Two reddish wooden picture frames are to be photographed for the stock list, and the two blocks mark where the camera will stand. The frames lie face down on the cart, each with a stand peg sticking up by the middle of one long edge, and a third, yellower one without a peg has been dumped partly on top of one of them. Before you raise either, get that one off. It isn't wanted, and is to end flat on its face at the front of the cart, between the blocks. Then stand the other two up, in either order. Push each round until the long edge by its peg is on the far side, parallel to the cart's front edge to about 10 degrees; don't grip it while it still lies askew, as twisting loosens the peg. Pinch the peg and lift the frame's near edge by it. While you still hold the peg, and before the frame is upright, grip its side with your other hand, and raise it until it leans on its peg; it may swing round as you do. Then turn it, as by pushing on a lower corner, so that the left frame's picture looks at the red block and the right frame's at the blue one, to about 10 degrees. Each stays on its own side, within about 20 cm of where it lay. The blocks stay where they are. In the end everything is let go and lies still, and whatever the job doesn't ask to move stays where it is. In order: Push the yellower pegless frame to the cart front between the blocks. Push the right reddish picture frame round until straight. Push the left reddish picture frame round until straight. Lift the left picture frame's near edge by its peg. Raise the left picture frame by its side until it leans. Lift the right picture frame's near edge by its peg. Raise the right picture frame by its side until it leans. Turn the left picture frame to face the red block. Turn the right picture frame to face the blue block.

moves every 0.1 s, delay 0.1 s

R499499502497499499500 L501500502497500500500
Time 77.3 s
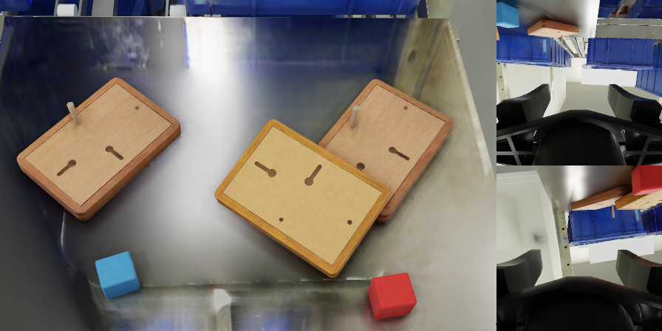C558 R570647302485522596402487488086 L425641299507516599400503507086

R498497503494499499500 L502500504494501500500
R495495509487498497486 L504501509487502501486
R493489514484497496486 L506496513483503501486
R490479523484496494483 L510489519482504501483
R487476529484495494489 L512485523482504500489
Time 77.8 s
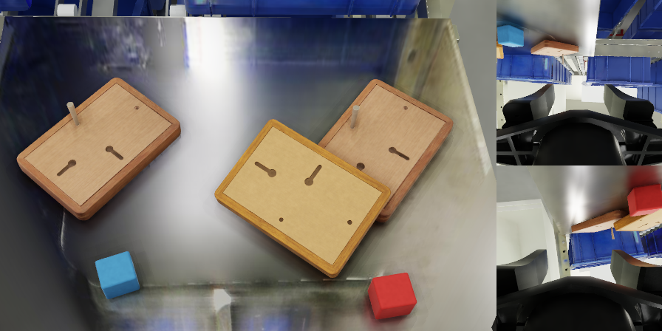C558 R569652303484541590401487488070 L425646301508534594400503507071

R483476536484494494484 L513487526483504500484
R481476540485493493489 L515488527483504500489
R484478533490494495495 L512489522488503500495
R483480534492495495490 L513489521490503500489
R480482536492495495490 L513491522490503501489
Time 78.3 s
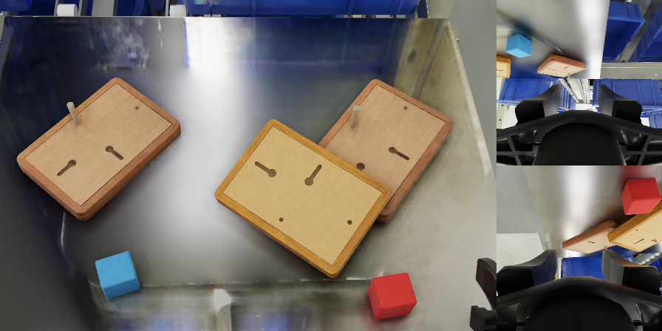C558 R563648315482564575402491484050 L429646308511558581401504511051

R479481539492494495494 L514491524489503501494
R478481541494495495489 L515492525489502501489
R477483541494494495489 L516493526488502501490
R475483541494494496495 L517494526488502501495
R484482529497496497500 L512491519493502500500
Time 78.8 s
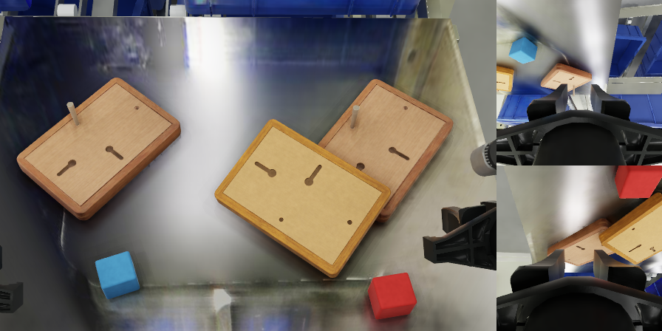C558 R554649329482577561403495478033 L434648316512573567401503513034

R483484528498496497490 L513493518493501500489
R481485530497495497490 L516495519491502501489
R476486536496494497494 L519497523488502502494
R483483526499496498500 L514494517492501501500
R482485525499496498489 L514495516492501501490
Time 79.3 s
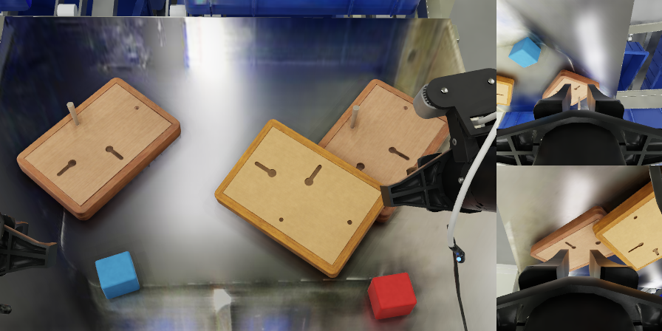C558 R547652342483584552404497474023 L439652324511584554401503515023

R480487527498495497490 L516498516491501501490
R476488533497495497495 L520500519488501502495
R483484524499496498500 L516496514492500501500
R484484520500496498493 L515496511492500501493
R485484518500496498493 L514497509492500501493
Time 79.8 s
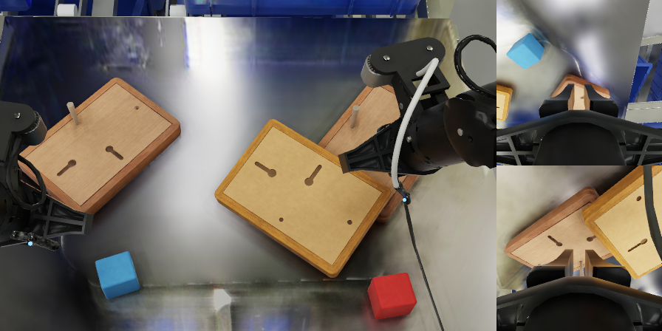C558 R539658353485589543405498470011 L445657331508591540401501517012

R484484519500496499500 L515497509492500501500
R486481516501496499500 L513495507494499501500
R489478513501496499500 L511492505495499500500
R491474510502497500500 L509488503496499500500
R493472508503497500496 L508487502497500500496
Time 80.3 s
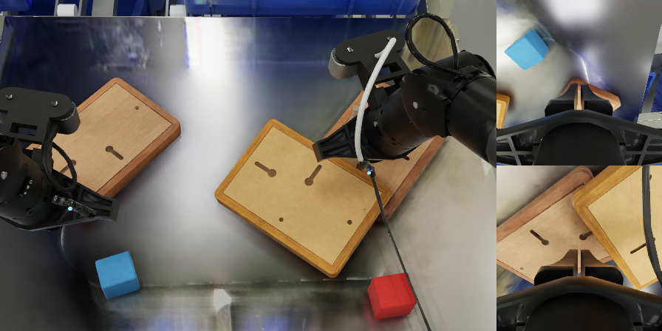C558 R533664359486592537406500466003 L449663335506595530401501517004

R494470507503498501500 L508486501
R494469506504498501500 L507485500498500500500
R494469506504498501500 L507485499
R494469505504497501500 L507484499498499500500
R495468505504498501500 L506484499
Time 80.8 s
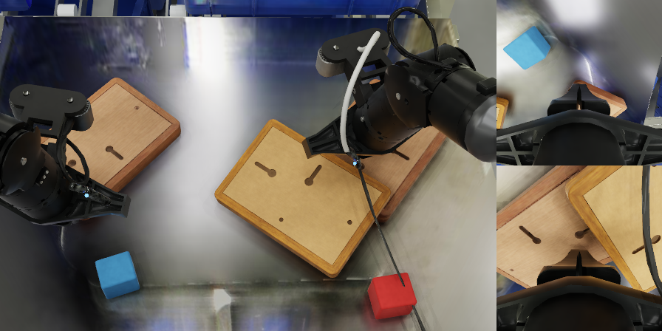C558 R531667362487593534406500465000 L451665336505596526402500518000

R497466503504498501500 L504482498
R498463502504498501500 L503480498
R499463501504499501500 L503479497
R499463500505499501500 L503479497
R499463500505499502500 L503479497
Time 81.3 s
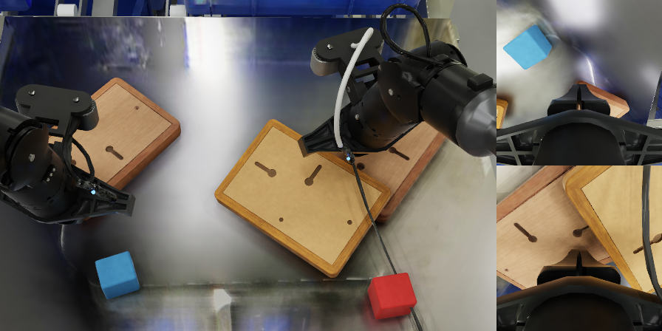C558 R530668363487593533407500464000 L451666337504597525402500517000

R499463500505499502500 L503479497
R500466501505499502500 L502482497
R500473501504499501500 L501486498
R500485500 L500492498
R500495500 L500497499
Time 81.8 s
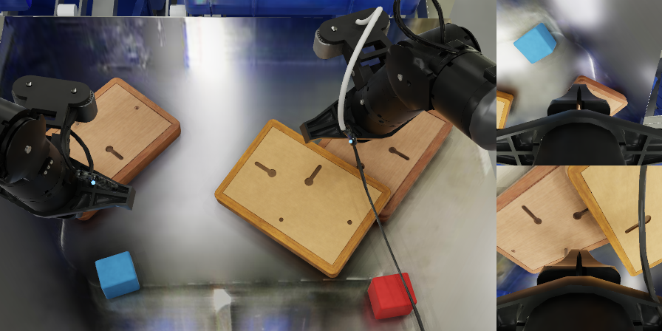C558 R530660363486592537407500463000 L452661336505597525401500517000

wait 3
R499505501
R499510501
R498519501
R497528501501500501500
R495527497
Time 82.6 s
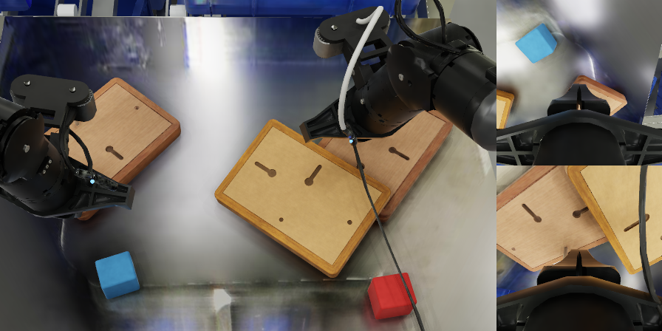C558 R530661363485592537407500463000 L452661336505597525401500517000

R493522493
R487513487
R483508483
R480503483
R478501484
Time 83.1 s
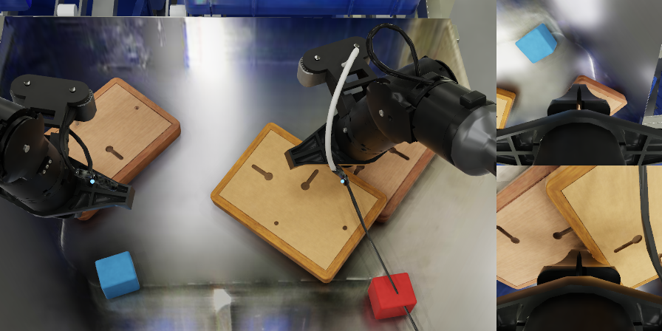C558 R525667358485592537407500462000 L452661336505597525401500517000

R476499499
R474497512
R479496526500502499500
R487498530499504498500
R494501526498505498500
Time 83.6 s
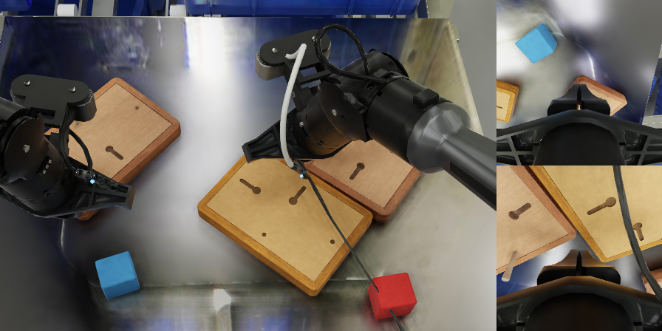C558 R514664361483591538407499463000 L452661336505597525401500517000

R499506521498505498500
R502510518498505498500
R504511516499505498500
R506509513499504498500
R507508509500503499500
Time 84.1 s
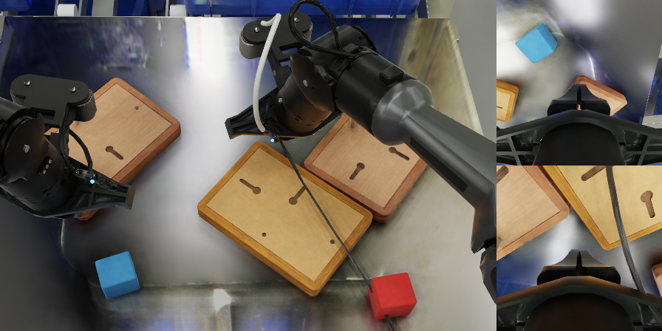C558 R510667368486592536406499466000 L452661336505597525401500517000

R508507507
R507507505
R507509505
R506510505501502499500
R506508505
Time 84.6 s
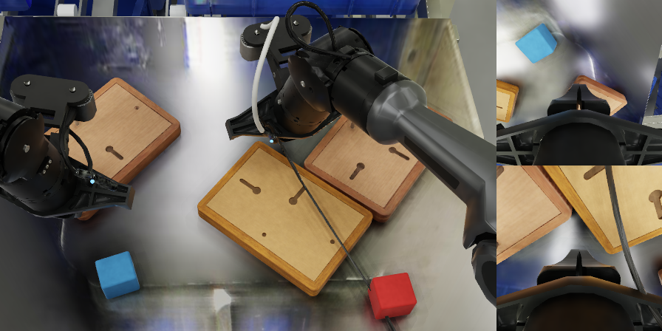C558 R510670369487593535405499467000 L452661336505597525401500517000

R507505504
R506502504
R506501505
R506501505
R506501505
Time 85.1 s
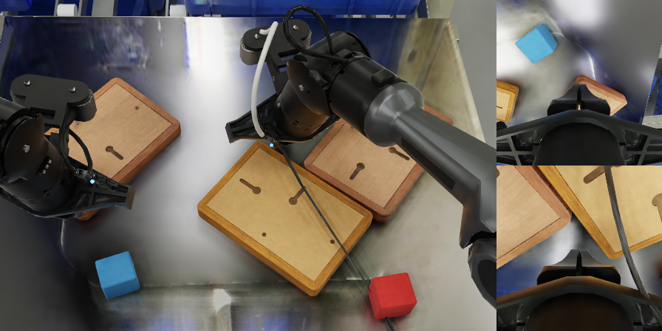C558 R510671369487593535405499468000 L452661336505597525401500517000

R506501504
R504501502
R502500501
hold
hold
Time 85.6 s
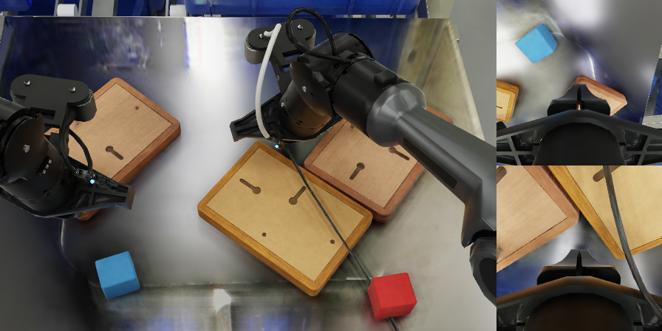C558 R512672370488593536405500469000 L452661336505597525401500517000

hold
R497501497500501500500
R495502495499502500500
R489503487499505500500
R485504480499508500500
R484504473497512499514
R487501471497516500514
R490502468495516499535
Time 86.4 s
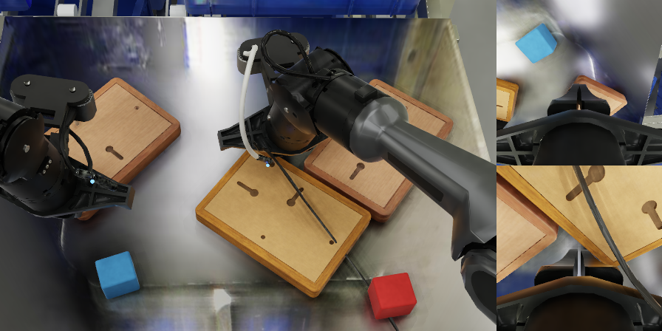C558 R509673365492593537402500480008 L452661336505597525401500517000

R493503464494515498526
R491505462493511497538
R488505462494508497527
R487505462494506497534
R488505461495504496522
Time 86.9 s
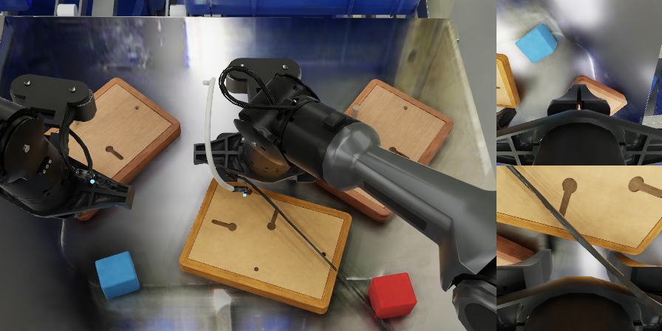C558 R504673355497594534400497499068 L452661336505597525401500517000

R490505460496503495510
R491506460496502495500
R494507461496501495500
R497507463496500494500
R500507468497501495500
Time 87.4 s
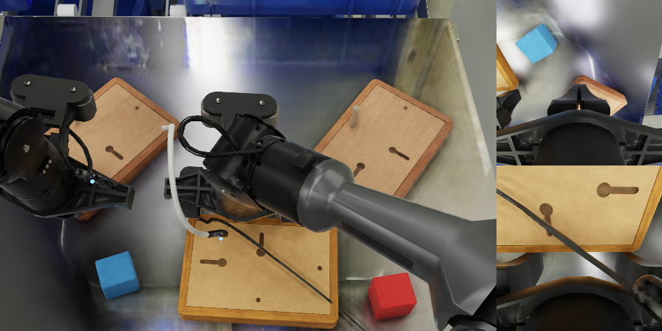C558 R497673342498595532400497503084 L452661336505597525401500517000

R502505472497501495500
R508500484497501495500 L502499500
R514494495498501495500 L505498500
R529491498497501495482 L512501500501501499500
R541490498497502495482 L516505499
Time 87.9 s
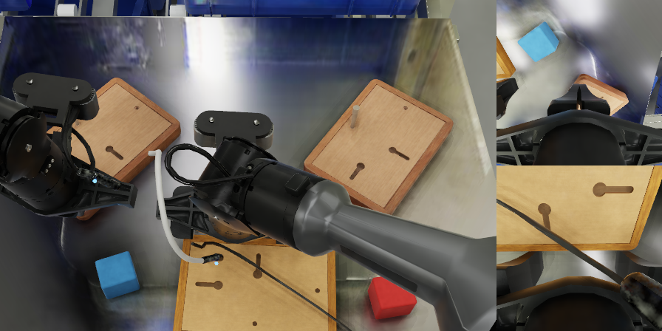C558 R497671336499595532400497504080 L453660336505596526401501517000

R545491499496502495490 L517508499501500499500
R546494498496503495481 L515514500500500500500
R546496496496502496482 L512519501499500501500
R548497495496502496491 L510523500498500502500
R549499496496503497482 L506523500498500502500
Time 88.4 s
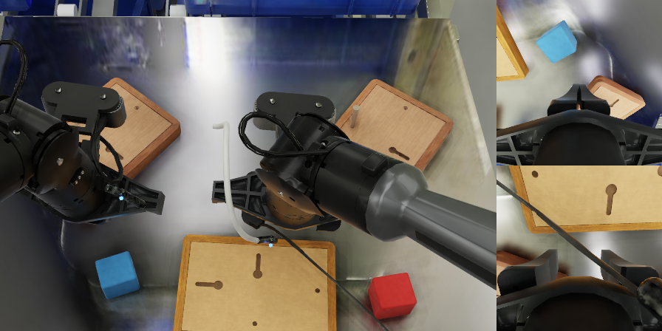C558 R513665337501595530400499509049 L460664336507596526402502517000

R548501497497503497482 L502521500
R547503497496503497491 L500521500
R547508496496503497482 L498518499
R546512496495502497482 L497516497
R543515496494502497491 L496513497
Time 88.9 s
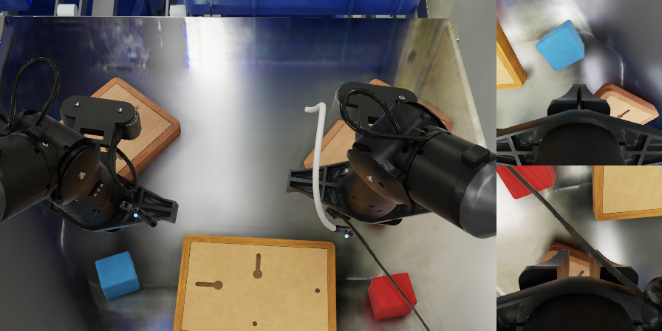C558 R532663337503596529401499515019 L463670337507596526402502517000

R531514496495501497500 L496510496
R524517495494500497485 L496508496
R519520495494500498485 L496507496498500502500
R518522495494500498500 L496506496
R515521495494500498500 L496506496
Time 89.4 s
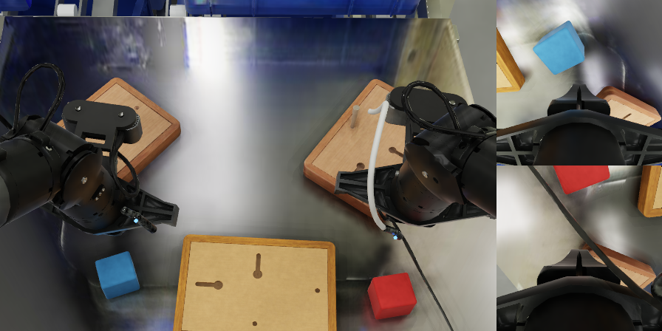C558 R544665337504596527402499517000 L463672337507596526401502517000

R513519494494499497500 L496505496
R510518494494499497500 L496504497
R509518494494499497500 L497503497
R507518495495500498500 L498502498
R505520496496500499500 L499502498
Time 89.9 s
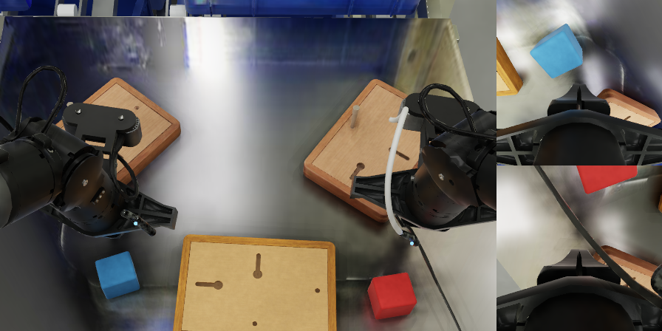C558 R548668337504596526402500518000 L462673337506597525402501517000

R504521496496499499500 L499501499
R503519496496499499500
R502517495496499498500
R502515495495500498500
R502515494495500498500
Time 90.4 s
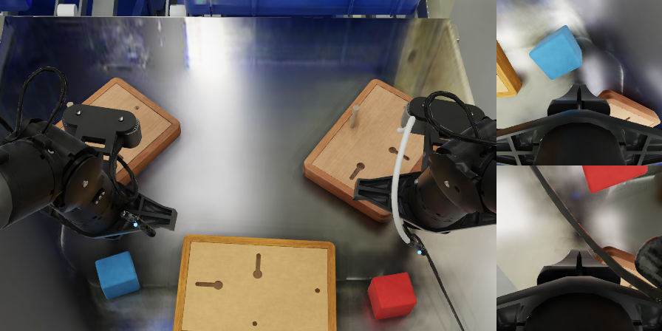C558 R548670338503596528402498518000 L462673336505597525401501517000

R502514494494500497500
R502514494494500497500
R502512495495500498500
R502506496497500499500
R501503497
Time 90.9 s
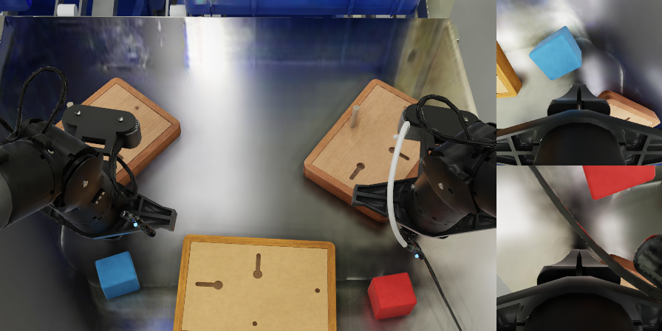C558 R548673337504597525402499518000 L462673336505597524401501517000

R501501497
R501501497
R501501498
hold
hold
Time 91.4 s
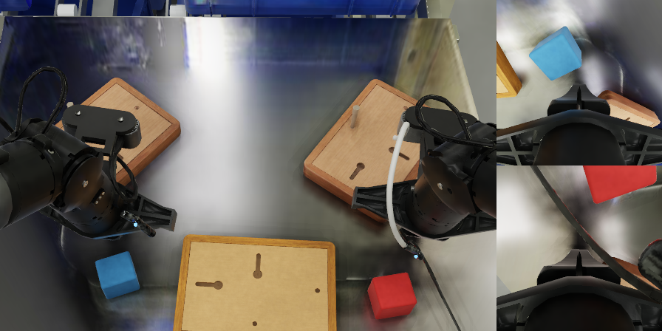C558 R548673337504597524402500517000 L462673336505597524401501517000

R497500502 L497500502
R494499504 L493499505
R485497509 L485499510
R476494514 L478499514
R468493516502501501500 L473498517
R465493515503501501500 L471497518
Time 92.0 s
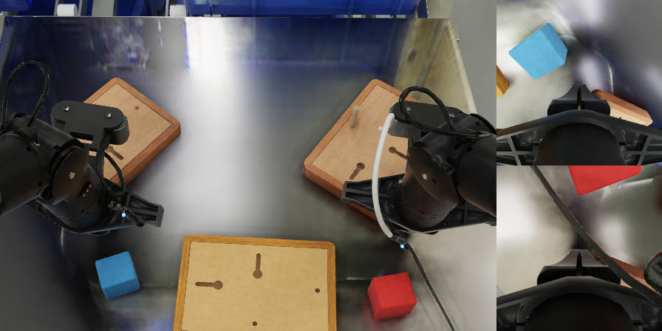C558 R545674339505597523402501517000 L457674338504597524402500518000

R465493517504501501500 L471496520
R466491519505500500500 L471496522
R468490522505499500500 L472495524
R469489524505500500500 L473495525502500500500
R471487526505500501500 L475494527
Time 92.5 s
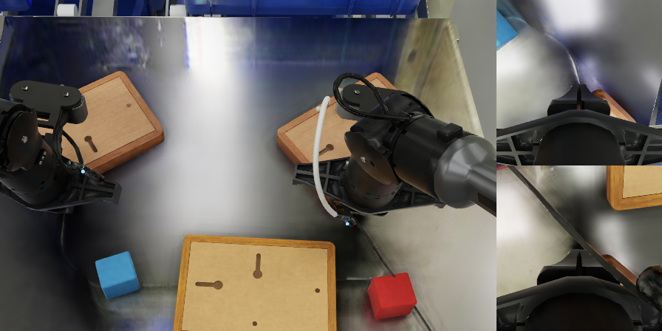C558 R532674345505597524402501518000 L445674345504597523402500518000

R472486527506500501500 L477493529
R474485529506499501500 L478492531
R474484530506500501500 L479491533503500498500
R476483532506500501500 L481491533503500498500
R478481533507500501500 L483490533503500498500
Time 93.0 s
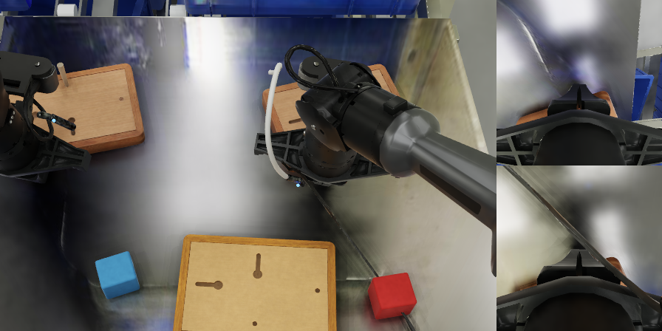C558 R522674355505596526402500519000 L435674356504597522402500518000

R482481529507499501500 L488490526503499499500
R485480525506499501500 L493489519503499499500
R490479515506498500500 L497487508504499498500
R494479506505498500500 L499485501506500498500
R494476500508495500514 L502479500512500498514
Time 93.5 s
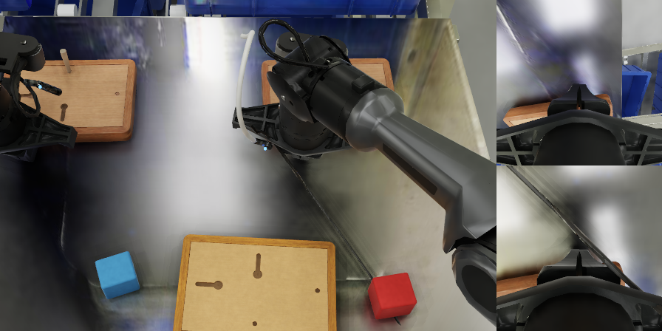C558 R516674364505596528402500519000 L431674362504597522402500518000

R493473497511491499506 L505474502519499498508
R490471498515485499500 L507470509525499497509
R487470502518481499500 L509469514528499497500
R485470505519478500506 L511470519530499496510
R484470506520477500506 L511470522531499496508
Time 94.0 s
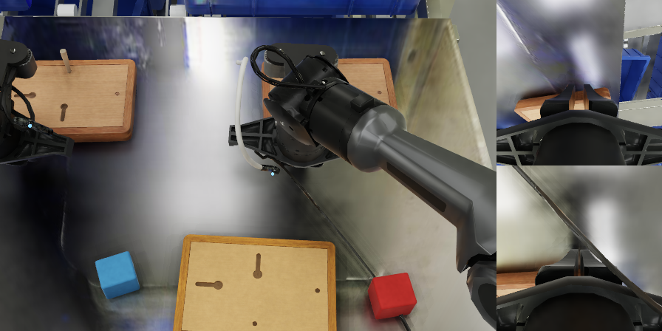C558 R515672361504593536400503505003 L432670361505591541402498517014

R483471506520477500507 L511470526531499496511
R482471506520477500505 L511470529531499495507
R481471505520476501506 L511470534532500494510
R480471505519476501500 L512470537533500493507
R480472505518477502505 L511472538531500493511
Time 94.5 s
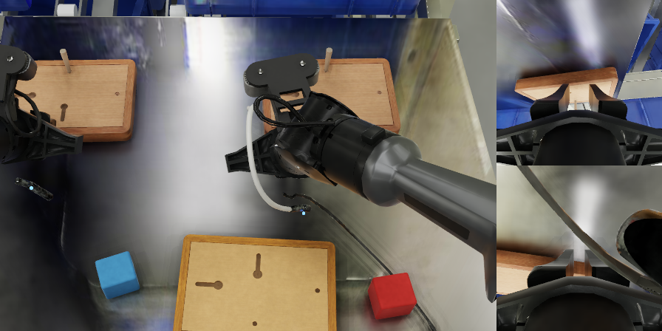C558 R512671360495586550403507477013 L435666368508573568401497516030

R481472504516480502500 L510477535527500494508
R482473504514483503500 L508478531523500495500
R484473504513486503500 L507477526520500496500
R484474504511489504500 L506476523518500496505
R485474504510490504500 L505475522517499496505
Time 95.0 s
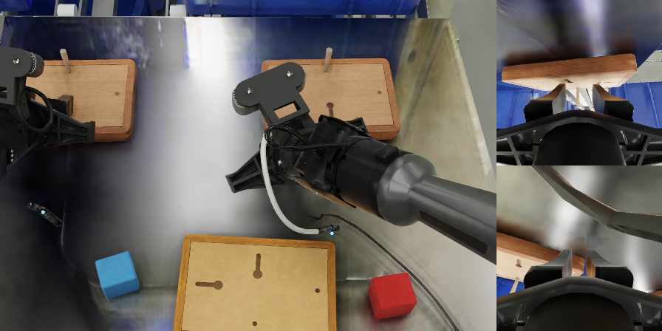C558 R510670360485581557410513459016 L438667376512557581401498516040

R485474503510491505500 L504473522517499496500
R485474503510491505500 L504472522517499496500
R485474503510491505500 L504472522517499496500
R486475503509492505500 L504472519515499496500
R486475503508494505500 L503473517514499497500
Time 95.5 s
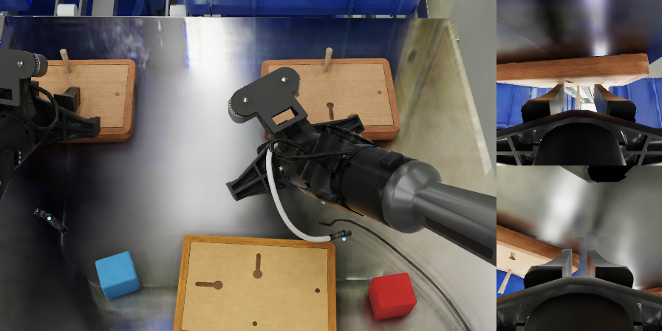C558 R509669360481578559413515452016 L439667380513550586401498516043

R487475503507495505500 L503473515512499497500
R488475503506496506500 L502473513512500497500
R488475503506496506500 L502473512511500497500
R487476503506496506500 L502473512511500497500
R490480503505497505500 L501473511511499498500
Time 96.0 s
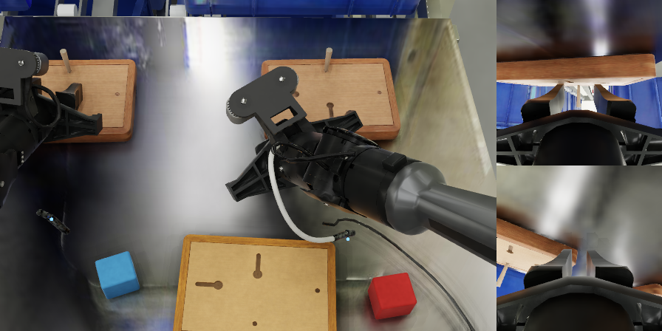C558 R507667360478576561415516450016 L439667381513548587401500515043

R493488502503498503500 L501474511510499498500
R496493501 L501478508508500499500
R498496501 L501484505506500499500
R498497501 L500489503504500499500
R499498501 L500492501
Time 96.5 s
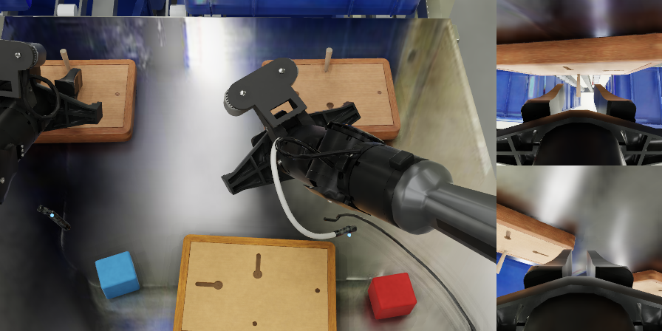C558 R506664361475574563415515449016 L440663384514541590401500515043

R499498501 L500495500
R499499501 L500497500
hold
hold
hold
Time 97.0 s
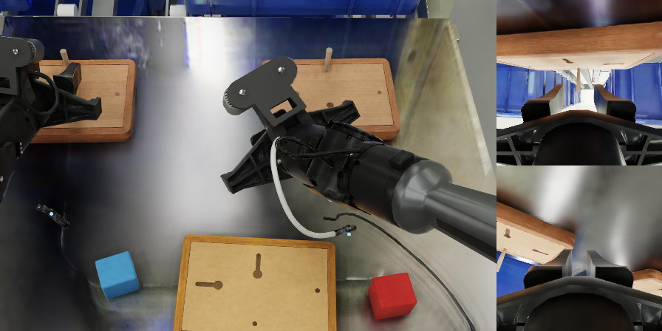C558 R506663361475574563415515449016 L440661384514540591401500515043

hold
R498499500502498500500 L500503504500500500494
R497497500503495500500 L501505508500500500494
R494495498507489500508 L502508517500499500489
R492494496509484500508 L503515523500499500492
R491495495511480500507 L503516521
R492494496512479499500 L503515516
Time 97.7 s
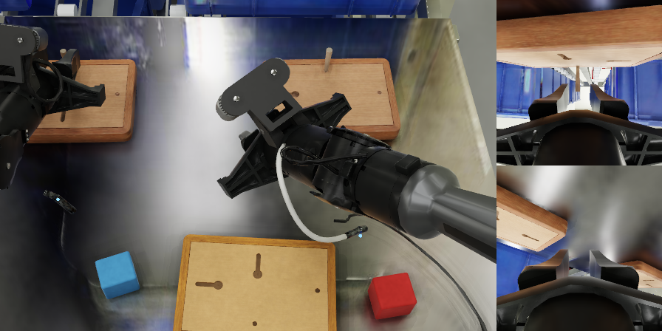C558 R502660361465568565423518439024 L440661390513537592401500514031

R492495497512479500505 L503511508498500500486
R492495496512480500500 L502509503498500501486
R491496496511480501505 L501508500498500501482
R491496495511480502500 L501507499498500501488
R491497496511480503506 L502506499497500500490
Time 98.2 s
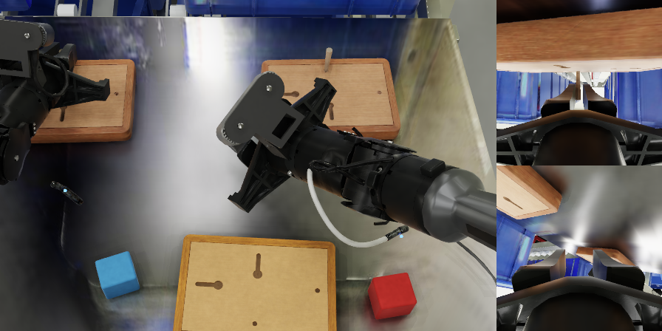C558 R497657360445556562444530423032 L441663393513537592401500514009

R491499495510480503500 L503506498496500500493
R491502495509480503505 L507506494490500500494
R491505495508480503500 L511505489484501500494
R490506495508480504505 L516505483478501500494
R490503497508480505500 L520505478474502499494
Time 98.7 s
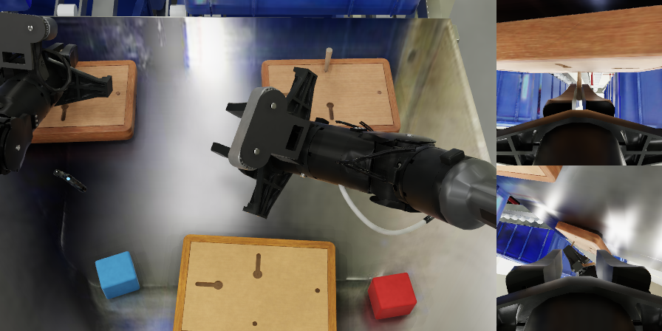C558 R493655358426546550469543415040 L442663393513545589401502514008

R489501499509481506506 L521505476473501499494
R490501499509481507500 L520505475472501499494
R490501499508481508505 L518506474472500499494
R491502499508481508500 L517507473472500499494
R493502500506484508500 L517508471472500499494
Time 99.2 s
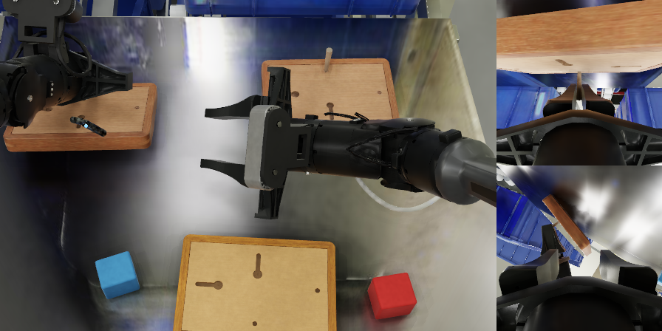C558 R488657356411536530494555416048 L450663386515571569401507514007

R494501500505487508500 L517509471472499499494
R497499502502493507500 L512507479480499499494
R499497504499498506500 L510508479481499499494
R501496505497502506500 L509508480482499499494
R501495507497503505500 L509508479481499500494
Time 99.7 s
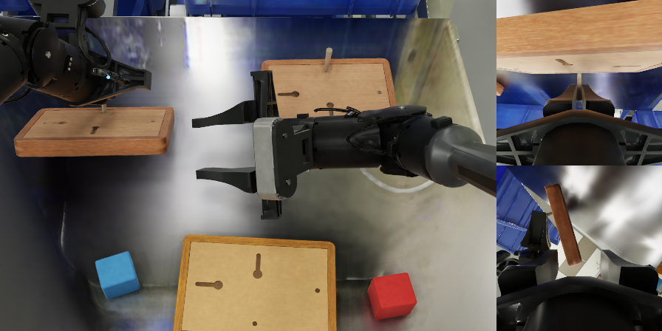C558 R485658354406531515508561421048 L455664379515587548401511512007

R501495507497504505500 L507508481484499500494
R501495507496504505500 L506508481486499500494
R501496506496504505500 L505507481486499500494
R501497505497503504500 L505508480486499500494
R501498503498502503500 L506508479485499500494
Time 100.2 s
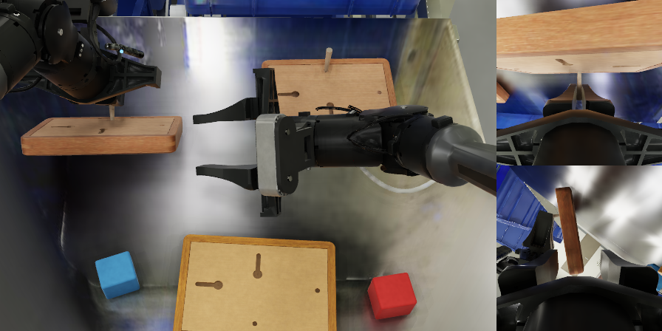C558 R485658355405528516505560420048 L458665377516592536401513510007

L505508479486499500494
L504508480487499500494
L503508481488499500494
L502507482489500500494
L501507483490499500494
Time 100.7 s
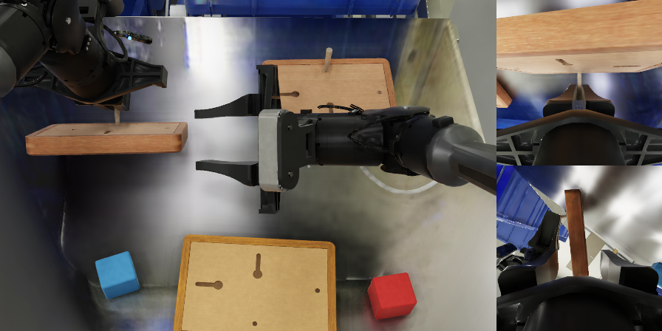C558 R485657356405527517502560420048 L460665375516594530401514509007

L500507483491499500494
L500507483492500500494
L500507483492500500494
L500507484492500500494
L499506486493499501494
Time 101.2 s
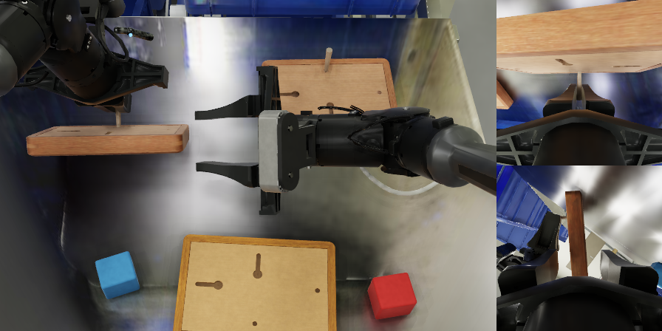C558 R485657356405527517502559419048 L460666374516595528401514509007

L499506488494500501494
L499505490495500501494
L499504494497500501494
L499504496
L499503497
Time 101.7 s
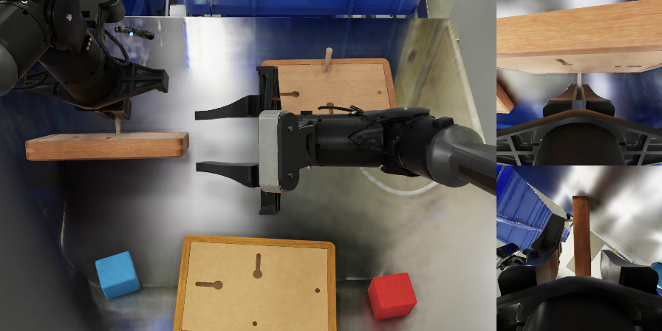C558 R485657356405527517502559419048 L460666372516596524401515508007

L499503497
L499503497
L499503498
L499503498
L499503499
L499502499
R495501500501500500500 L499502499
R491503500503500500500 L499502499
R481505501504499500500 L500502500
R472506502505499500500 L499502500
R470504504504500500500 L499502500
R473501505503501500500
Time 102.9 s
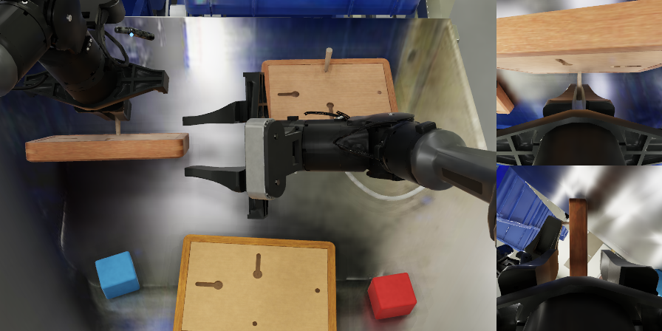C558 R481660356405526516503562421048 L460666372516596524401515507007

R483498506502501500489
R491496505502501500489
R495495504502501500463
R496495504501502500468
R497495503501502500482
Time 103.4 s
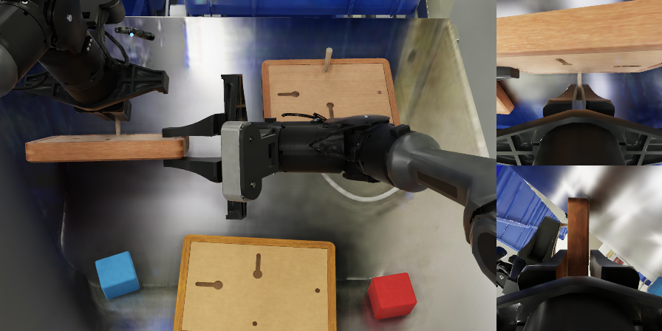C558 R476661356405525516503562422023 L460666372516596523401515507007

R497497502502501499486
R498497502502501499486
R498497502501501499486
R498497502
R498498502
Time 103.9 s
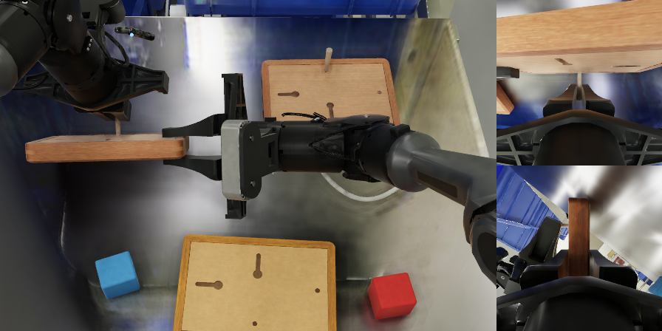C558 R476661356405525517503562422021 L460666372516596523401515507007

R498498502
R499498502
R500498502
R500498502 L502501499
R500498502 L502501499
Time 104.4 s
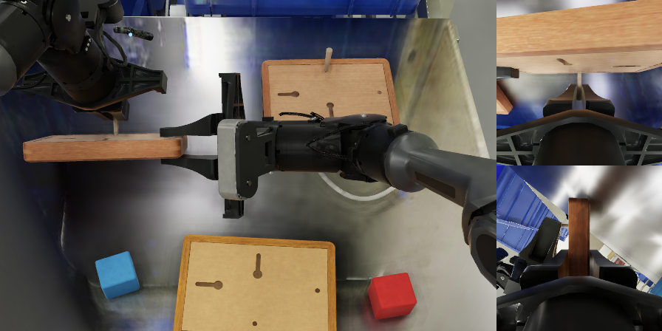C558 R475661357405526517503562422021 L460666372515596524401514507007

R501498501 L502501499500500499514
R501498501 L502501499500500499506
R501499501 L502501499
R502499500 L503491505503500499500
R502499499 L503490506503500499500
R501499499 L503490506503500499500
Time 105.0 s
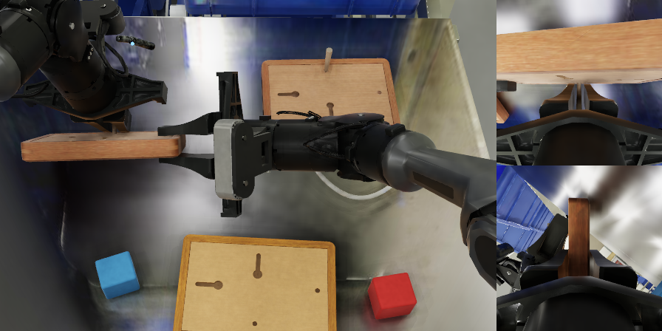C558 R474661357405526518503563423021 L459669370514597520401513507013

L502491505503500499500
L500484503505500499522
L498478501507499499522
R500498500497500501490 L495466498510499498522
R499497501495502501490 L493459496512499497512
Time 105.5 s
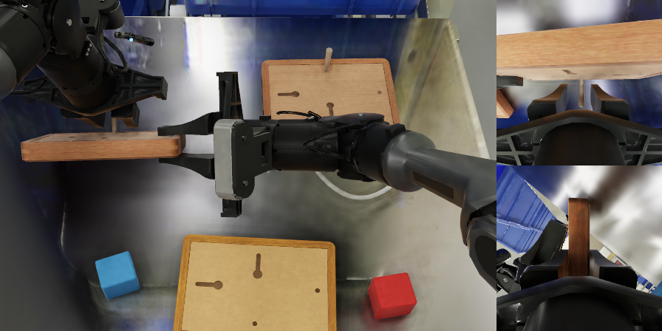C558 R474661357405526518503563422021 L460665369515596523401514508036

R499496501494502501490 L493462497512499497506
R497494503490504501490 L490462497512501495500
R494492505486506501490 L486462497511502494500
R493492505486506500490 L486467498510503494500
R493491507484507501490 L483465497511503493500
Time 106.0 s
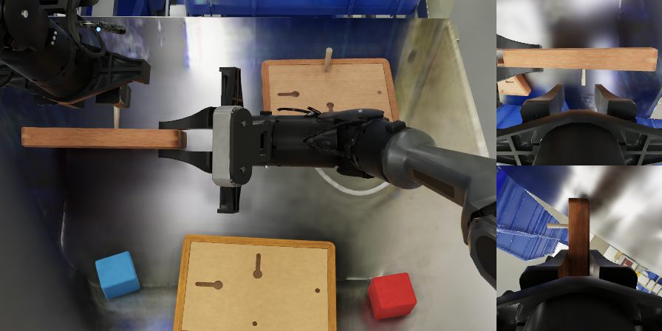C558 R474660359406528520498553415021 L458649365522591534402519511045

R491489506482507502490 L482464495512504492500
R493491505486505501490 L486474498510503493500
R492490506485505502490 L485475499511503493500
R492490507483506503490 L483475498512502493500
R491490509479507504490 L481476495513503492500
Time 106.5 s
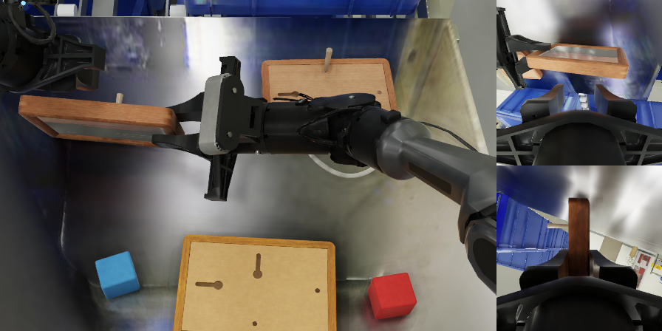C558 R473658361408532521490533406021 L452637361532585543406526520045

R491491510477508505490 L479476495513502492500
R492492512477508505490 L479482495513501493500
R492493513477507506490 L479487495512500493500
R493493514477507506490 L479494496511499494500
R494492513477506507490 L479499496509498494500
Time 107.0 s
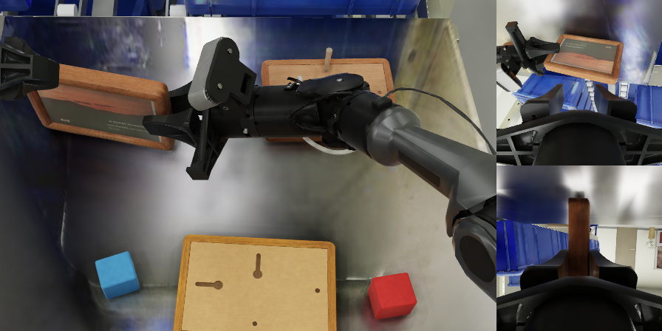C558 R471658366408533521478501402021 L445628356542574552409531529045

R495491513478505507490 L479506496508497494500
R496490514479504508490 L480511495507496494500
R498491513484503506490 L488515498506498500500
R499491511488503505490 L497516501506499506500
R500490507494502504514 L508516505507501513500
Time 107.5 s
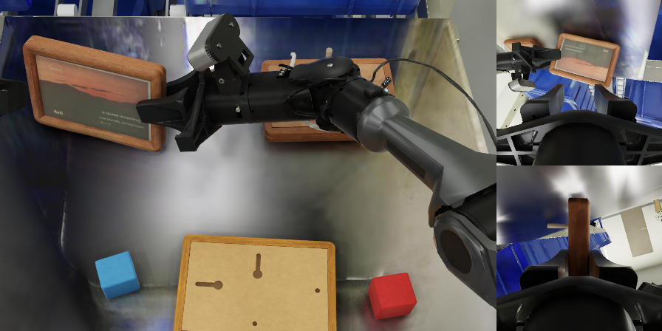C558 R469659370407532516474470408021 L439630351544567559410530532045

R499490505498502503500 L517516507507504517500
R503489504501502502522 L521516508508506520500
R507490504501502501512 L521516509509505520500
R519487503501504501506 L520515509512506519500
R529485502501505501500 L521514510514507518500
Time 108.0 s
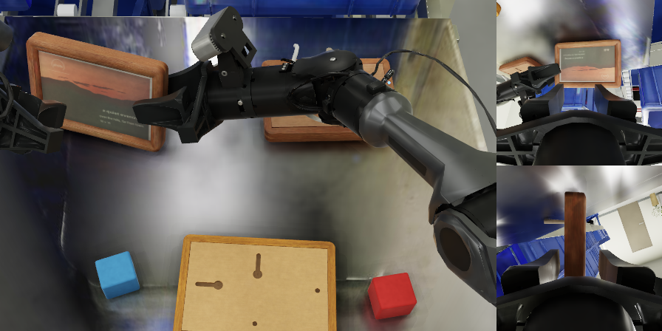C558 R469657370406531514475465410045 L447635350533571563410503544045

R536486501500509502500 L522512511515508516500
R539487502500512504500 L523510512516509515500
R539490502501516504500 L525511512517510514500
R538493504502519503500 L526512513518511513500
R538497506503520502500 L529514512518513511500
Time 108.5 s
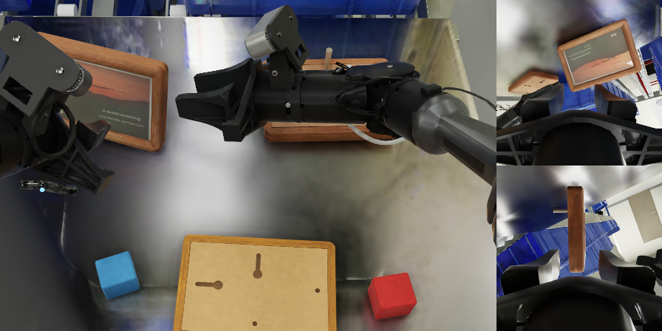C558 R483651368407527524466463413045 L458639350529565570421475556045

R537499507504520500500 L531513512518515510500
R536502507504520499500 L533512512518517507505
R535503506505520497500 L535510511519519506505
R534504506505519496500 L539510509518521503500
R533506506505518495500 L542510507516523500500
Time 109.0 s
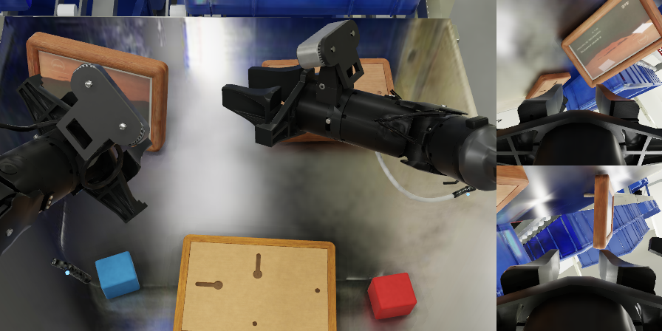C558 R498649369417524550445467424045 L468645352536556575440453564049

R531507507505517494500 L543509506514524496500
R530508508505516493500 L543509504512525494500
R529510508505515491500 L542508503510526492500
R527511508504515490500 L540506503508525491500
R525512510504514489500 L539502504507525489500
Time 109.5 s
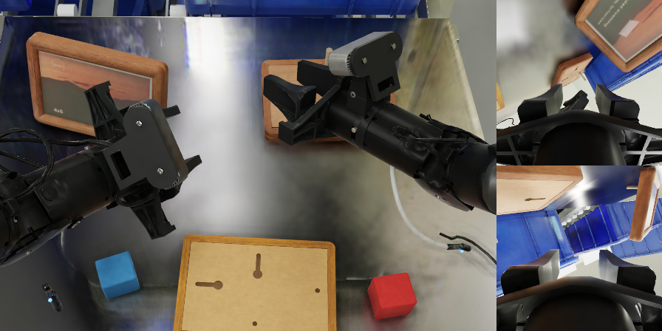C558 R511649373434526571425476439045 L483651352559546566463443573049

R523513510503514489500 L538500503506525488500
R521515512502513488500 L536500502504526487500
R518517512502512488500 L534500501503525487500
R509513507501506490500 L523497500501518489500
R505514508501504491500 L519495499501515490500
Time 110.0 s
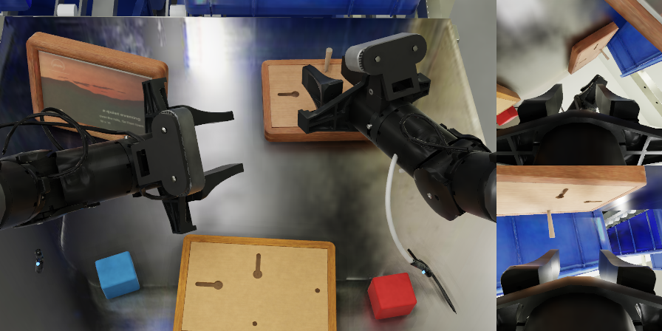C558 R523652379456532584410487458045 L496655353581537545483441579049

R502515509500503491500 L516494500501513491500
R501514510501503491500 L516494501501513490500
R500513509500502491500 L513494500500512491500
R497510506501499493500 L509493500499508491500
R495509505501498493500 L507492500499506492500
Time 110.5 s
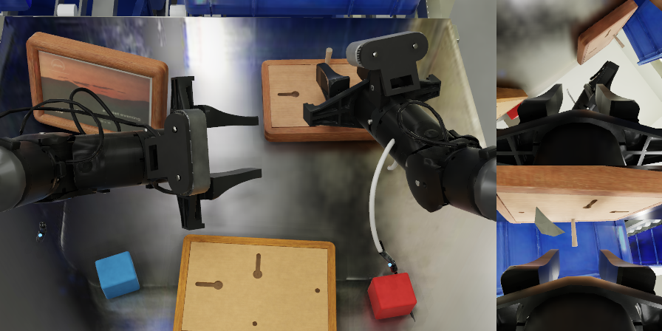C558 R528656383467537587406492468045 L501657353589534531495440580049

R494509505501498494500 L506492500499505492500
R495509506501498493500 L506492501499506492500
R495509506501499494500 L506493500498506492500
R495509505501499493500 L505492500498506492500
R494508503502497494500 L504492500498504492500
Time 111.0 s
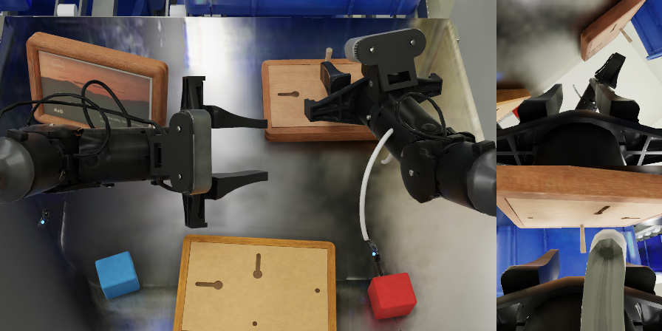C558 R530658385472540587404495472045 L504658352591533525500440580049

R492506502502496495500 L502490501498503492500
R491504501502496495500 L501490501498501493500
R491503501502495495500 L501489502498501493500
R491503501502495495500 L501490501498501493500
R491503500503495495500 L501491502498500494500
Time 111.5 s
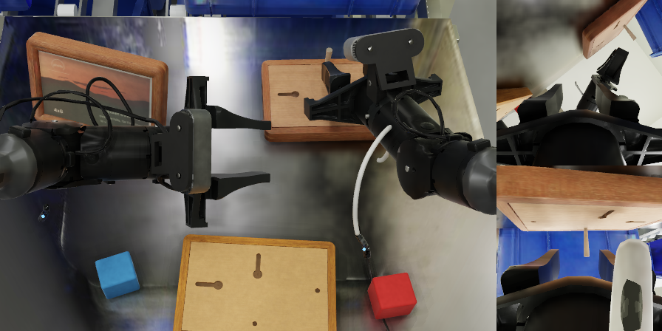C558 R530659386474541588404495473045 L504658352593531522501440580049

R492503499502496496500 L500494501499500495500
R494500500502497497500 L500496501499499497500
R497498501502498499500 L500498501
R499497501
R500497501
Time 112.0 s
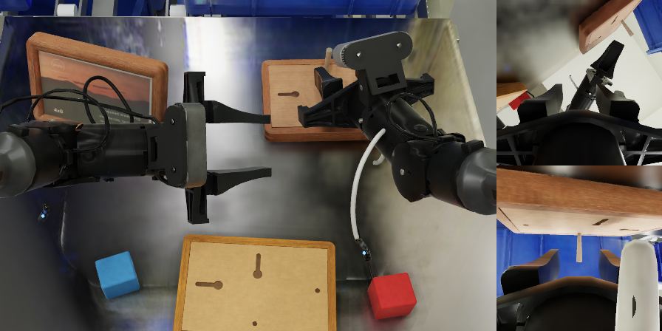C558 R528661385471541587405500469045 L504656353594527521498441581049

R501498501
hold
hold
R499501504500501501493
R498503508501501500493
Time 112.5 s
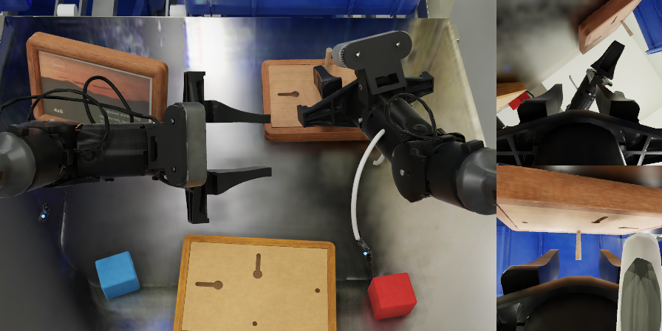C558 R528660386471540587405500468044 L504656353594526521498441581049

R495506516501501500487
R494509523501501501491
R494508523500501501495
R495507520
R498504511499500500489
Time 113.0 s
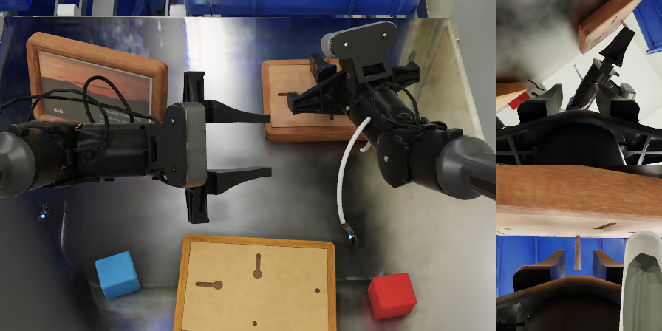C558 R525663393471538588405500469030 L504656353594526521498441581049

R500503505499500500489
R502501501499500500482
R502500500499500500487
R503499500499501500495
R502499500
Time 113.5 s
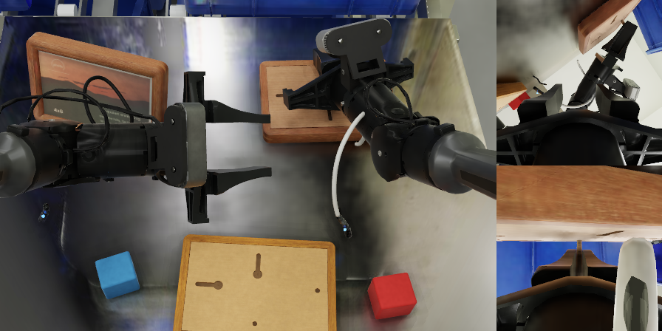C558 R524664395471538588405499469007 L504656353594526521498441581049

R502499500
R502499500
R502499500499500500493
R502499499499500500493
R504499495493500500494
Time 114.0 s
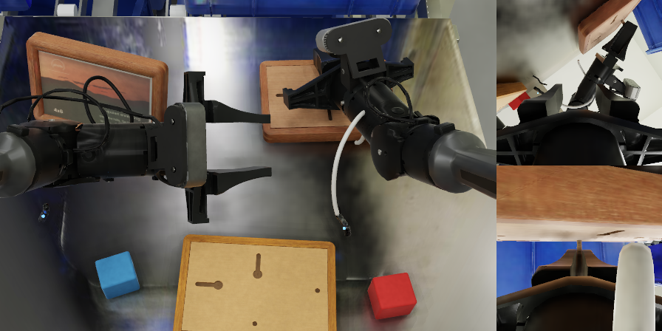C558 R524664395471538588405499469007 L504656353594526521498441581049

R506499492489500499494
R509500487482500499494
R510500483479500499494
R510500481476500499494
R510500480476500499494
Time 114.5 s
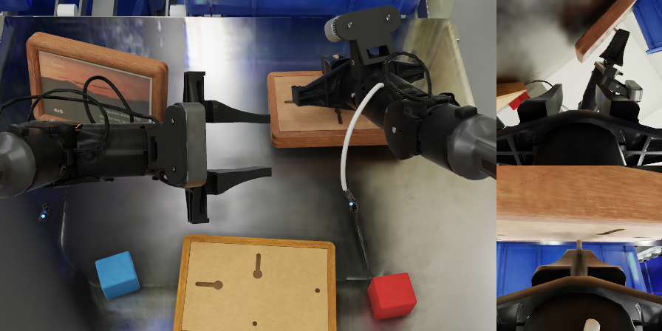C558 R527664390472556578405494470007 L504656353594526521498441581049

R510502479475499499494
R509502478475499500494
R509504477475499500494
R509504476475499500494
R509505476475500499494
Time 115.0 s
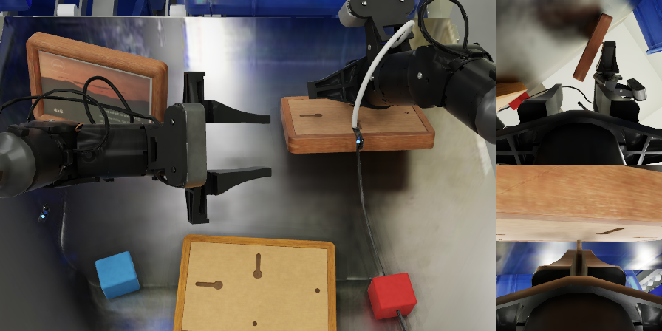C558 R531665382472579555405486473007 L504656353594527521498441581049

R508506478477500500494
R506509480480501500494
R505511482483500500494
R503510483484500500494
R503509484485500500494
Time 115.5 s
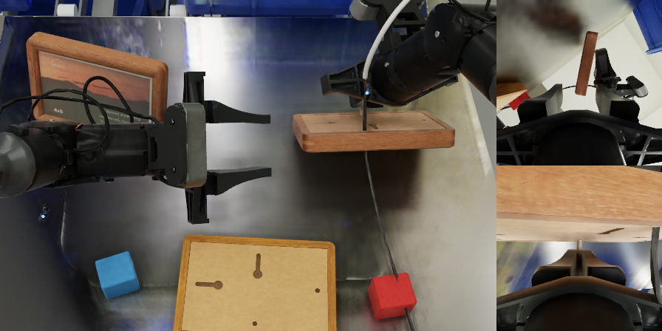C558 R535665377473589536405481477007 L504656353594527521498441581049

R502509483485500500494
R502508484487500501494
R501508484488500501494
R501508484489500501494
R499507486490500501494
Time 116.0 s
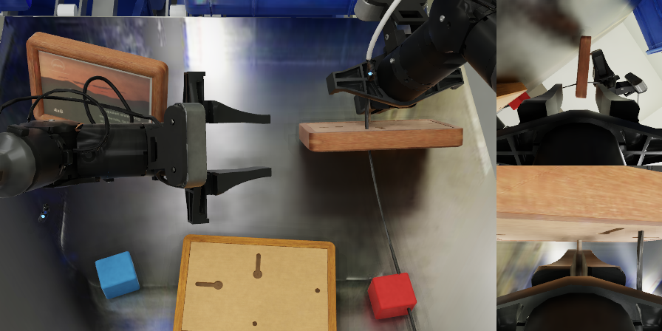C558 R536666375474593527404480479007 L504656353594527521498441581049

R498506487491500501494
R497506488492500501494
R497506488493500501494
R498506488493500501494
R498506488493500501494
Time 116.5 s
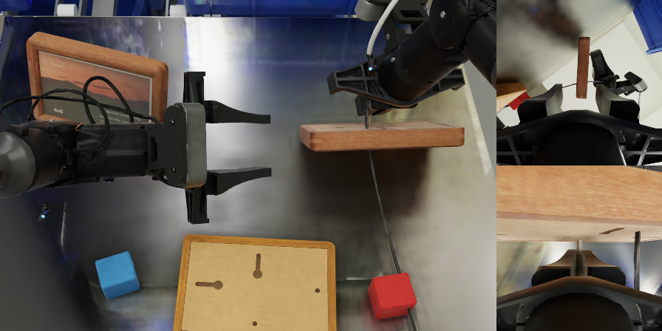C558 R536666374474594524404479480007 L504656353594527521498441581049

R498505490494500501494
R498504493497500501494
R499502497
hold
hold
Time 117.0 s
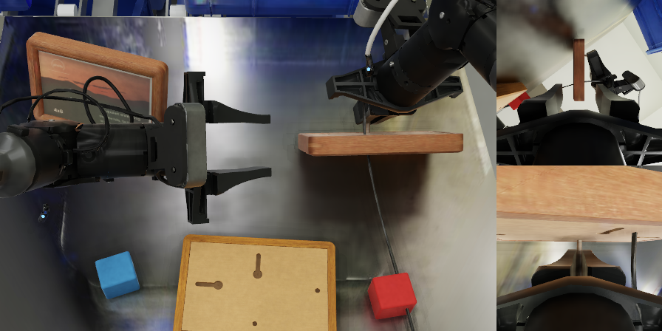C558 R536667372473594520405477481007 L504656353594527521498441581049

hold
L505501501
L510502503
L519504506500499501500
L529505508501498501500
L535504509
L537503510
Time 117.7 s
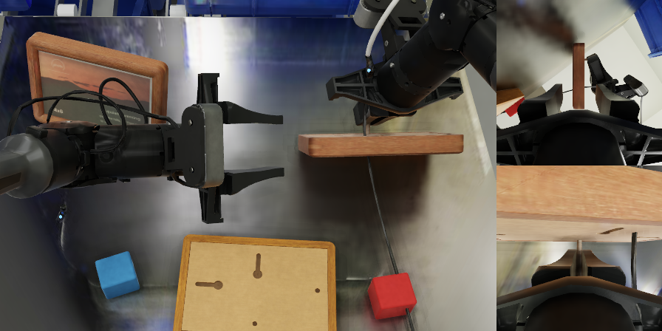C558 R536667372473594520405477481007 L509658354593528523498441581049

L533502509
L528500509
L519497506500499499493
L512494504501499499493
L507492503501499499462
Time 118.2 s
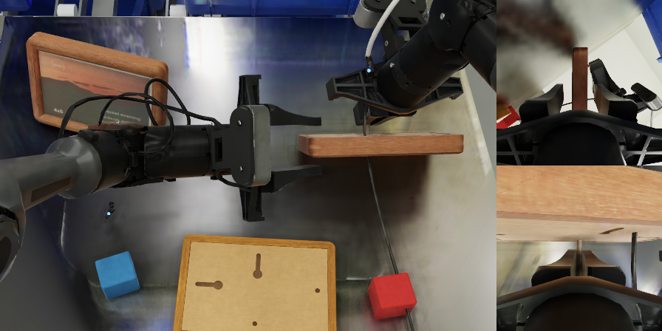C558 R536667372473594520405477481007 L519662357593528523497442581045

L505491503501500499465
L505491502502500500480
L505491502501500499488
L504491502501500499488
L504492501501500499488
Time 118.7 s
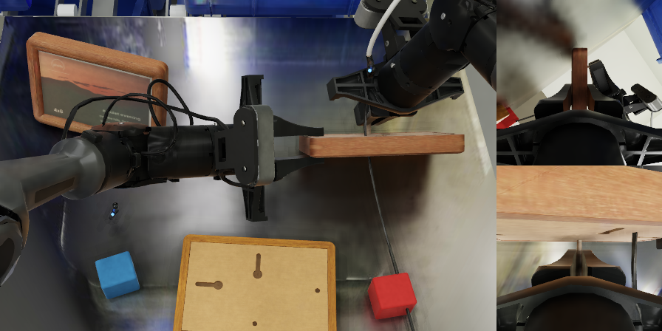C558 R536667372473594520405477481007 L520662357593529524497442581022

L503492501
L502493501
R498500499 L502493501
L501494500
L501494500
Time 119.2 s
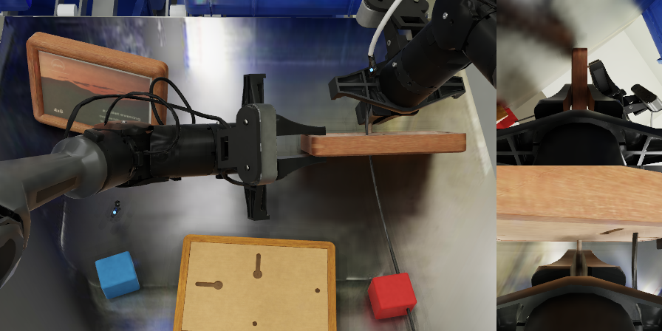C558 R537667372473594520405477481007 L521662357593529524497441581022

L501495500
L501495500
R499500499499500500514 L501495500
L501495500
L501496500
R500500499500499499490 L500498499
R501500500500499499490
R501500500500499499495
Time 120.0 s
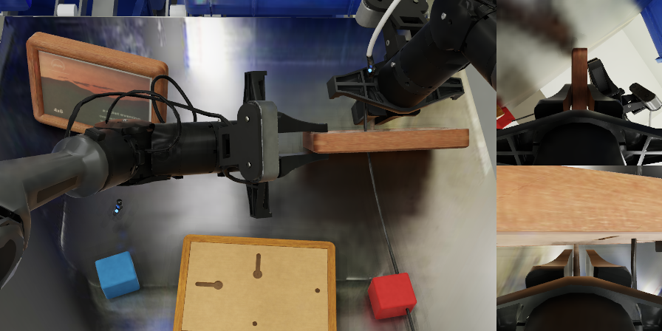C558 R536667372473594520404477482012 L521661358593528525496442581022

hold
hold
hold
R502494498501499500524
R503487497503500501524
R508474495507501501524 L500500499498500500490
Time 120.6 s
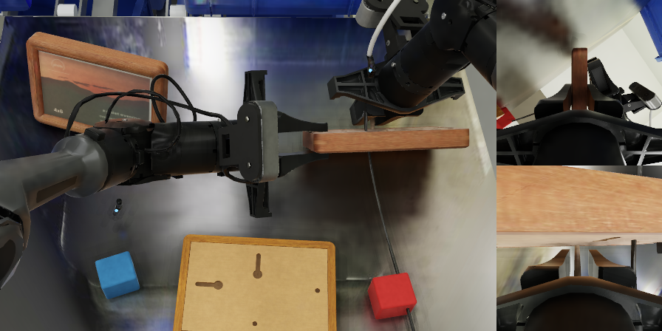C558 R536667372473594520404477482026 L521661358593528525496441581022

R512463494511502502512 L500500500495499500490
R511466497511502502506 L500500500494499500490
R513465498512503501494 L500498500489498499490
R516465497513503500494 L501496501486496499490
R516470498511503499500 L501496502486496499490
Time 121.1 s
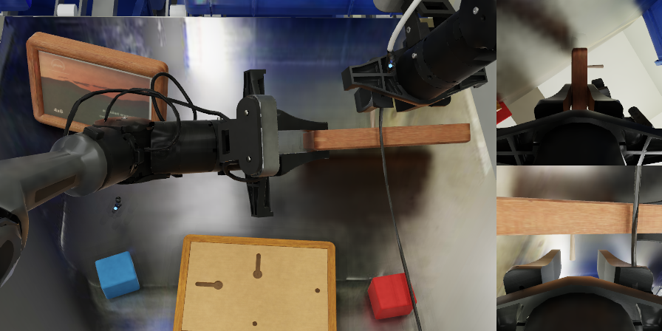C558 R538653367472591530405477479040 L521660357593528524494448585022

R519468499513503498493 L502495504484495499490
R521467498513503497493 L502495505481494498490
R524469496514503496490 L501496506478494498490
R525471496514503495493 L501497507477494497490
R525479496513503495490 L500498508477494497490
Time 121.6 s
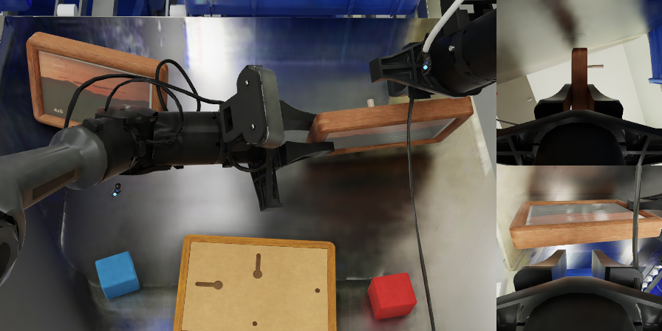C558 R543639363474587543404483477027 L522657357593530522486472595022

R525484497511503495492 L499500509477494497490
R525491498510503494489 L497503510476494497490
R524497498509503493493 L496506510476494496490
R524504498507503493492 L495508510475495496490
R524509498505503493495 L494508512475495495490
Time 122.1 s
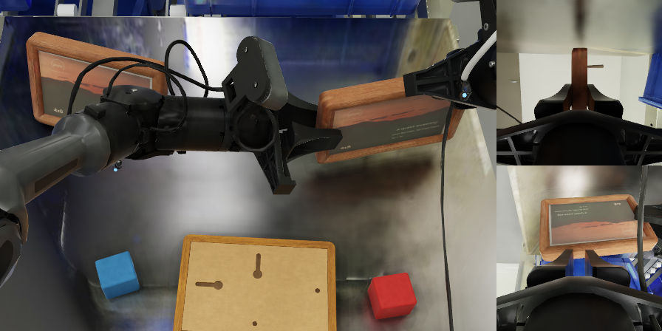C558 R551633356480583552403491477011 L524655358593531518480505598022

R523514499504503494490 L494508512477496495490
R522517500503502494493 L494508512479496496490
R517514505503502495500 L495508510486497498490
R513510508503501496500 L495507509492497499490
R509506510503501497500 L495506508497497500514
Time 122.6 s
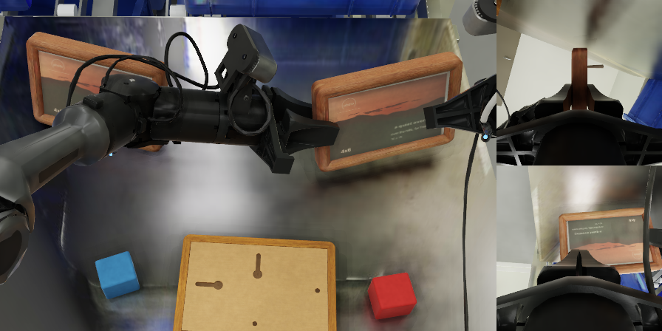C558 R557637351486584552402497478000 L523656359595529512478534592022

R508504511503501497500 L495504509499497501513
R507504511503501498500 L488501508500497501522
R507504511503501498500 L480501508500497502513
R506504511503501498500 L472499502498493504505
R505504509503501498500 L468499496497490506500
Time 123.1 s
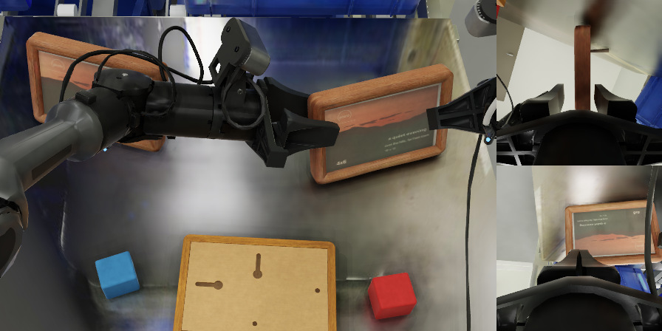C558 R558637352487584553402498479000 L521652359596526512479535591045

R503505506 L470501487496484509495
R502505504 L472503484496479512495
R501503502 L473508483496476514492
L474512483496475516494
R499501500 L470519486496475517492
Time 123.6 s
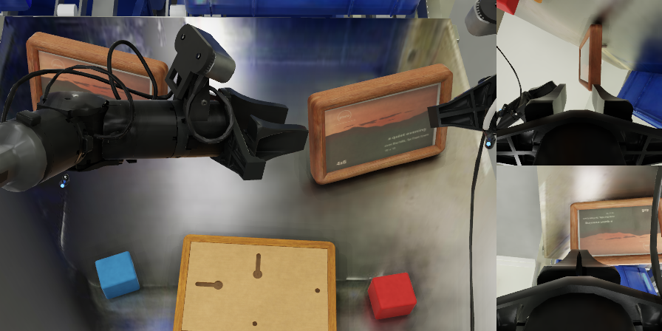C558 R559638354488583555402500479000 L511645351589534529459536584037

R498501499 L466524489496475518495
R490509497498503500500 L462529494496475519492
R482517495497505499500 L459533497496476520494
R473524493497506498500 L457537501495477521492
R469529492497507498500 L456540504494478521495
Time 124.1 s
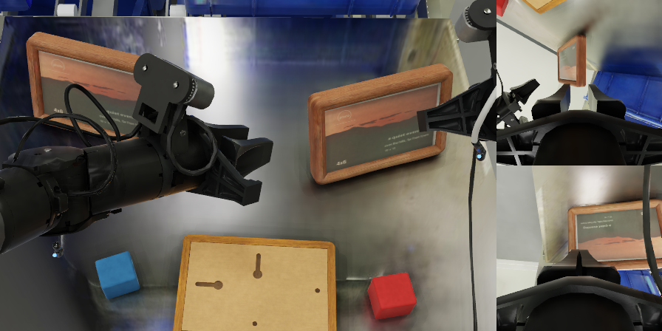C558 R556642353492584553401501483000 L500644345570547553430531565025

R477520495499505498500 L465538504494485518500
R478521495500505498500 L464540505493485519495
R476522494500505498500 L461542506493484520495
R480518494500504498500 L466539505494487518500
R478520493501503498500 L463540507493486519494
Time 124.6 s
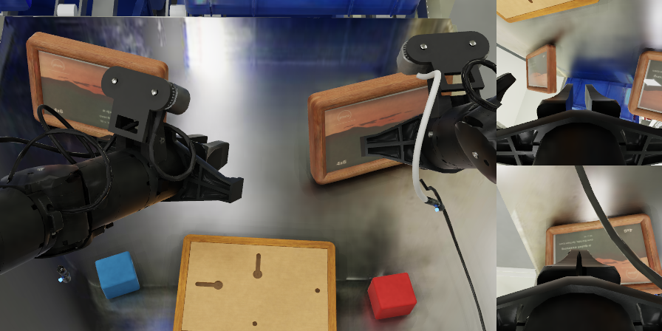C558 R546652351498585552400502493000 L489649347550559564414524545017

R476523493502503497500 L459542509491485520494
R482518494502503497500 L464539508492487518500
R480520493502503498500 L461542511491487520500
R480521493503503498500 L458544513490486521500
R484517494502502497500 L462541512492489520500
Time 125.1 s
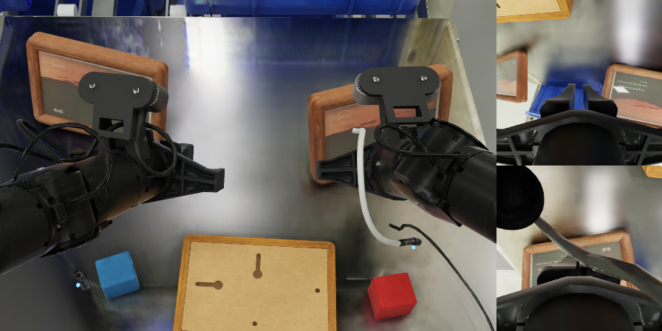C558 R537661349501584554400502498000 L480654349532568566405519526012

R486516494502502497500 L462540511491489519494
R488513495503501497500 L463538512492490518494
R491513495503501497500 L463537512492490518500
R493511495503501497500 L465535510492492517500
R497506497502501496500 L469531507493495516500
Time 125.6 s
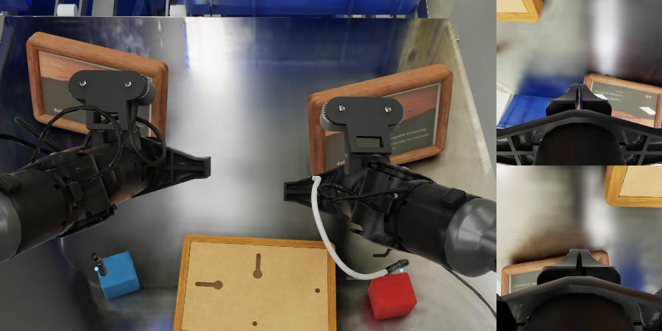C558 R529668347501583556400500502000 L473661353517575564402513511002

R500503498502501496500 L472530505494496515496
R502502498502501496500 L474530503494497516500
R502501499502500497500 L474531503495497515500
R503502499502500497500 L474530503495497515500
R503502499502500496500 L474529504495497515500
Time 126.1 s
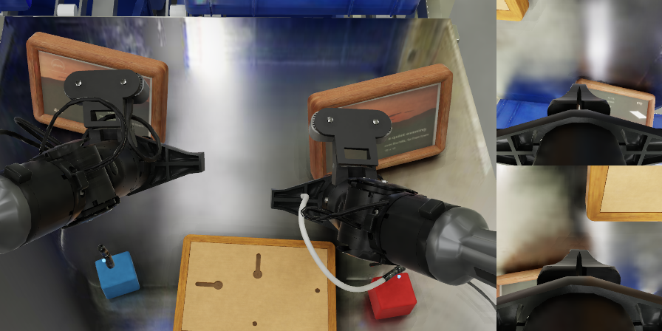C558 R526671346500582557400497503000 L470664355512577562401512504000

R504501498502500495500 L474528503495498515500
R505499499502500495500 L476526502496499514500
R506497499502501496500 L477524501496499513500
R507496500502501495500 L478523501496500513500
R508496499502500495500 L479523501497500514500
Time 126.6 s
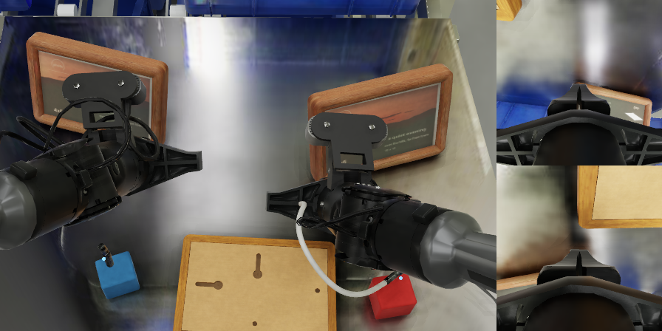C558 R524672346498582558400495503000 L469666356510578562401512501000

R508496499502500494500 L479522500497501514500
R509496500502500494500 L480522500497501513500
R508496500501501495500 L480522500496501514500
R507496500501501496500 L482518499497501512500
R506497500 L485511500498500509500
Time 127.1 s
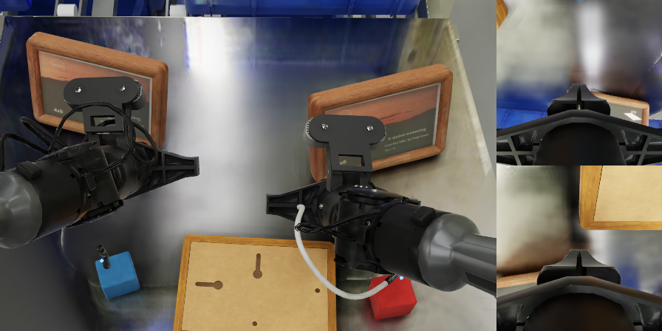C558 R525672346500581559400498503000 L467670356506580560400507501000

R503497500 L491503501500501506500
R501498501 L495501500500501503500
R501499500 L498501500
hold
hold
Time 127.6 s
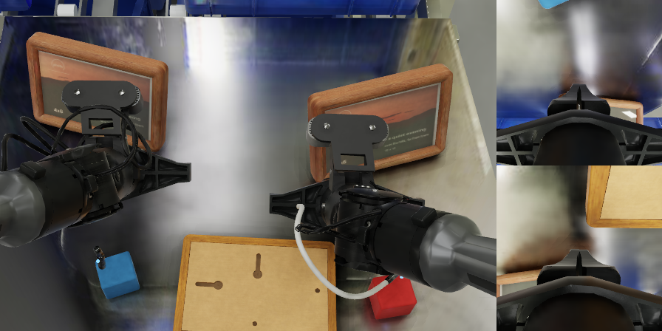C558 R526672346502581559400500503000 L464672356502580559400501502000

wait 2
R502500503500498500500 L501500503
R503500506500496500500 L502499507
R500499513501496501500 L505498514
R499498520 L508496520501498499500
R492496526503502503500 L511495524502496499500
R486496531504505503500 L512494526504494498500
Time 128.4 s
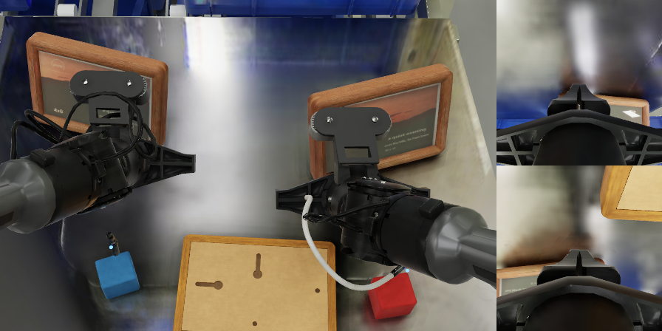C558 R527671349502580560400502500000 L465672360501581559400499502000

R485496532504508503500 L513492528505492498500
R486496533504510503500 L514491529505492498500
R488494533505510502500 L516489530506492498500
R489494533505510502500 L516489530506493498500
R491493533505510502500 L514488530506492498500
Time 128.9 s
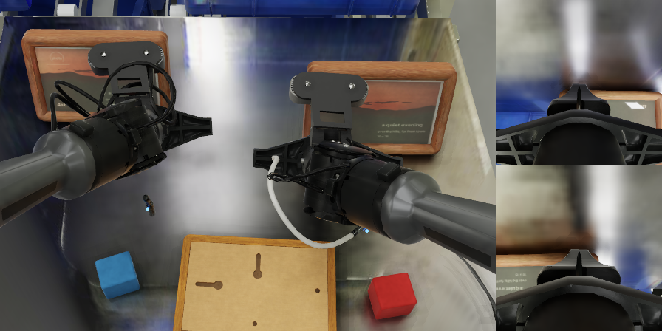C558 R522671362506577564400501509000 L469672372494578563400499492000

R493491534505510502500 L512486531507492498500
R497490534506510502500 L508485531507492499500
R500490534506510502500 L506484531507492499500
R506489535506511503500 L502483531507492499500
R510488536506511502500 L498481531507492499500
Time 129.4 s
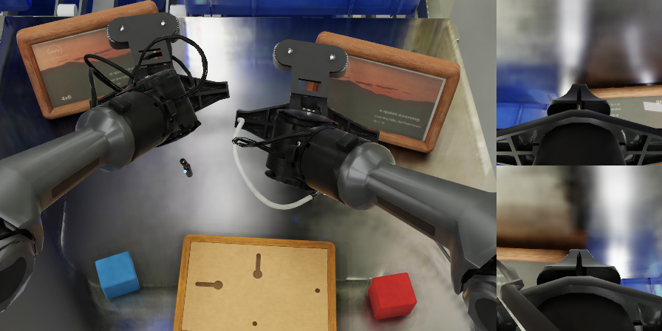C558 R519670374514573567402500519000 L471672385487574566402499481000

R514487535506512502500 L493480531508492499500
R517487534506512502500 L489479531508492499500
R520486533506512502500 L484479530508491499500
R522485532507511501500 L482477530508491500500
R522484529507510501500 L482477526507492500500
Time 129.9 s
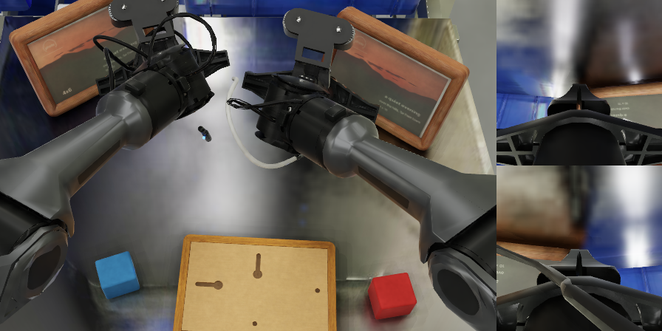C558 R523670386523569568406499533000 L469673397479570569405501470000

R522484526506510501500 L484476522507494500500
R517483520506507501500 L490476514506496500500
R513483514505505501500 L495476508505498500500
R505480505504503501500 L501471498504499500514
R500475498504502501500 L506465491504500500506
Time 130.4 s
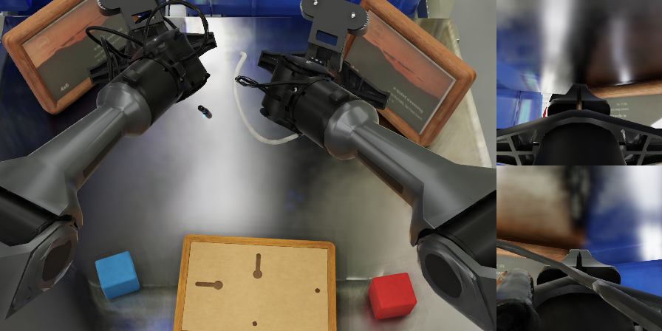C558 R528670392530568567409499541000 L464673402473568569407501463002

R502469486503501500521 L502459480503500500521
R505463476502501500521 L500452471502500501518
R505462475502501501514 L500452473503501500511
R508462473503501501526 L498453472504501500524
R512464470502501501525 L495456470504501500523
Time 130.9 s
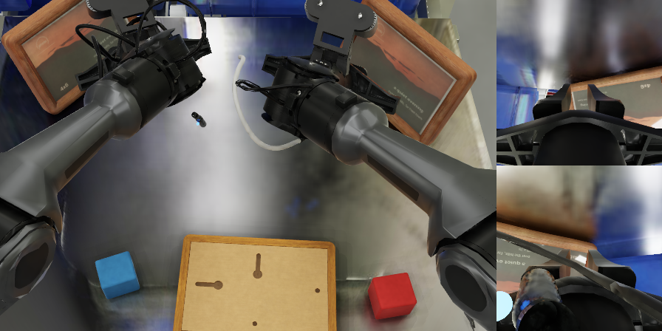C558 R530664385532568566409502542026 L462666393471570565408498462030

R513467469502501501512 L494459469504501500512
R514466469502501501525 L496458469505502500524
R513468470503501501525 L497460472505502499524
R512471473503501501512 L498464475506502499512
R510476478503501501500 L499468480505502499500
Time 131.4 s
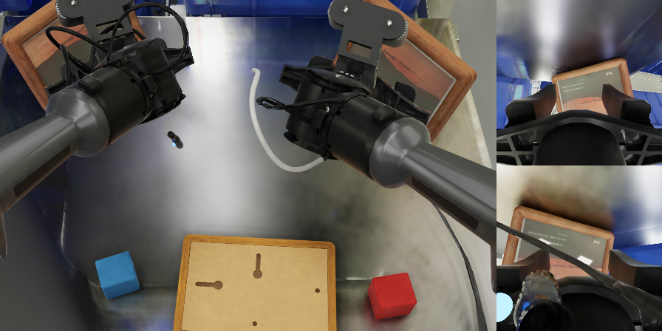C558 R535654371532569565409502542068 L458656380470570564408497461069

R509480483503501501517 L500473483505502499516
R508484487503501500517 L500476487505502500516
R506486490502501500509 L501479489505502500509
R505488492 L501481491505502500500
R505489493 L502482492504502500500
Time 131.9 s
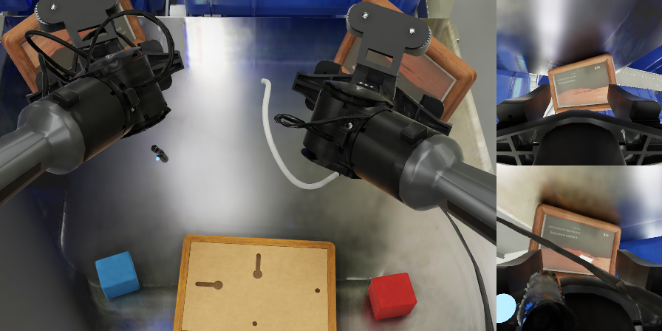C558 R537648365532568566410501543084 L457650373471569566408498461085

R505490493 L502483493504502499500
R505491493502500500500 L502484494504502500500
R504492495 L502485494504502500500
R504493497 L503487496504502500500
R502494498 L503487497504502500500
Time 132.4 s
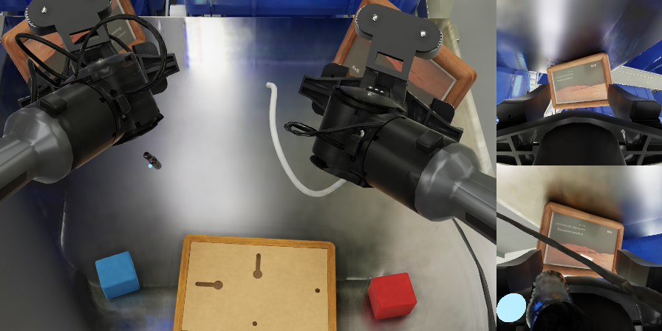C558 R538645361531568566409500542084 L456648370471569566408499461085

R502495499 L503488498503502500500
R501496500 L503489499503502500500
R501497501 L503489500503502500500
R502497501 L503490500503502500500
R502497502 L503490500503502500500
R502497502 L503490500503502500500
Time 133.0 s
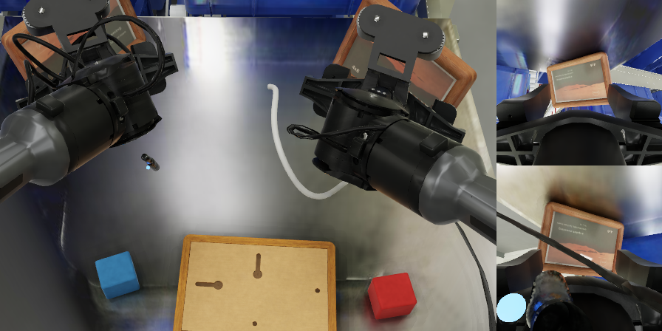C558 R538645361531568566409500542084 L456647370471569567408500461085

R501497502 L503492500503502501500
R501497502 L503495500
R501497501 L502498500
R501498501
hold
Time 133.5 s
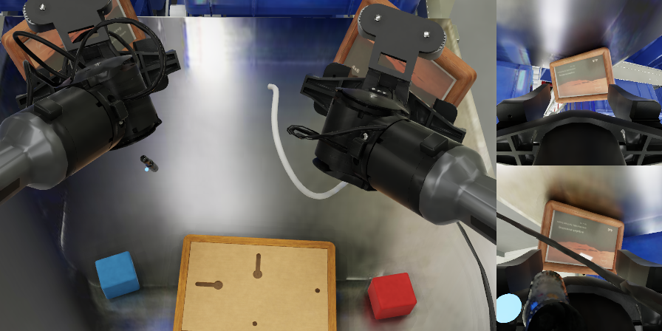C558 R539644361531567567409500542084 L457645370472567569407500463085

hold
hold
hold
hold
hold
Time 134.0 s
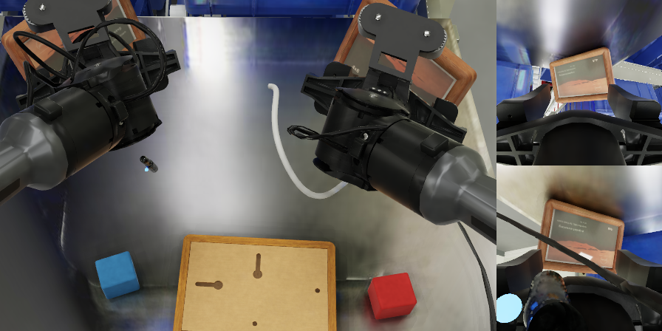C558 R539644361531567567409500542084 L457645370472567569407500463085

hold
hold
hold
hold
hold
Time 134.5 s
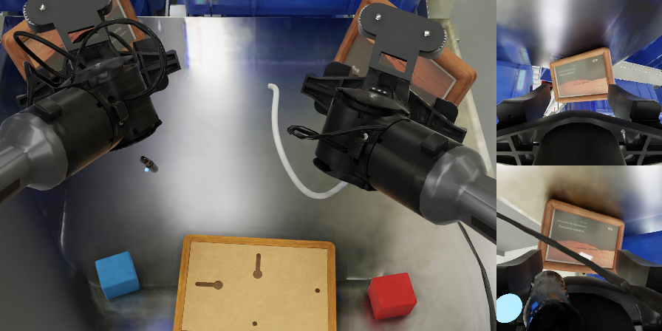C558 R539644361531567567409500542084 L457645370472567569407500463085

hold
hold
hold
hold
hold
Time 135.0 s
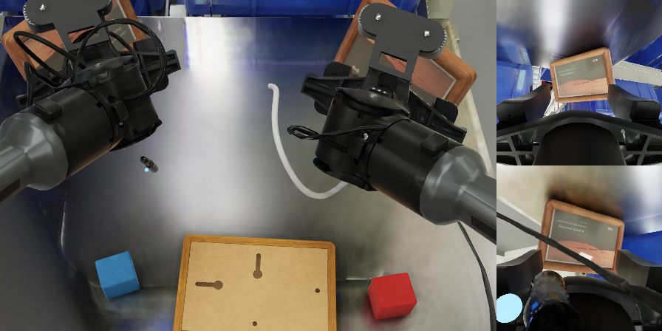C558 R539644361531567567409500542084 L457645370472567569407500463085

done
